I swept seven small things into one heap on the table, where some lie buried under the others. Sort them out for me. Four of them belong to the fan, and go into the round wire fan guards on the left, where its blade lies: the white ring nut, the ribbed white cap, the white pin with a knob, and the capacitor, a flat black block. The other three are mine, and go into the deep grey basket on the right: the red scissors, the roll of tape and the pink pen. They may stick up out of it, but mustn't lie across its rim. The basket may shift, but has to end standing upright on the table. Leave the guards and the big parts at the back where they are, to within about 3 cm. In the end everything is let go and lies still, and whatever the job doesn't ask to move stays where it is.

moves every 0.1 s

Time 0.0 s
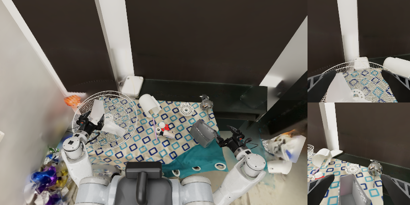C556 R599738368466528590593498535083e569762268 L419737393524525594597503475082e430765273

L510505502500501504478
L521511504500503509478
L540519506497507515487
L551525508495509519500
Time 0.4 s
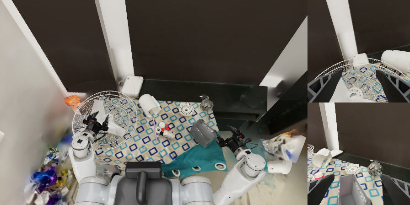C556 R599738368466528590593498535083e569762268 L430742394525531592593517469061e428765271

L559527509492512519500
L560529509490513519500
L559529510488514517500
L559530509485515515500
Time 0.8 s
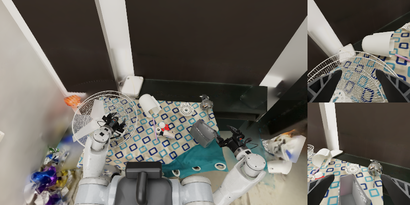C556 R599738368466528590593498535083e569762268 L454755397531552580579534448061e420762280

L559529510483515513500
L558529510482516511500e531500557
L561529510480517507500
L559529511479516506500
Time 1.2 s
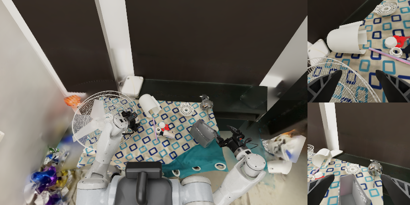C556 R599738368466528590593498535083e569762268 L479767400537575555558527423061e427758303

L557529511477515504500
L558530510474515502500
L552530510473513501500
L550529508474512499500
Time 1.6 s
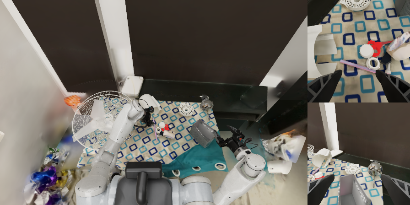C556 R599738368466528590593498535083e569762268 L503778403543589516540498408061e439746326

L534523507480507499500
L523517504484504500500
L509509502491502500500e511480514
L502503501e500492505
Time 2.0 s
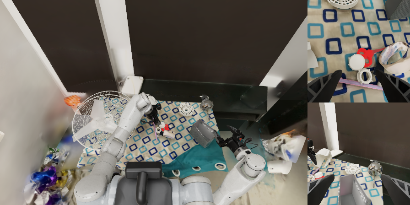C556 R599738368466528590593498535083e569762268 L512783404545589497533481408061e450735335

L497503500
hold
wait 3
L505510501
L510520501
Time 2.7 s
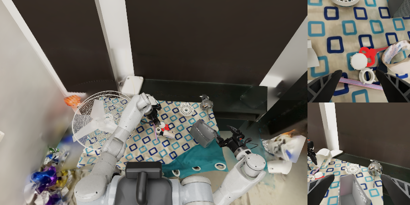C556 R599738368466528590593498535083e569762268 L512785404544590498534482408061e450734335

L514527499
L514529499
L512523498
L509517498
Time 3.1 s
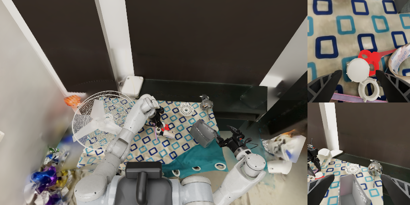C556 R599738368466528590593498535083e569762268 L517795404544590498534481408061e456735334

L506512499
L506511499e502499500
L504506500
L500503500
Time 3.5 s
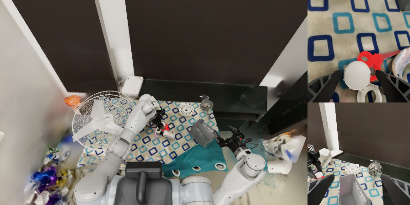C556 R599738368466528590593498535083e569762268 L519799404544590497534480408061e458734334

L500500501501500501460
L501499500501500500460
L501499500501500500460
L500501500500500500460
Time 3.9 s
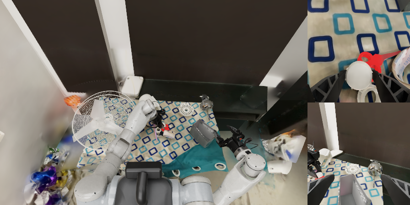C556 R599738368466528590593498535083e569762268 L519799404544590498534481408044e458735334

L500500500500500500460
L500500500500500500460
L500492500
L500484500
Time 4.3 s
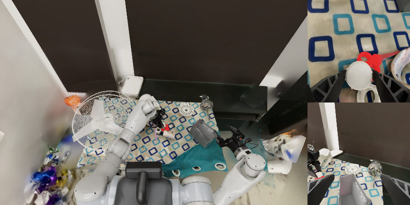C556 R599738368466528590593498535083e569762268 L519797403544590497534481408044e457734334

L500470501
L501461501
L501454503
L501454502
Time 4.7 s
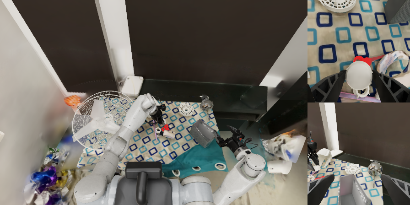C556 R599738368466528590593498535083e569762268 L519782403544590497534480408044e454732336

L500463502
L500472501e487484509
L499486501e489489506
L498495503
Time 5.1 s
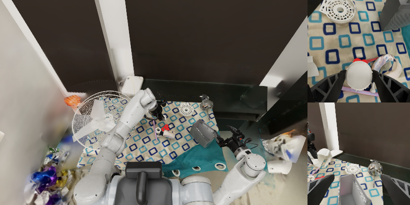C556 R599738368466528590593498535083e569762268 L519773404544590498534481408044e450727339

hold
hold
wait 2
R494503501501497490468 L487500504501498501490
R488505501503494481468 L473500509501495502490
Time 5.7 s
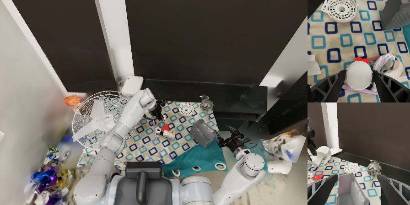C556 R597739368467530589592489538063e570761266 L516773405543590500536482408044e448727339

R480508502504489470480e514490473 L452501516501491504490
R476511502504486462500e520485466 L441500519502489503490
R471515500503483459500 L431500523503487504490
R471514501504482460500 L432500522503487504490
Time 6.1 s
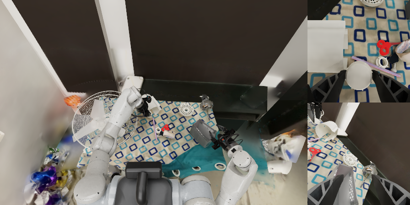C556 R588743370469543585564443552052e576756257 L491774414538592509550488414044e437729338

R471512502504480461500e524480481 L432499523503486504490
R471512502504478461500e529477484 L431499523503486504490
R471514500503477462500 L431500523503487503490
R470513500502476463500 L430500523504487503490
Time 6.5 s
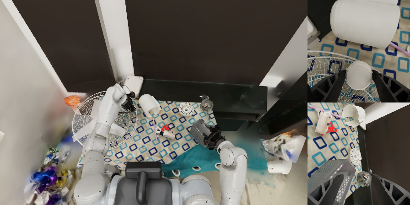C556 R578747371473556578506420560052e586748252 L464774425530593520566495425044e429728337

R470512501502474464500 L430499523504487502490
R471512502502473465500 L430499523504487502490
R472512501502472466500 L449515517503490501490
R471512501502470467500 L470531510502494500490e499501499
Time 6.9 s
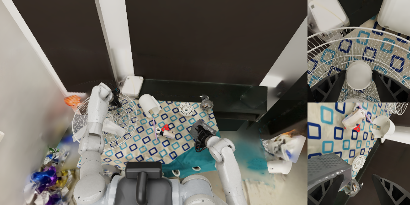C556 R567752372476568569444432548052e598738257 L440777434524593530576501435044e424726337

R471512501501469468500 L490537502e503505499
R472511502500469469500 L495531498
R472510502500467470500 L501523498
R473511502500466470500 L500518499
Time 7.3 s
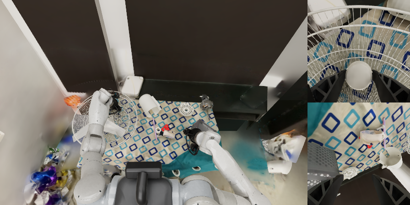C556 R555756373479579558406467512052e610724271 L438788434523593530577501436044e426728336

R475512502499466471500 L501509500
R476511502499465472500 L501503500
R475510504499462473500 L501500500500500499514
R470507507499459474500 L500500500500500499512
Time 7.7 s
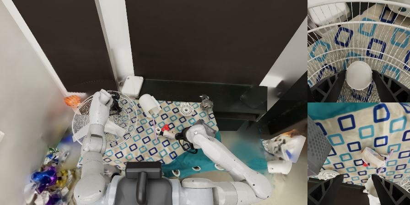C556 R544762373484587546407502464052e612717289 L438790434523593529577501436049e427728336

R471506507498461477500e497422561 L500499500500500500510
R478510505497457473500e489392565
R480514505495448468500e473377570 L499491499
R485517505495440463500e459375573 L497484497
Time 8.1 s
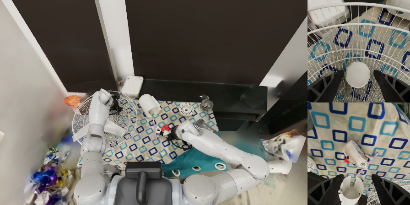C556 R527763374476589540424509435052e609705305 L438788434524593529577500436054e425728336

R501518507496443461500e454377564 L494473496
R520517508497447459500e450380552 L494467494
R539513511498462463500e457397533 L495460495
R548506513500479471500e468420515 L495456496
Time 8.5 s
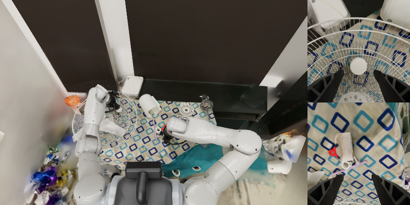C556 R523768373485595527467521408052e599682321 L436774431524593529577500436054e420726335

R539498513501493483500e481450502 L497464498
R515497507501499495500 L498475500
R502499501 L500489500
Re497495500 L499496500
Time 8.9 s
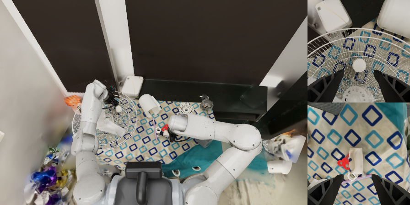C556 R530768375493596527473524407052e595671321 L436765431524593529577501436054e417722335

Re497495500
hold
L498502499
L498501499
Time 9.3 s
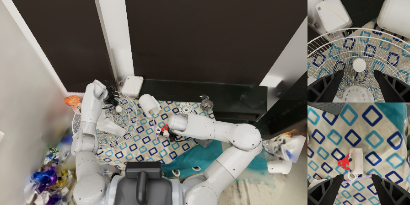C556 R530768375493596527473524407052e594670321 L436765431524593529577501436054e417722335

L499501500
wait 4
R498511504
R497521507
R498530508
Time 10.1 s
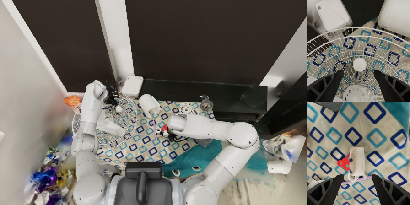C556 R529773378493596528473525407052e592671324 L436766431523593529577501436054e417722335

R499532508e481503517
R500526506e482499514
R503519504
R501515504
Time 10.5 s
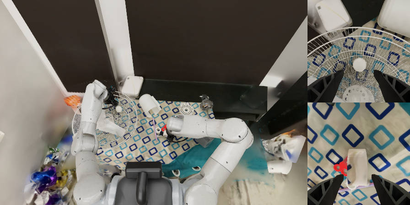C556 R528782380493596527473524407052e587672329 L436766431523593529577501436054e417722335

R500515503
R500509502e492500505
R501504500e495497503
R501500501500501499460
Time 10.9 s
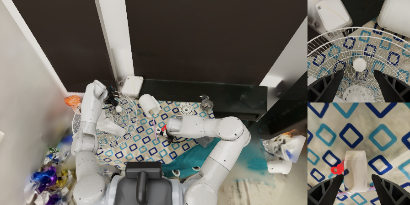C556 R528785380493596527473524407045e585673331 L436766431523593529577501436054e417722335

R501500501500501500460
R500500501500500500462
R501500500500500500467
R500500500500500500467
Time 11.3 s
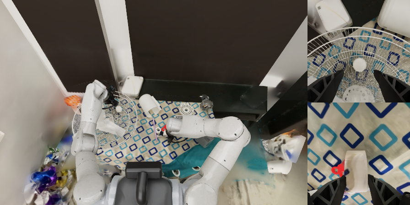C556 R528785381493596527472524407034e585673331 L436766431523593529577501436054e417722335

R500500500500500500467
R500494500
R500487500
R500478500
R499472500
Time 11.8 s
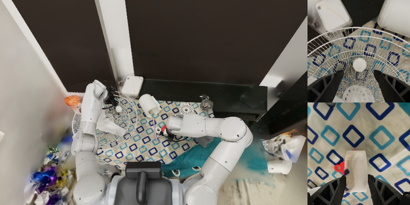C556 R529779381493596527472524407034e586670329 L436766431523593529577501436054e417722335

R499474501e497478491
R499478501e495479492
R501488500
R500496500
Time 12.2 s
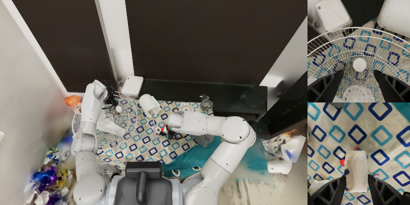C556 R528772381493596527472524407034e586664326 L436766431523593529577501436054e417722335

hold
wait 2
R511495499500502501490
R522490499501504503490
R539479501501507505490
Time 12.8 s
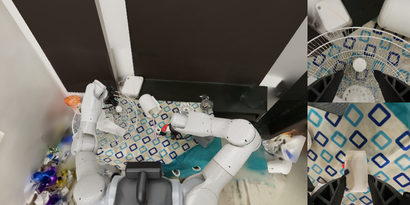C556 R535769380492596528468524408034e591663320 L436766431523593529577501436054e417722335

R549472500501509507490e537493454
R557468502502510508490 L512502494500504500500
R559467500502510508490 L523503488499507500500e493502495
R560468501502511508490 L542505479498514501500e491504494
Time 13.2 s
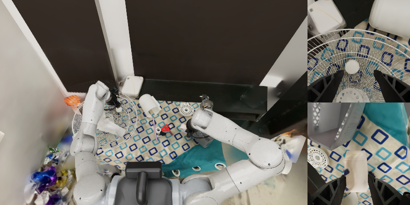C556 R557758379485594530454520413034e604664300 L443767427525593526572500430054e416723334

R561468503502511509490 L551506473499518502500
R563472503502511509490 L562506469499521500500
R564474504502511508490 L563508468499521500500
R554488503502510507490 L565509468500521499500
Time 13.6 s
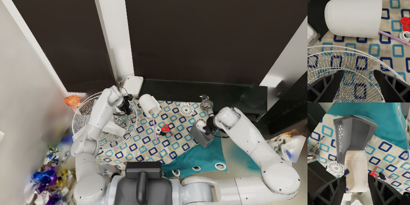C556 R581748378479592534440515421034e612670283 L466769415530594518550500413054e417727333

R545501503502509506490 L564511468500522498500e505502502
R524519500500505504490 L563515468500522498500e507500503
R511528501e501505505 L558516471501521499500
R501534499e501506509 L558521472501520498500
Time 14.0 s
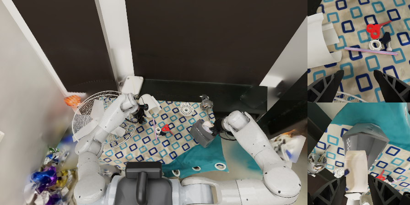C556 R590755379477590537435514425034e613673281 L491775402537593508521500402054e422729334

R502536498 L554527473500519497500
R500536499 L538525481500514497500
R500535500 L523522489500509498500e508501502
R500529499e501511508 L509513495499504499500e500494503
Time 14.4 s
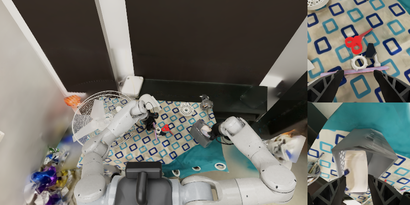C556 R590769378477590536435513425034e614679284 L506784395541591501502500400054e428732334

R500524499e500506507 L500504499
R501519499 L497499502
R501517500
R501509500
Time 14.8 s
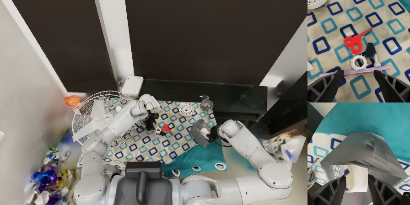C556 R590776378477591536435513425034e615682286 L506785395541591501502500400054e428731335

R501503500
R500500501500500500514
R500500501500500501510
R501500501500500500508
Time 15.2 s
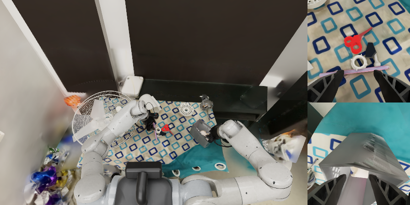C556 R590777378477590536435513425043e615682286 L505785395541591501502500400054e428731335

R501500500
hold
hold
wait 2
R502490496
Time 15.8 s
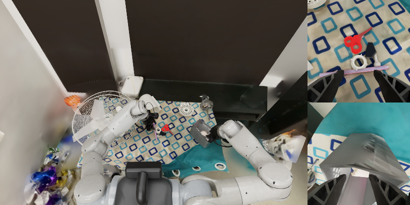C556 R590776378477591535435513425043e614681286 L505785395541591501502500400054e428731335

R505480493
R508463490 Le496493503
R510452487 Le495492503
R510456490e484452488
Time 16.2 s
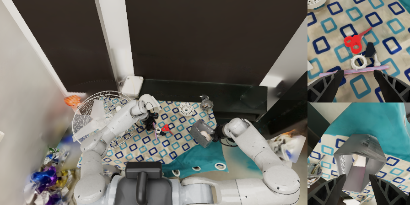C556 R593762374477590536435513425043e612670281 L505785395541591501502500400054e427730335

R507466493e485463492
R503484495
R500496498
hold
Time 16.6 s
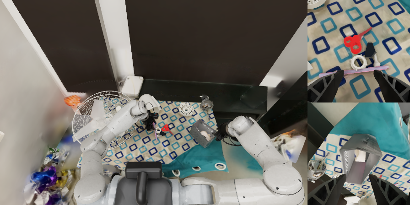C556 R594756372477591536435513425043e609662279 L505785395541591500502500400054e427730335

hold
hold
hold
hold
L505510500
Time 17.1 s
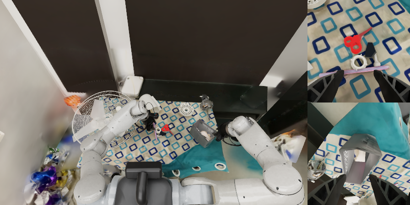C556 R594756372477591536435513425043e609662279 L505785395541591501502500400054e427730335

L509521500
L513529498
L512530499
L510524499
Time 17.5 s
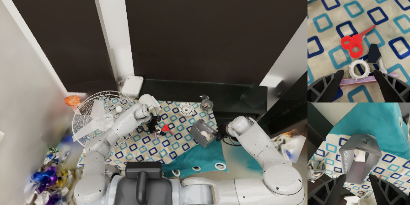C556 R594756372477591536435513425043e609662279 L510795395541591501502500400054e432733335

L507518499
L506514500
L506513499
L503509499
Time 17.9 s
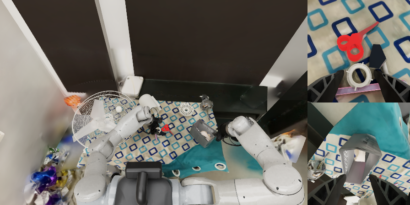C556 R594756372477591536435513425043e609662279 L512800395541591501502500400054e435735334

L501504499
L501501499501500501460
L502500499501500501460
L502500499500501500460
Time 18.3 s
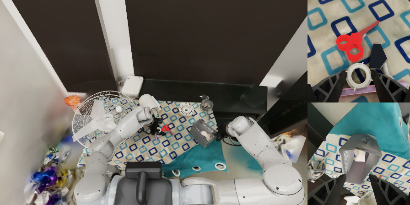C556 R594756372477591536435513425043e609662279 L512801395540591501502500400041e435735334

L501501499500501500460
L501501499500500500460
L501500499500500500460
L500494499
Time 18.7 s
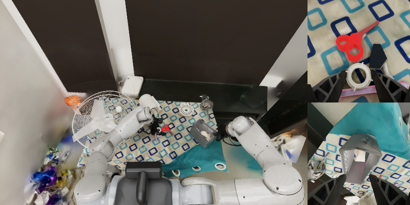C556 R594756372477591536435513425043e609662279 L512800395541591501502500400041e435735334

L500487500
L500478501
L500471502
L500474502
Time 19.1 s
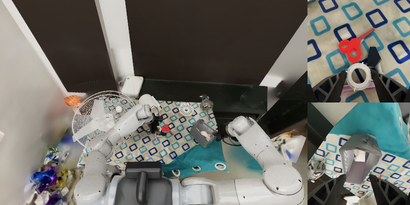C556 R594756372477591536435513425043e609662279 L512793394540592501502500400041e434732335

L501478502
L500488501
L500494501
L499498501
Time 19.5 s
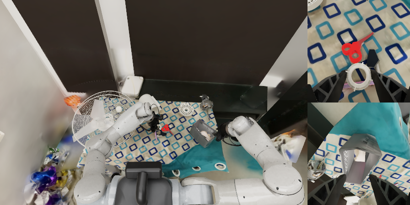C556 R594756372477591536435513425043e609662279 L512789395540592501502500400041e432730336

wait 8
L491490502500499500490
L482481505500497500490
R488499504499501500525 L462473512501495500490
R476498508498502499525 L448472514500495500490
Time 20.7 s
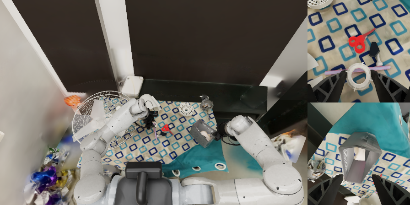C556 R592755373478591535434513426060e609663281 L501781398540592503507500400041e425727336

R456504514495502499514 L437477518500494500490
R443511518493502498500 L436481518501494500490
R435518520492502498500e484498556 L432487519501494500490e467481491
R434523519492502497500e471490564 L432490519500494500490e472480492
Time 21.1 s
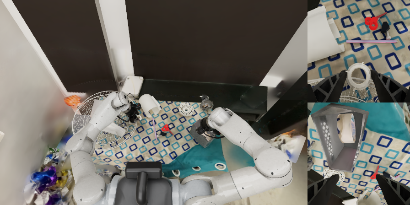C556 R570759382482594529430508429067e605664297 L475773406541591506515500401041e411721333

R436528519492502496500 L429496520500493501490
R437529518491502497500 L430498518500493501490
R438530519492502497500 L430502519500493500490
R439531520492502496500 L430504520500493500490
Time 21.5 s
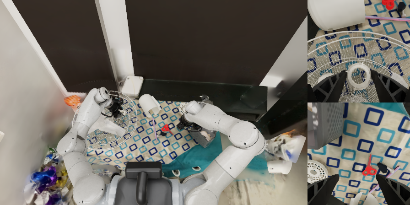C556 R545769391487597519427503432067e589664322 L447773415539591510523501403041e405716331

R443533518494503496500 L448522514499494500490
R446534518496503497500 L466536509499496500490
R461529512495502498500 L487539502
R474523508494501498500 L494532499e505505501
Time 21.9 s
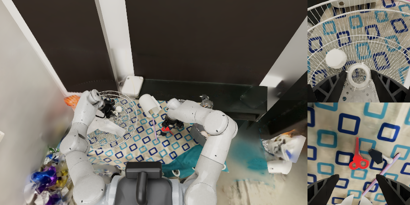C556 R526781398491599512425501434067e571671338 L435784419540591512528500404041e408717332

R490512505496501499500 L500524499e503503501
R496504501e486497504 L499520499
Re491493501 L500511499
L500506498
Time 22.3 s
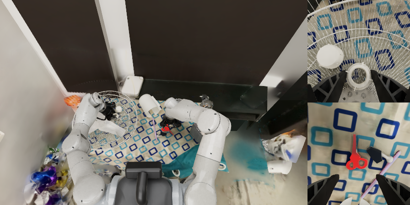C556 R525783398491599510424500435067e566672340 L435790419539591511528500404041e409718333

L501502499500500500514
L500502500500500500512
L500502499500500500510
hold
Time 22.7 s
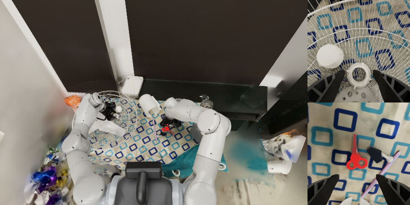C556 R524783398491599510424500434067e566672340 L435790418539591511528500404051e409718333

hold
hold
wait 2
L498493500
L496485499
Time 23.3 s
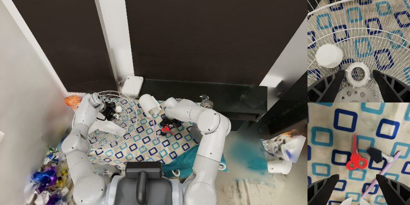C556 R525783398491599510424500434067e566672340 L434789418539591511528500404051e408718332

L494473499
L493466498
Re491494500 L494460499
Re490493500 L495457500
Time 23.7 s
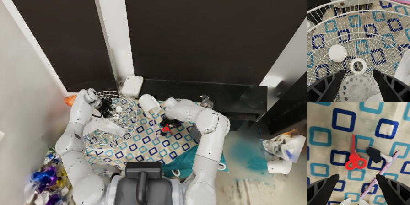C556 R524783398491599509424499434067e565671340 L431776417539591511528499404051e403713331

R502499501 L498465501
L499474501e494483499
L500488500e496488500
L499495501
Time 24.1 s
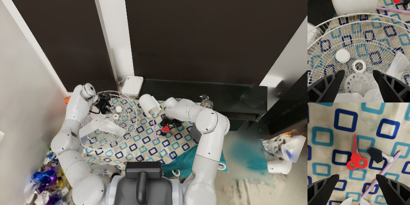C556 R525783398491599510424500435067e564670340 L431767417540591512528500404051e401708331

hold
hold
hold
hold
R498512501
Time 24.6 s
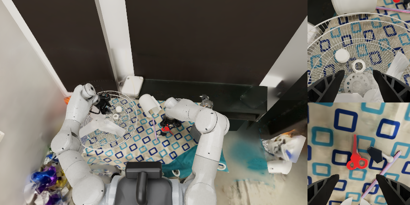C556 R524783399491599510424500434067e563671340 L431767417539591511528500404051e401708331

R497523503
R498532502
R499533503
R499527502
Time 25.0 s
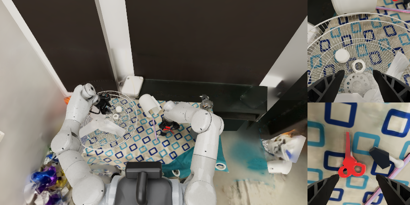C556 R523794400491599510425499434067e561678343 L431767417539591511528500404051e401708331

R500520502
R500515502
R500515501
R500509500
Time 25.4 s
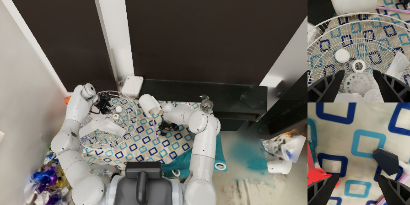C556 R523799401491599510424500435067e559682345 L431767417539591511528500404051e401708331

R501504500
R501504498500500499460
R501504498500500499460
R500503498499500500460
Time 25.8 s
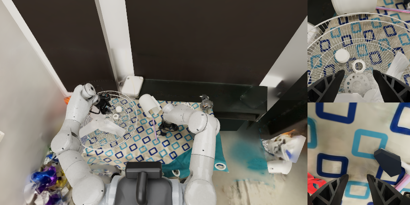C556 R523800401491599510424500434029e559683345 L431767417539591511528500404051e401708331

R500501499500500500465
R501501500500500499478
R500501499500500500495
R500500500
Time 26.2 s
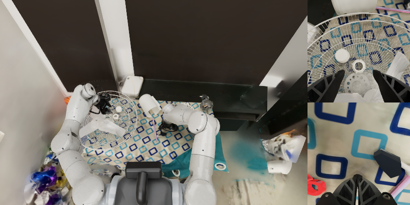C556 R523801401492599510424500434000e559682345 L431767417539591511528500404051e401708331

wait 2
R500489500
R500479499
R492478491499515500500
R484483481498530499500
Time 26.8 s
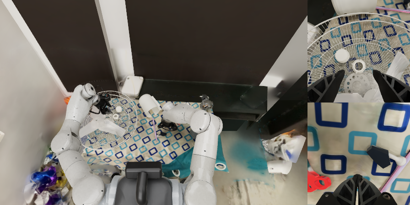C556 R521794398494599510415500448000e560678344 L431767417539591511528500404051e401708331

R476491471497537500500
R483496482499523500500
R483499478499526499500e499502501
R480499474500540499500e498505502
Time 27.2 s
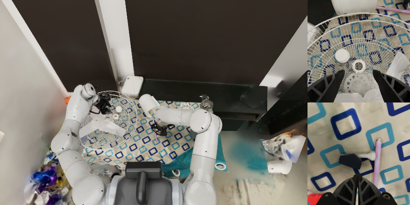C556 R514793390499599511400500494000e559677343 L431767417539591511528500404051e401708331

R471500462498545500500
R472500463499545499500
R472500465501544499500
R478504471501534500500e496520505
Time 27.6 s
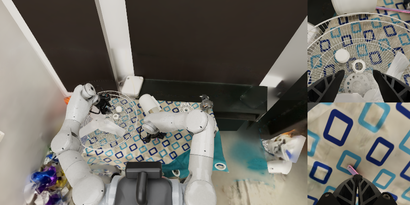C556 R504793378507599510417500556000e555680345 L431767417539591511528500404051e401708331

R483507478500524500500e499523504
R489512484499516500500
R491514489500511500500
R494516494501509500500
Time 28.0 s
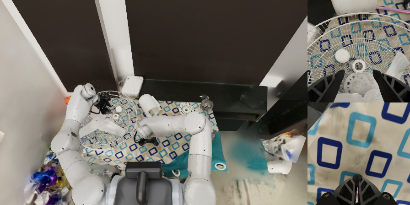C556 R500797372510599509432500573000e553687346 L431767417539591511528500404051e401708331

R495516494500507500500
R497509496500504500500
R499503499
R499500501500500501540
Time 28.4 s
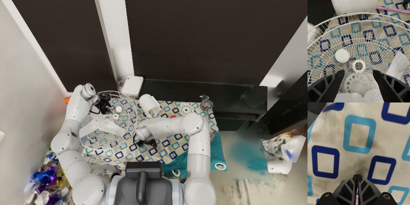C556 R499801371510599508436500576005e552690347 L431767417539591511528500404051e401708331

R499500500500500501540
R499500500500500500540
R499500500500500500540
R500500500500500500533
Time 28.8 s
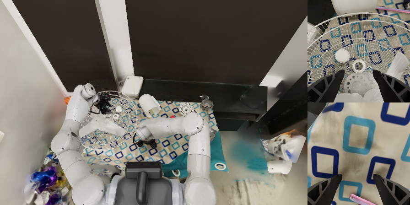C556 R498801371510599508435500576064e552690347 L431767417539591511528500404051e401708331

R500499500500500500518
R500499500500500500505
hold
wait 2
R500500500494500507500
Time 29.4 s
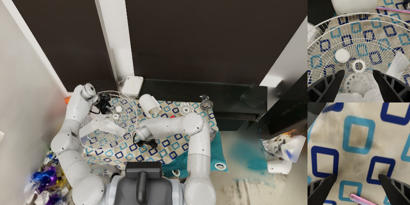C556 R498800371508599507435500576075e554691346 L431767417539591511528500404051e401708331

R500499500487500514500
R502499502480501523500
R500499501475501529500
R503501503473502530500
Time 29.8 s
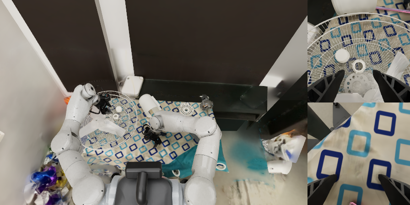C556 R497799370473593477434500575075e566698344 L431767417539591511528500404051e401708331

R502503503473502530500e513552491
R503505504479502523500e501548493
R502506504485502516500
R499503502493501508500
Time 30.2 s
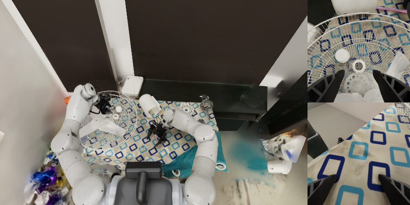C556 R498800371447572455435500576075e568712341 L431767417539591511528500404051e401708331

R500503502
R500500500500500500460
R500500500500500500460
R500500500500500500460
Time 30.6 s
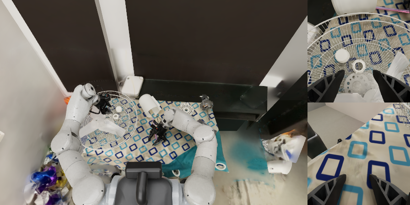C556 R498800371446571455435500576037e567714341 L431767417539591511528500404051e401708331

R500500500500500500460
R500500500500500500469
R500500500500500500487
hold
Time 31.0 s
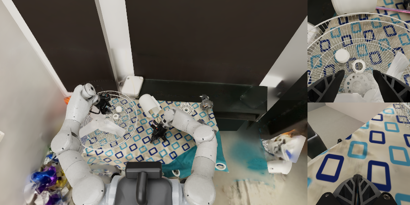C556 R498800371446571455435500576000e567713341 L431767417539591511528500404051e401708331

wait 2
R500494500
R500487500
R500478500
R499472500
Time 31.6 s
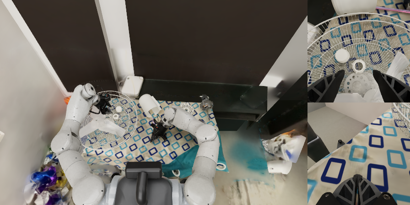C556 R499795371446571455436500577000e570711341 L431767417539591511528500404051e401708331

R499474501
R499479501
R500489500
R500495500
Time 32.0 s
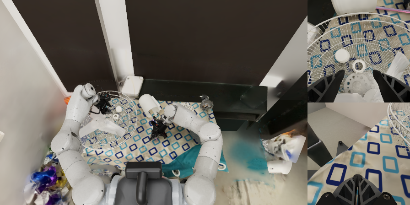C556 R498788371446571455436500576000e572707341 L431767417539591511528500404051e401708331

hold
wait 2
R507499510509493502540
R515498520517485504540
R524496531526477504540
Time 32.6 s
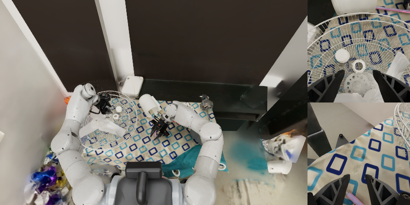C556 R503788376451577460424485564036e574705340 L431767417539591511528500404051e401708331

R530496539532472504540
R527495536537474504533
R521496529540477505518
R522494528537472501505e533504481
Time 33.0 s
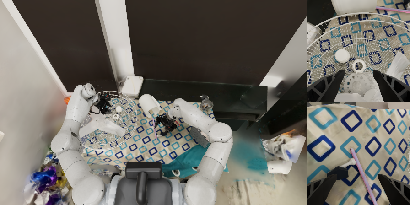C556 R515787391460591488409462518075e582700337 L431767417539591511528500404051e401708331

R525493533535467496500e522509486
R528493539530463491500
R534495542527459485500
R538495546521456482500
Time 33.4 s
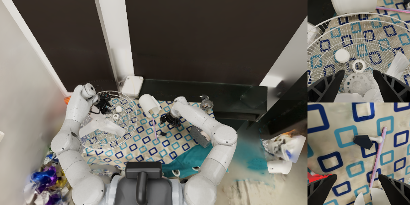C556 R524785404470595508410475464075e584700335 L431767417539591511528500404051e401708331

R545494549517452477500e461462522
R546494544510456477500e452465523
R545493538505460478500e446472522
R537493525501472483500e460481515
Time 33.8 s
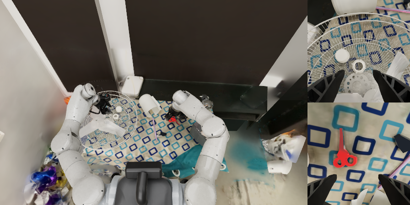C556 R533785415484598509432496427075e573692341 L431767417539591511528500404051e401708331

R527493514500485488500e476490508
R512496507500498495500
R502501500
hold
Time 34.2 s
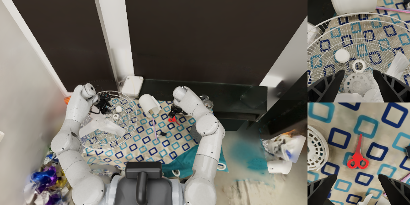C556 R538783418490599508437500422075e568690343 L431767417539591511528500404051e401708331

R501502499
R501501499
hold
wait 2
R498511501
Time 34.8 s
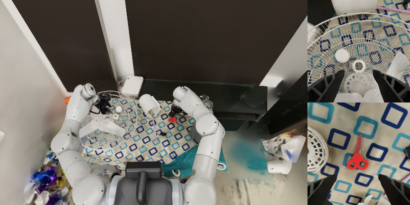C556 R538784418491599508437500423075e567691344 L431767417539591511528500404051e401708331

R497522502
R495531501
R496532502
R497526502
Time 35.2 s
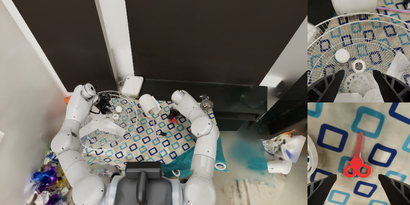C556 R537795418491599508437500422075e563698345 L431767417539591511528500404051e401708331

R498519502
R499514502
R499514501
R500508500
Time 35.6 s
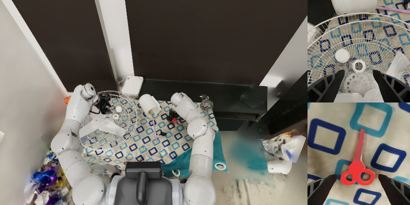C556 R536800419491599508437500423075e560703345 L431767417539591511528500404051e401708331

R500503500
R500500501501499501460
R500500501501499501460
R500500500500500500460
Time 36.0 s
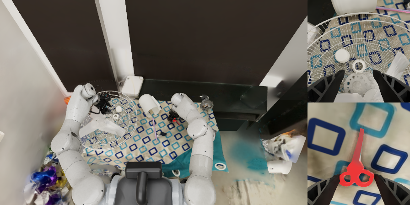C556 R536801419490599508437500422060e560703345 L431767417539591511528500404051e401708331

R500499501500500500460
R500499501500500500460
R501500500500500500460
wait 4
R500490500
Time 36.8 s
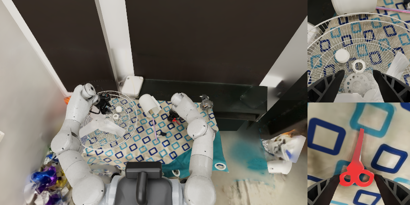C556 R536800419490599508437500422060e561702345 L431767417539591511528500404051e401708331

R500479500
R491478489500513499490
R481483476499525499490
R468491461497531501490
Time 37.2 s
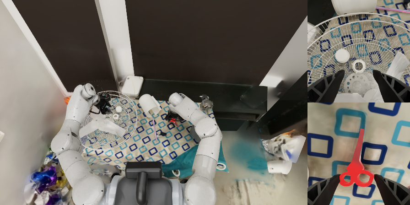C556 R533794415493599510421501439060e568698343 L431767417539591511528500404051e401708331

R465495458497535501490e514490496
R467499450496541499490e507485498
R466498442495548497490e503486499
R467500432494554496490e501491500
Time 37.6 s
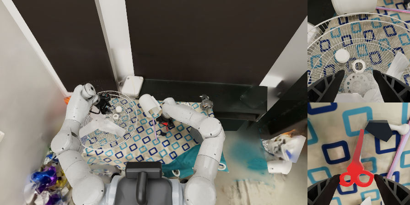C556 R520793407493599515404497473060e571696342 L431767417539591511528500404051e401708331

R469501423492558495490e498497501
R469501420491556496490
R468500426493549497490
R468502440497541499490
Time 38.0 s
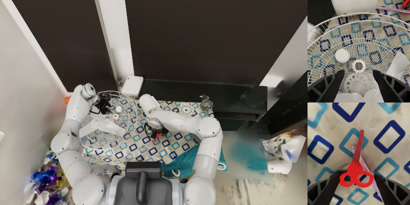C556 R508793385505599510409500542060e568696343 L431767417539591511528500404052e401708331

R469503452500536500490
R478506468500523500490e488517502
R485508480500513500490e491516501
R490511487500510500490
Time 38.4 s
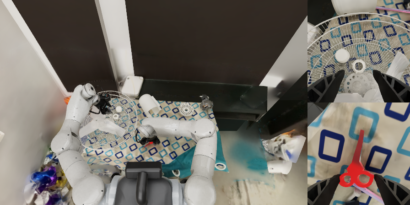C556 R501795374509599509428500569060e564702344 L431767417539591511528500404052e401708331

R491512489500508500490
R493514491500507500490
R494514492500507500490
R496508495500504500490
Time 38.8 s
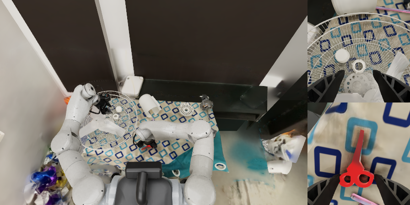C556 R498800370510599509435500576060e561706345 L431767417539591511528500404052e401708331

R497503498
R499500500500500501517
R499500500500500501517
R499500499500500500514
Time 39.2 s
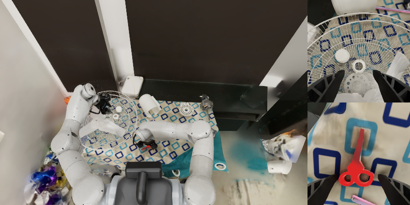C556 R498801370510599509435500576074e561706344 L431767417539591511528500404052e401708331

hold
hold
hold
hold
R500500500493500507500
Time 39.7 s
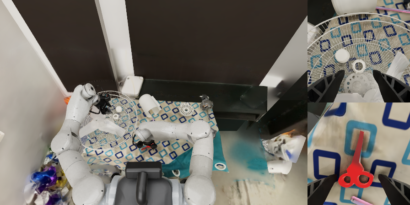C556 R497801369508599507434500576075e562707344 L431767417539591511528500404052e401708331

R500499500487500514500
R502498504480502523500
R500498502475501529500
R503500505474503530500
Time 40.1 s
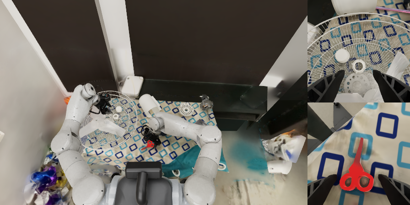C556 R497800369473593477434500575075e572713339 L431767417539591511528500404052e401708331

R502502504473502530500
R503504504479502523500e491530493
R504505505485502516500e486524496
R499502501492501508500
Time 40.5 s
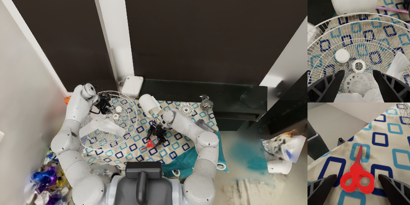C556 R498800369447572455435500576075e571722337 L431767417539591511528500404052e401708331

R500502503
R499500501500500500460
R499500501501500500460
R500499501501500500460
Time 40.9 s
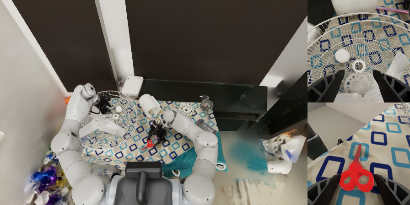C556 R498801370446571455435500576060e570723337 L431767417539591511528500404052e401708331

R500499500500500500460
R500500501500500500460
R500500501500500500460
R500493500
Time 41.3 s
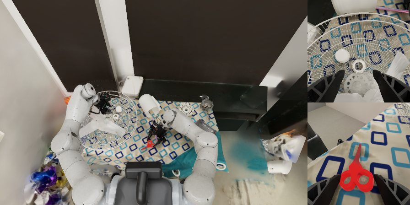C556 R498800370446571455435500576060e570723337 L431767417539591511528500404052e401708331

R500486500
R499477501
R499472501
R499475501
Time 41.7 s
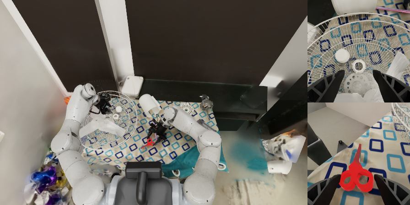C556 R498792370446571455435500576060e573719337 L431767417539591511528500404052e401708331

R500480500
R500489499e504489502
R500495500e502492502
hold
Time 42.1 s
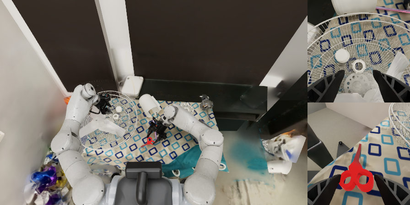C556 R498788370446571455435500576060e575716337 L431767417539591511528500404052e401708331

hold
hold
R512494503504500497490
R525488507508501494490
R543478513514502490490
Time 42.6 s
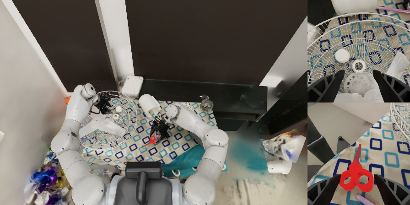C556 R505785372451578461436498577060e581711335 L431767417539591511528500404052e401708331

R555471515518501487490
R561466517521501485490 L512498496498496502508
R561465517521502485490 L525495493496493503508e496492498
R561465517521502485490 L547497486494489504500e498493500
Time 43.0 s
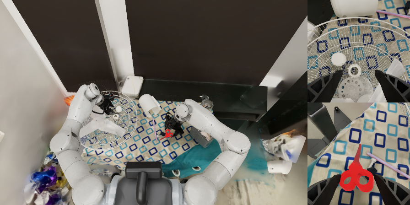C556 R531773378470595487437491577060e597699324 L438766415536593511537497407059e401706331

R562466517521502485490 L558500482493484506500
R562466516520501485490 L569504478492484507500
R563467516520502485490 L569507478492483507500
R536480510512501492490 L538504486496492506500
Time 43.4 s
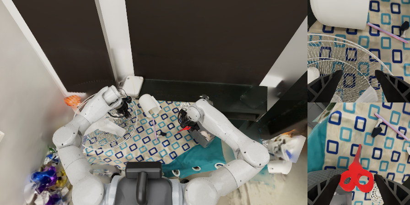C556 R556760384491599514436484575060e607693310 L462767407528596508553491416059e405699335

R537481509512501492490 L538507486499484507500e524438513
R553475514517501487490 L556512480500478508500e532452515
R562473516520503486490 L572516473499473508500e545466521
R557477515518502487490 L581522465497469510500e560473525
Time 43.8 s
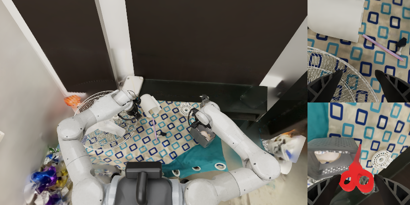C556 R577751390510593536434478572060e612692300 L479768406526595515566493425059e414687339

R540496509512501491490 L587527459491465513500e583478529
R523513505507500495490 L592532453486463516500e604486529
R509530500 L591536450482461521500e621501524
R503537498 L589538450480461523500e633520515
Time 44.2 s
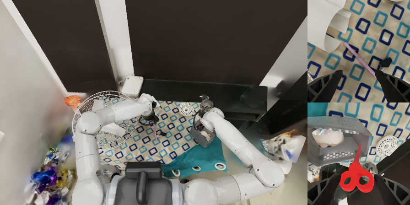C556 R586756392516588546433476570060e614694294 L503774399516598513584494446059e435686344

R500540498 L576536454482467521500e614537507
R500540498 L563531459486475517500e592547498
R501535498 L541518471491485509500e553538495
R501531498 L515507490497495502500
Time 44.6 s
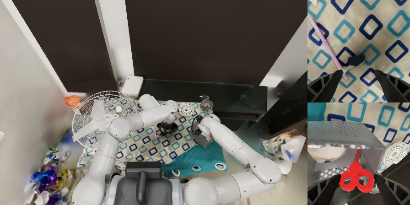C556 R586770392516588545433476570060e614696295 L521784386496600501595504469059e462698345

R501524499 L496500506
R501520499e499509502
R501511500e500507501 Le496510500
R501505499 Le496510500
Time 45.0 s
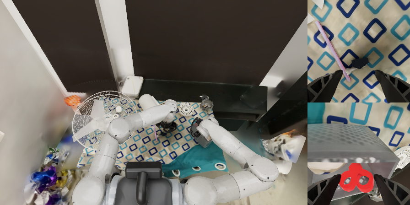C556 R586776391516588545433477570060e613699297 L521784387495600502595505470059e462699345

R501501500500501500514 L501501498
R501501500500501500509
R501501500500500500507
hold
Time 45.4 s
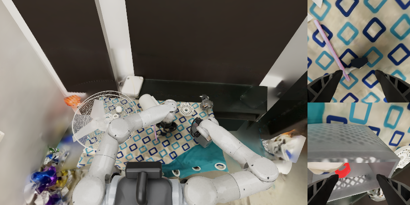C556 R586776391516588545433477570069e613699297 L521784387496600502595505470059e461700345

hold
hold
hold
hold
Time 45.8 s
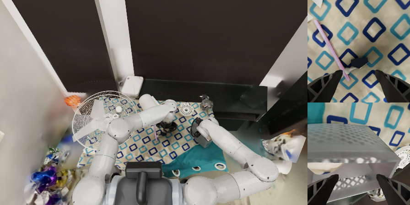C556 R586777391516588545433477570069e614698296 L521784387496600502595504470059e461700345

R498490495
R497481490
R493463486
R492452483 Le498509500
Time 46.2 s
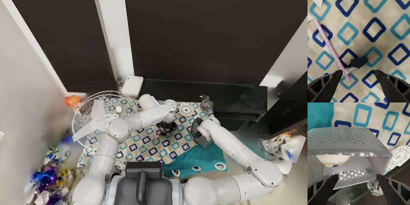C556 R585767386517589543433478571069e615697292 L521784387496600502595505470059e461701345

R493455488 Le498510500
R494465492 L502501498
R496481496
R498492500
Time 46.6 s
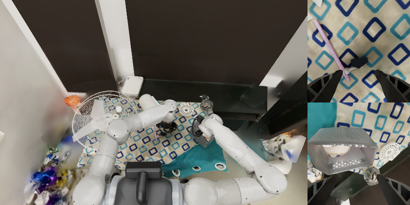C556 R583756383516588545433477570069e616695288 L521784387496600502595504471059e461702345

hold
hold
hold
hold
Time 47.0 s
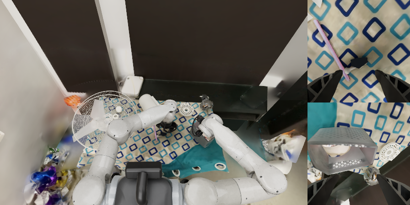C556 R583756383516588545433477570069e616695288 L521784387496600502595504470059e461703345

hold
hold
L500511500499499499500
L500521500
L499529499
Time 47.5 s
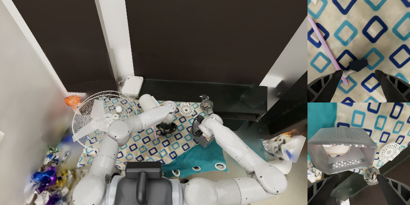C556 R583756383516588545433477570069e616695288 L521789387497600501596503471059e462706344

L498531499
L498525500
L499518500e504515496
L499514500e503513496
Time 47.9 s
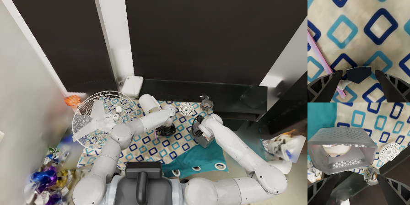C556 R583756383516588545433477570069e616695288 L520798387496600501596504471059e464711342

L500514498
L501507500
L500502500
L500500500500500500460
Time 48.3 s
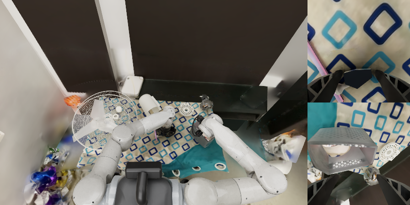C556 R583756383516588545433477570069e616695288 L521801387497600501596503471053e464713342

L500500500500500500460
L499500500500500500460
L499500500500500500461
L500500500500500500461
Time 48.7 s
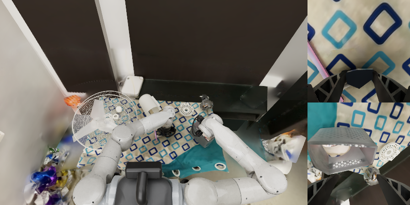C556 R583756383516588545433477570069e616695288 L521801387497600501596503471040e464713342

L500501500500500500461
L499494500
L500487500
L500478501
L502472501
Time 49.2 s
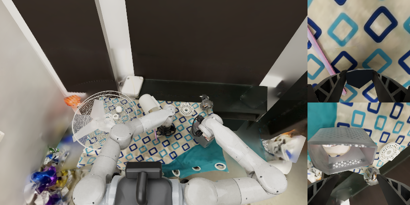C556 R583756383516588545433477570069e616695288 L520795387496600500596504471040e462711343

L501474501
L502480501
L501489500
L501495500
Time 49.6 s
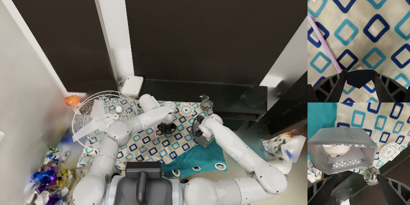C556 R583756383516588545433477570069e616695288 L520789387497600501596504471040e461707344

hold
hold
hold
R488505499499496499460 L491493505502501499490
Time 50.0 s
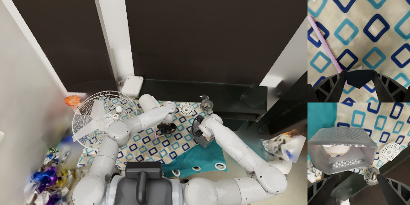C556 R583756383516588545432477570062e615695289 L520788387497600501596503471040e458707344

R475509499498492498460 L481487509503502498490
R455517498496485496471 L463481518505504497490
R443522498494480495490 L453480521506506496490
R435526497494477495500 L443481525506507497490
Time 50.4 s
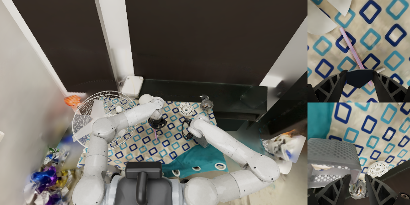C556 R564762384511590543417484554027e612696300 L503781395501600508594501466040e441703346

R434526497495477495500 L444484523506508496490
R433527496495477495500 L442486525508506496490
R434527497495477495500e470517544 L441488525510506496490
R435527498495477495500e466520541 L442491524507507496490
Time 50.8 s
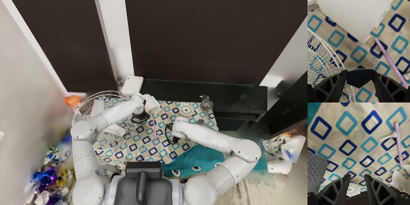C556 R537772383504592539403494524027e602700318 L480776407509598519590500457040e419701342

R433527498496477496500 L440495523504506496490e470463487
R437525498497478497500 L434495528506506498490
R440524497497479497500 L428499530508505498490
R456519498498484497500 L450519518504503499490
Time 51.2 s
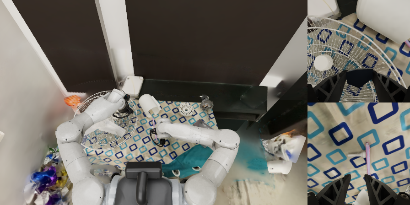C556 R512781383497593536400499493027e588705332 L455775419515595527586501449040e408694336

R468514499499489498500 L472534510502502499490e499505500
R486508500499495499500 L489535502e506503504
R495504500 L492526501
L501518501
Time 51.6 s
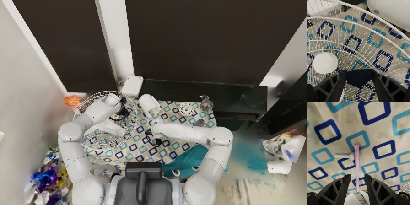C556 R506783383496594535401500486027e583707335 L451787421517595528585500448040e408696337

L500519499
L499511500
L499504499e503497502
L500501500500500501514e502496501
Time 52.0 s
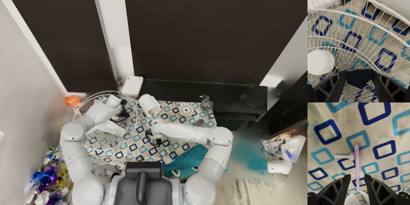C556 R506784383495594534401500486027e582707335 L450790420516595528585500448040e410698337

L500500500500500501512
L501500500500500500510
hold
hold
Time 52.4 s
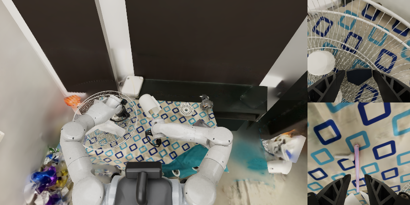C556 R506784383495594534401500486027e582707335 L451790421516595528585501448050e409697337

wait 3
L499490497
L498479495
L497460496
L497449495
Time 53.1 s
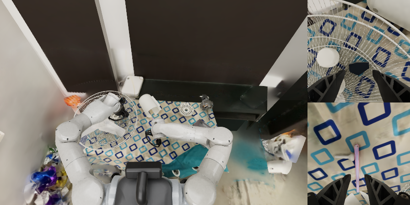C556 R506784383495594534401500486027e582707336 L449780418516595527585501448050e406692335

L499454498e493470492
L500465499e499473495
L499482500
Re500495501 L500494500
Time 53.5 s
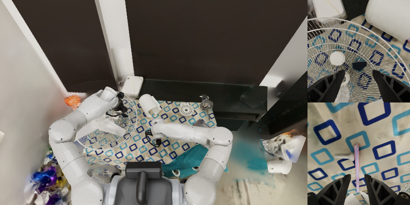C556 R506784383495594534401500486027e582707336 L449768418516595528585501448050e405684333

Re500495501
R501498501
hold
hold
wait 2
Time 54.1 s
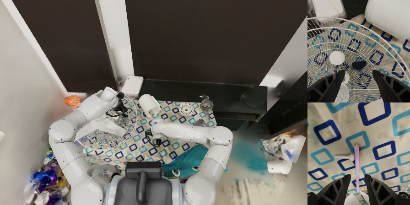C556 R506784383495594534401500486027e582706336 L449768418516595528585501448050e405684333

hold
hold
R499510505
R498520509
R499529510
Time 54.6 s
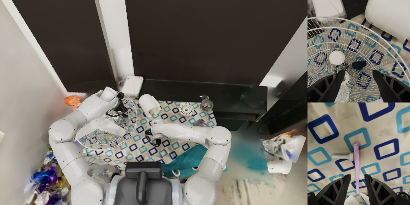C556 R506788386495594535401500486027e581707336 L449768418516595528585501448050e405684333

R499532510
R500526508
R501519505
R500515504
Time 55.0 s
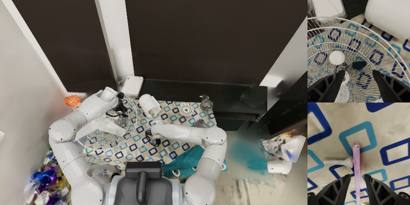C556 R506797389495594535401500487027e578711337 L449768418516595528585501448050e405684333

R500515503
R500510501e498509498
R500504500e500507498
R499501499500500500474
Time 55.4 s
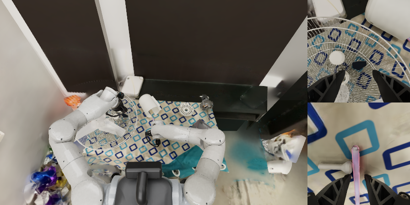C556 R505800390495594534401500486021e577714337 L449768418516595528585501448050e405684333

R501501500500500500474
R501501500500500500486
R502502500
R500501500
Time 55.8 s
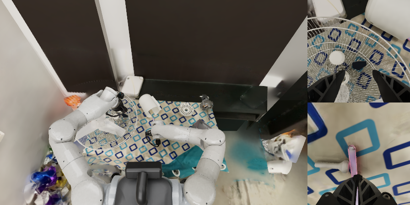C556 R505800390495594535401500486000e577714337 L449768418516595528585501448050e405684333

hold
R500494499
R500488499
R499477500
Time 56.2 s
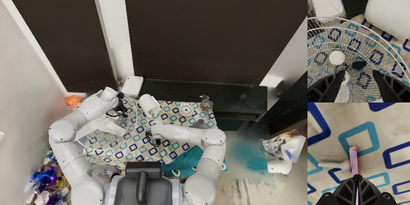C556 R506798389496594534401500487000e578713337 L449768418516595528585501448050e405684333

R499470502
R498472503
R498477502
R498487501
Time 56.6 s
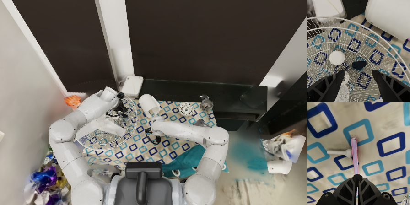C556 R506789390496594534401500487000e579709337 L449768418516595528585501448050e405684333

R499494501
R500498500
R500498500
R499498501
R499498501
R499498501
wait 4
R502506498492499498526
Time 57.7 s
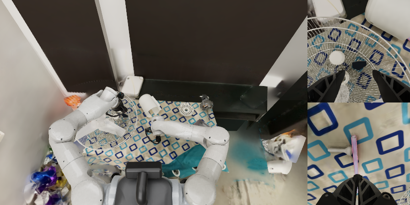C556 R506789389495595532401500486003e579709337 L449768418516595528585501448050e405684333

R504513496484497497526
R505518503488498498519
R503522507494500499500
R502522503497501499500
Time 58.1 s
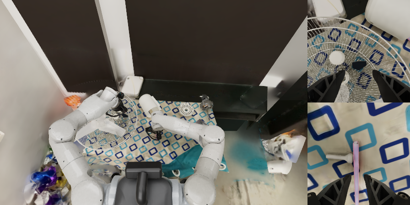C556 R506795390496598518401500483025e575710339 L449768418516595528585501448050e405684333

R502518501
R501515501
R501515501
R501510500
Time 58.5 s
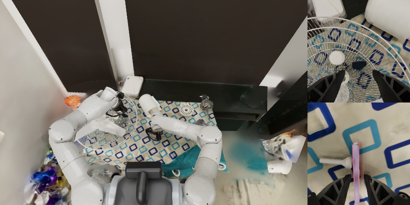C556 R506800390497598518401500483025e573712339 L449768418516595528585501448050e405684333

R501505499
R501502500500500500475
R501502500500500500475
R501502499500500500487
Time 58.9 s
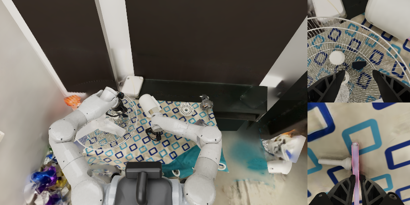C556 R506800391497598518401500483009e573713339 L449768418516595528585501448050e405684333

R501502499500500500492
R502502499500500500492
R502502500500500499492
R501502499
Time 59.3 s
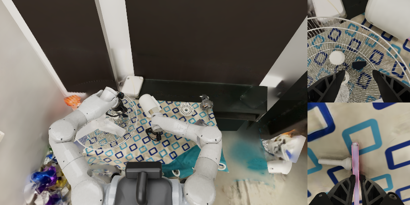C556 R506801391497598518401500483009e573713339 L449768418516595528585501448050e405684333

Re500505498
Re501505498
hold
hold
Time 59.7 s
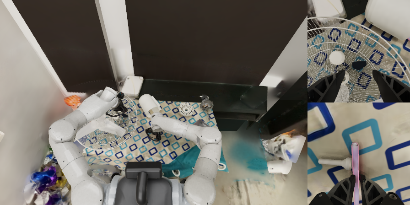C556 R506801391497598518401500483009e573713339 L449768418516595528585501448050e405684333

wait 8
R501495499
R502489499
R501479500
R498470502
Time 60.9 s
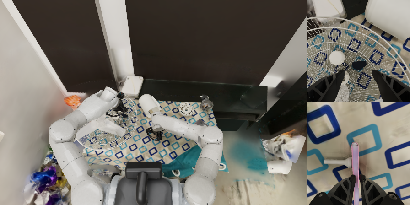C556 R507796389498599517401501484009e574712339 L449768418516595528585501448050e405684333

R497471503
R498476503
R498486502
R498493502
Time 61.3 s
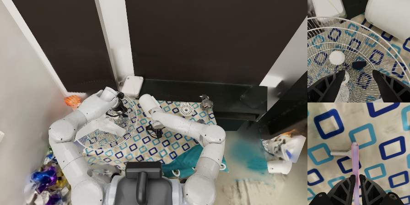C556 R507790390498598518401501483009e575709339 L449768418516595528585501448050e405684333

R498497501
R498497501
R498497501
R499497501
R499498500
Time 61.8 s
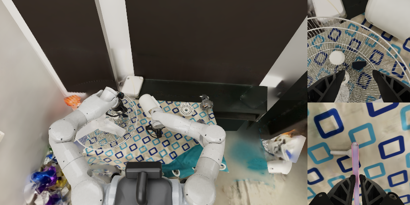C556 R507789390498598518401501483009e576708339 L449768418516595528585501448050e405684333

hold
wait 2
R509492501501509506492
R518484501502518512492
R531474501503529519492
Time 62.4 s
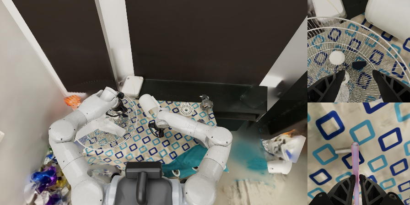C556 R512784391489597522401489502009e584707333 L449768418516595528585501448050e405684333

R535468499502535524492 Le507486502
R540465500500537526492 Le508483502
R538464499499536527492 L498498502
R539464500497535528492e541500445 L500500500
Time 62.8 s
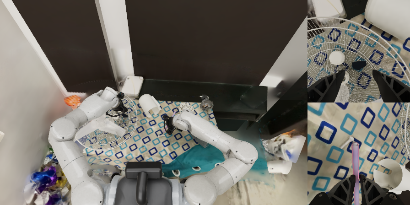C556 R527769391468589534426454549009e604705314 L449768418516595528585501448050e407680334

R540465500495533530492e534497444
R542466501493533531492 Le509484502
R543467501491532531492 Le510483502
R543466502489529532492 L507500496500504502484
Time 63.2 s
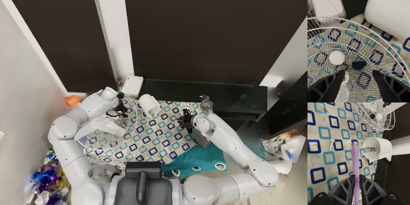C556 R543754390447572544482440578009e614701293 L449768418516595528585501447047e409677334

R545467502487528532492 L518504490499508502484
R547469503485526533492 L537506480498514503490
R547470502484524534492 L548506475497518505500
R550473503482522535492 L555507471496521505500e531484511
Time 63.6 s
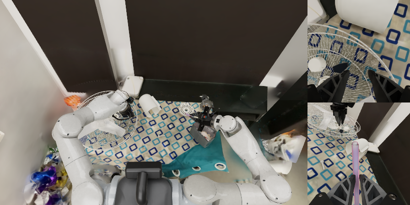C556 R560740390432551553538464585009e617696280 L465771409516596522572504431034e415675337

R551476502481520535492 L555508470496522505500e535484511
R542498503484515528492 L552510470497522505500
R531517502488510521492 L553512469497522504500
R514533499493505510492 L553513469496522503500
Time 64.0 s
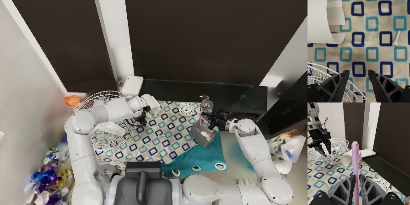C556 R574739391426534558561498579009e617695278 L487774396515598513546505411034e428673341

R506538499497502502492 L553515469496522503500
R500539499 L548517473496521503500
R501540499 L544519475496519502500
R502540499 L529518483497514502500
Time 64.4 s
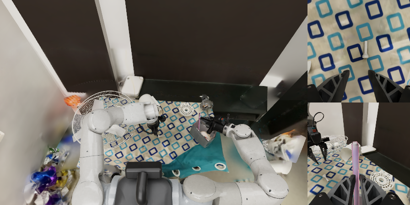C556 R575753391426533558561500579009e616698282 L507781385515599504518501402034e443675344

R502540499 L517515489498510502500e527501501
R502535499 L505508497500504501500
R501530498 L497504500
R502524499 L494502501
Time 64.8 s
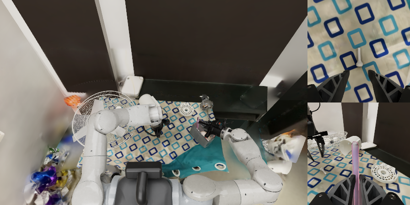C556 R575765391426534558561500579009e616702286 L512783383515599503512501401034e448676344

R502521499 L494502500
R502513499 L494501500e508492498
R501506499e500506497 L497500500e508493498
R501502499500501499514e500504496 L498500501
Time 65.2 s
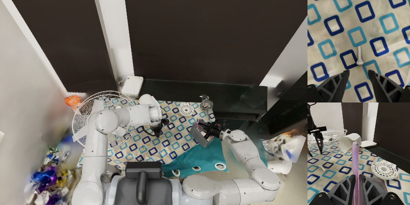C556 R575768391426534558562500579010e615704287 L511784383514599502512501401034e449675344

R501503499499501500514
R500503498499500500511
R500502499
hold
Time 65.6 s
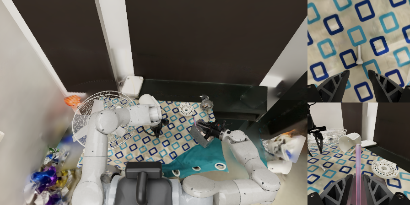C556 R575769390426534558562500579021e615705286 L510784383514599502512500401034e449675343

hold
hold
hold
hold
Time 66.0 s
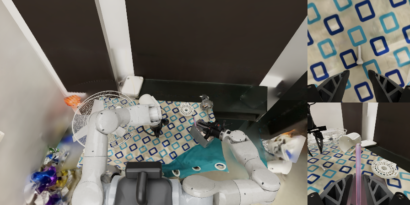C556 R575769390426534558562500579021e615704286 L510784383514599502512501401034e449674343

R507497495
R514494490
R522484485
R524476483
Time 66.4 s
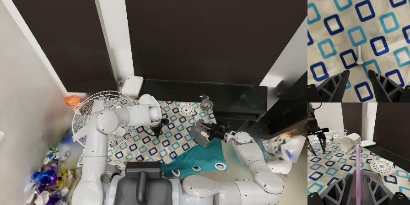C556 R581765386426534558562500579021e616701283 L510784383514599502512501401034e449674343

R520476486
R514481490
R506489495
R502495498 Le504497499
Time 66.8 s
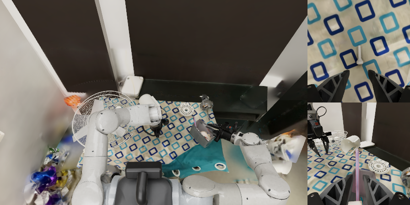C556 R586759382426535558562500578021e617696279 L510784383514599502512500401034e449674343

R498498500 Le504497499
hold
hold
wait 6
L501511500
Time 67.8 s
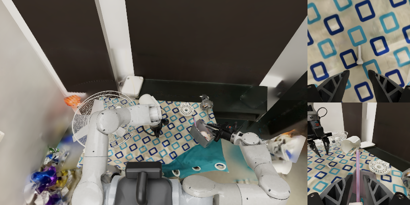C556 R586759382426534558562500579021e617696278 L510784383514599502512501401034e451674343

L502522499
L502531498
L503531500
L502525501
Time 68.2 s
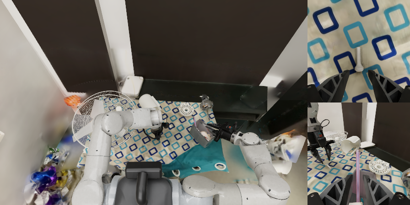C556 R586759382426534558562500579021e617696278 L512795383514599502512500401034e453681345

L502518500
L501514501
L501514500
L500509501
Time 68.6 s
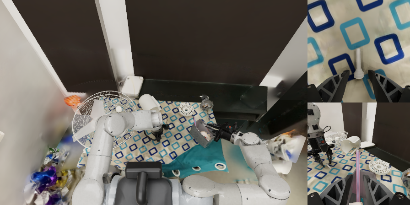C556 R586759382426534558562500579021e617696278 L512801383514599502512500401034e454686345

L500503500e498507501
L500500501500500501466
L501501499499500500466
L501501500500500500480
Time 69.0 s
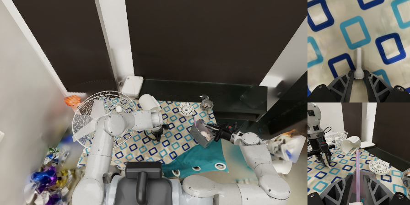C556 R586759382426534558562500579021e617696278 L512801383513599502512500401016e454687346

L501500499500500500485
L500500499500500500485
L500500499499500500485
L500491499
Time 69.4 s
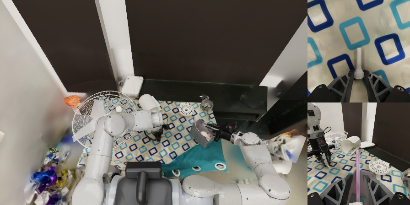C556 R586758382426534558562500579021e617696278 L512801383513599501512500401016e454686346

L500482501
L501474501
L500473501
L500483500
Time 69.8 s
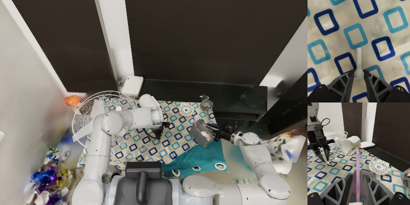C556 R586758382426534558562500579021e617696278 L512792383513599502512500401016e453681345

L500494501
hold
hold
hold
L493490503
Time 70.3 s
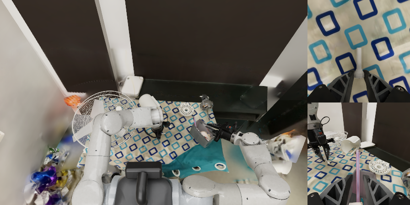C556 R586758382426534558562500579021e617696278 L512791383513599501512499401016e451679344

L485481505
L467473513
L453472515
L442475520
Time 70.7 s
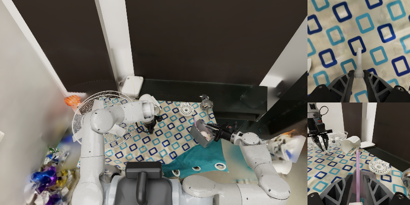C556 R586758382426534558562500579021e617696278 L498781388514599501512499401016e442672343

L440480519e459489491
L437485520e459496491
L439488520
L438492522
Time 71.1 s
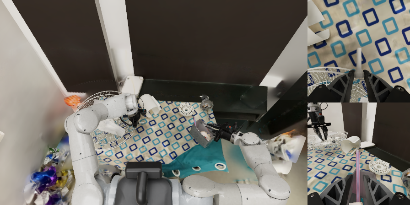C556 R586758382426534558562500579021e617696278 L473775397514599501512499401016e428670340

L435494523
L435499522e472512494
L434503523e473518496
L456521515
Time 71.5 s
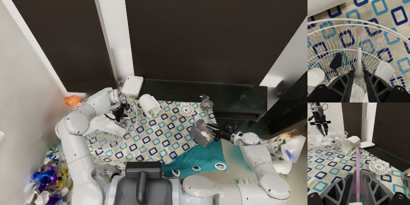C556 R586758382426534558562500579021e617696278 L448776406514599501512500401016e419674338

L476533510
L490534502
L495525501
L499518501
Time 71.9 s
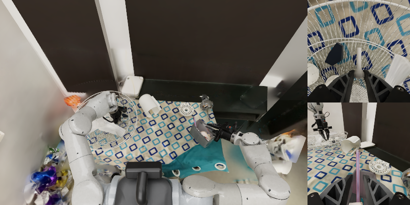C556 R586758382426534558562500579021e617696278 L444788407514599501513500401016e419682340

L500516500
L500508501
L500502501e497504499
L500499501501501500514e496502499
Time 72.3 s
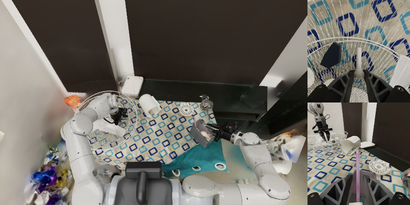C556 R586758382426534558562500579021e617696278 L444790407513599502512500401016e419685341

L500500500501500499512
L500500500500500500509
hold
hold
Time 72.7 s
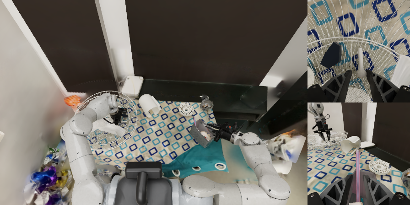C556 R586758382426534558562500579021e617696278 L444790407513599502512500401026e418685341

hold
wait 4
L499490500
L498479500
L497461501
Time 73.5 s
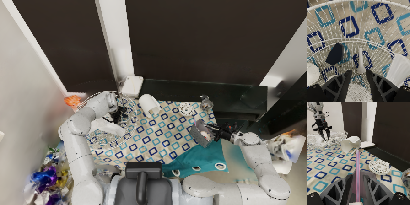C556 R586758382426534558562500579021e617696278 L444784407514599501512500401026e417681340

L496450499
L497455501
L498467500e492487491
L499485499e493497495
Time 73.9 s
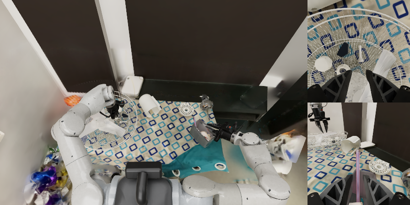C556 R586758382426534558562500579021e617696278 L442769407513599502512500401026e415674336

L502494500
hold
hold
hold
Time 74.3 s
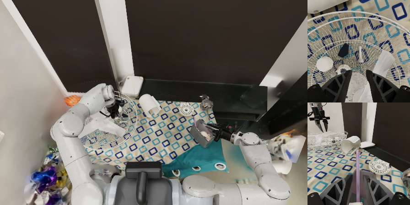C556 R586758382426534558562500579021e617696278 L443768407513599502512500401026e414673336

hold
hold
hold
hold
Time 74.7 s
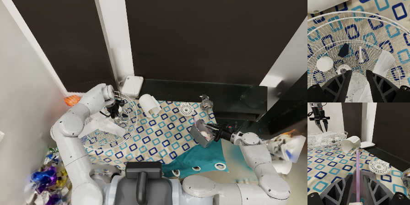C556 R586758382426534558562500579021e617696278 L443768407513599502512500401026e414673336

hold
hold
hold
hold
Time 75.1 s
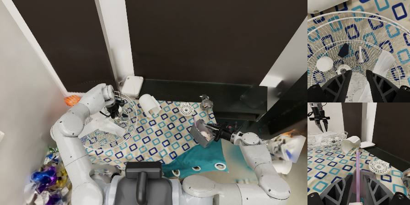C556 R586758382426534558562500579021e617696278 L443768407513599502512500401026e414673336

hold
hold
hold
hold
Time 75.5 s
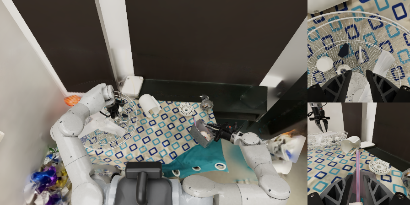C556 R586758382426534558562500579021e617696278 L443768407513599502512500401026e414673336

done
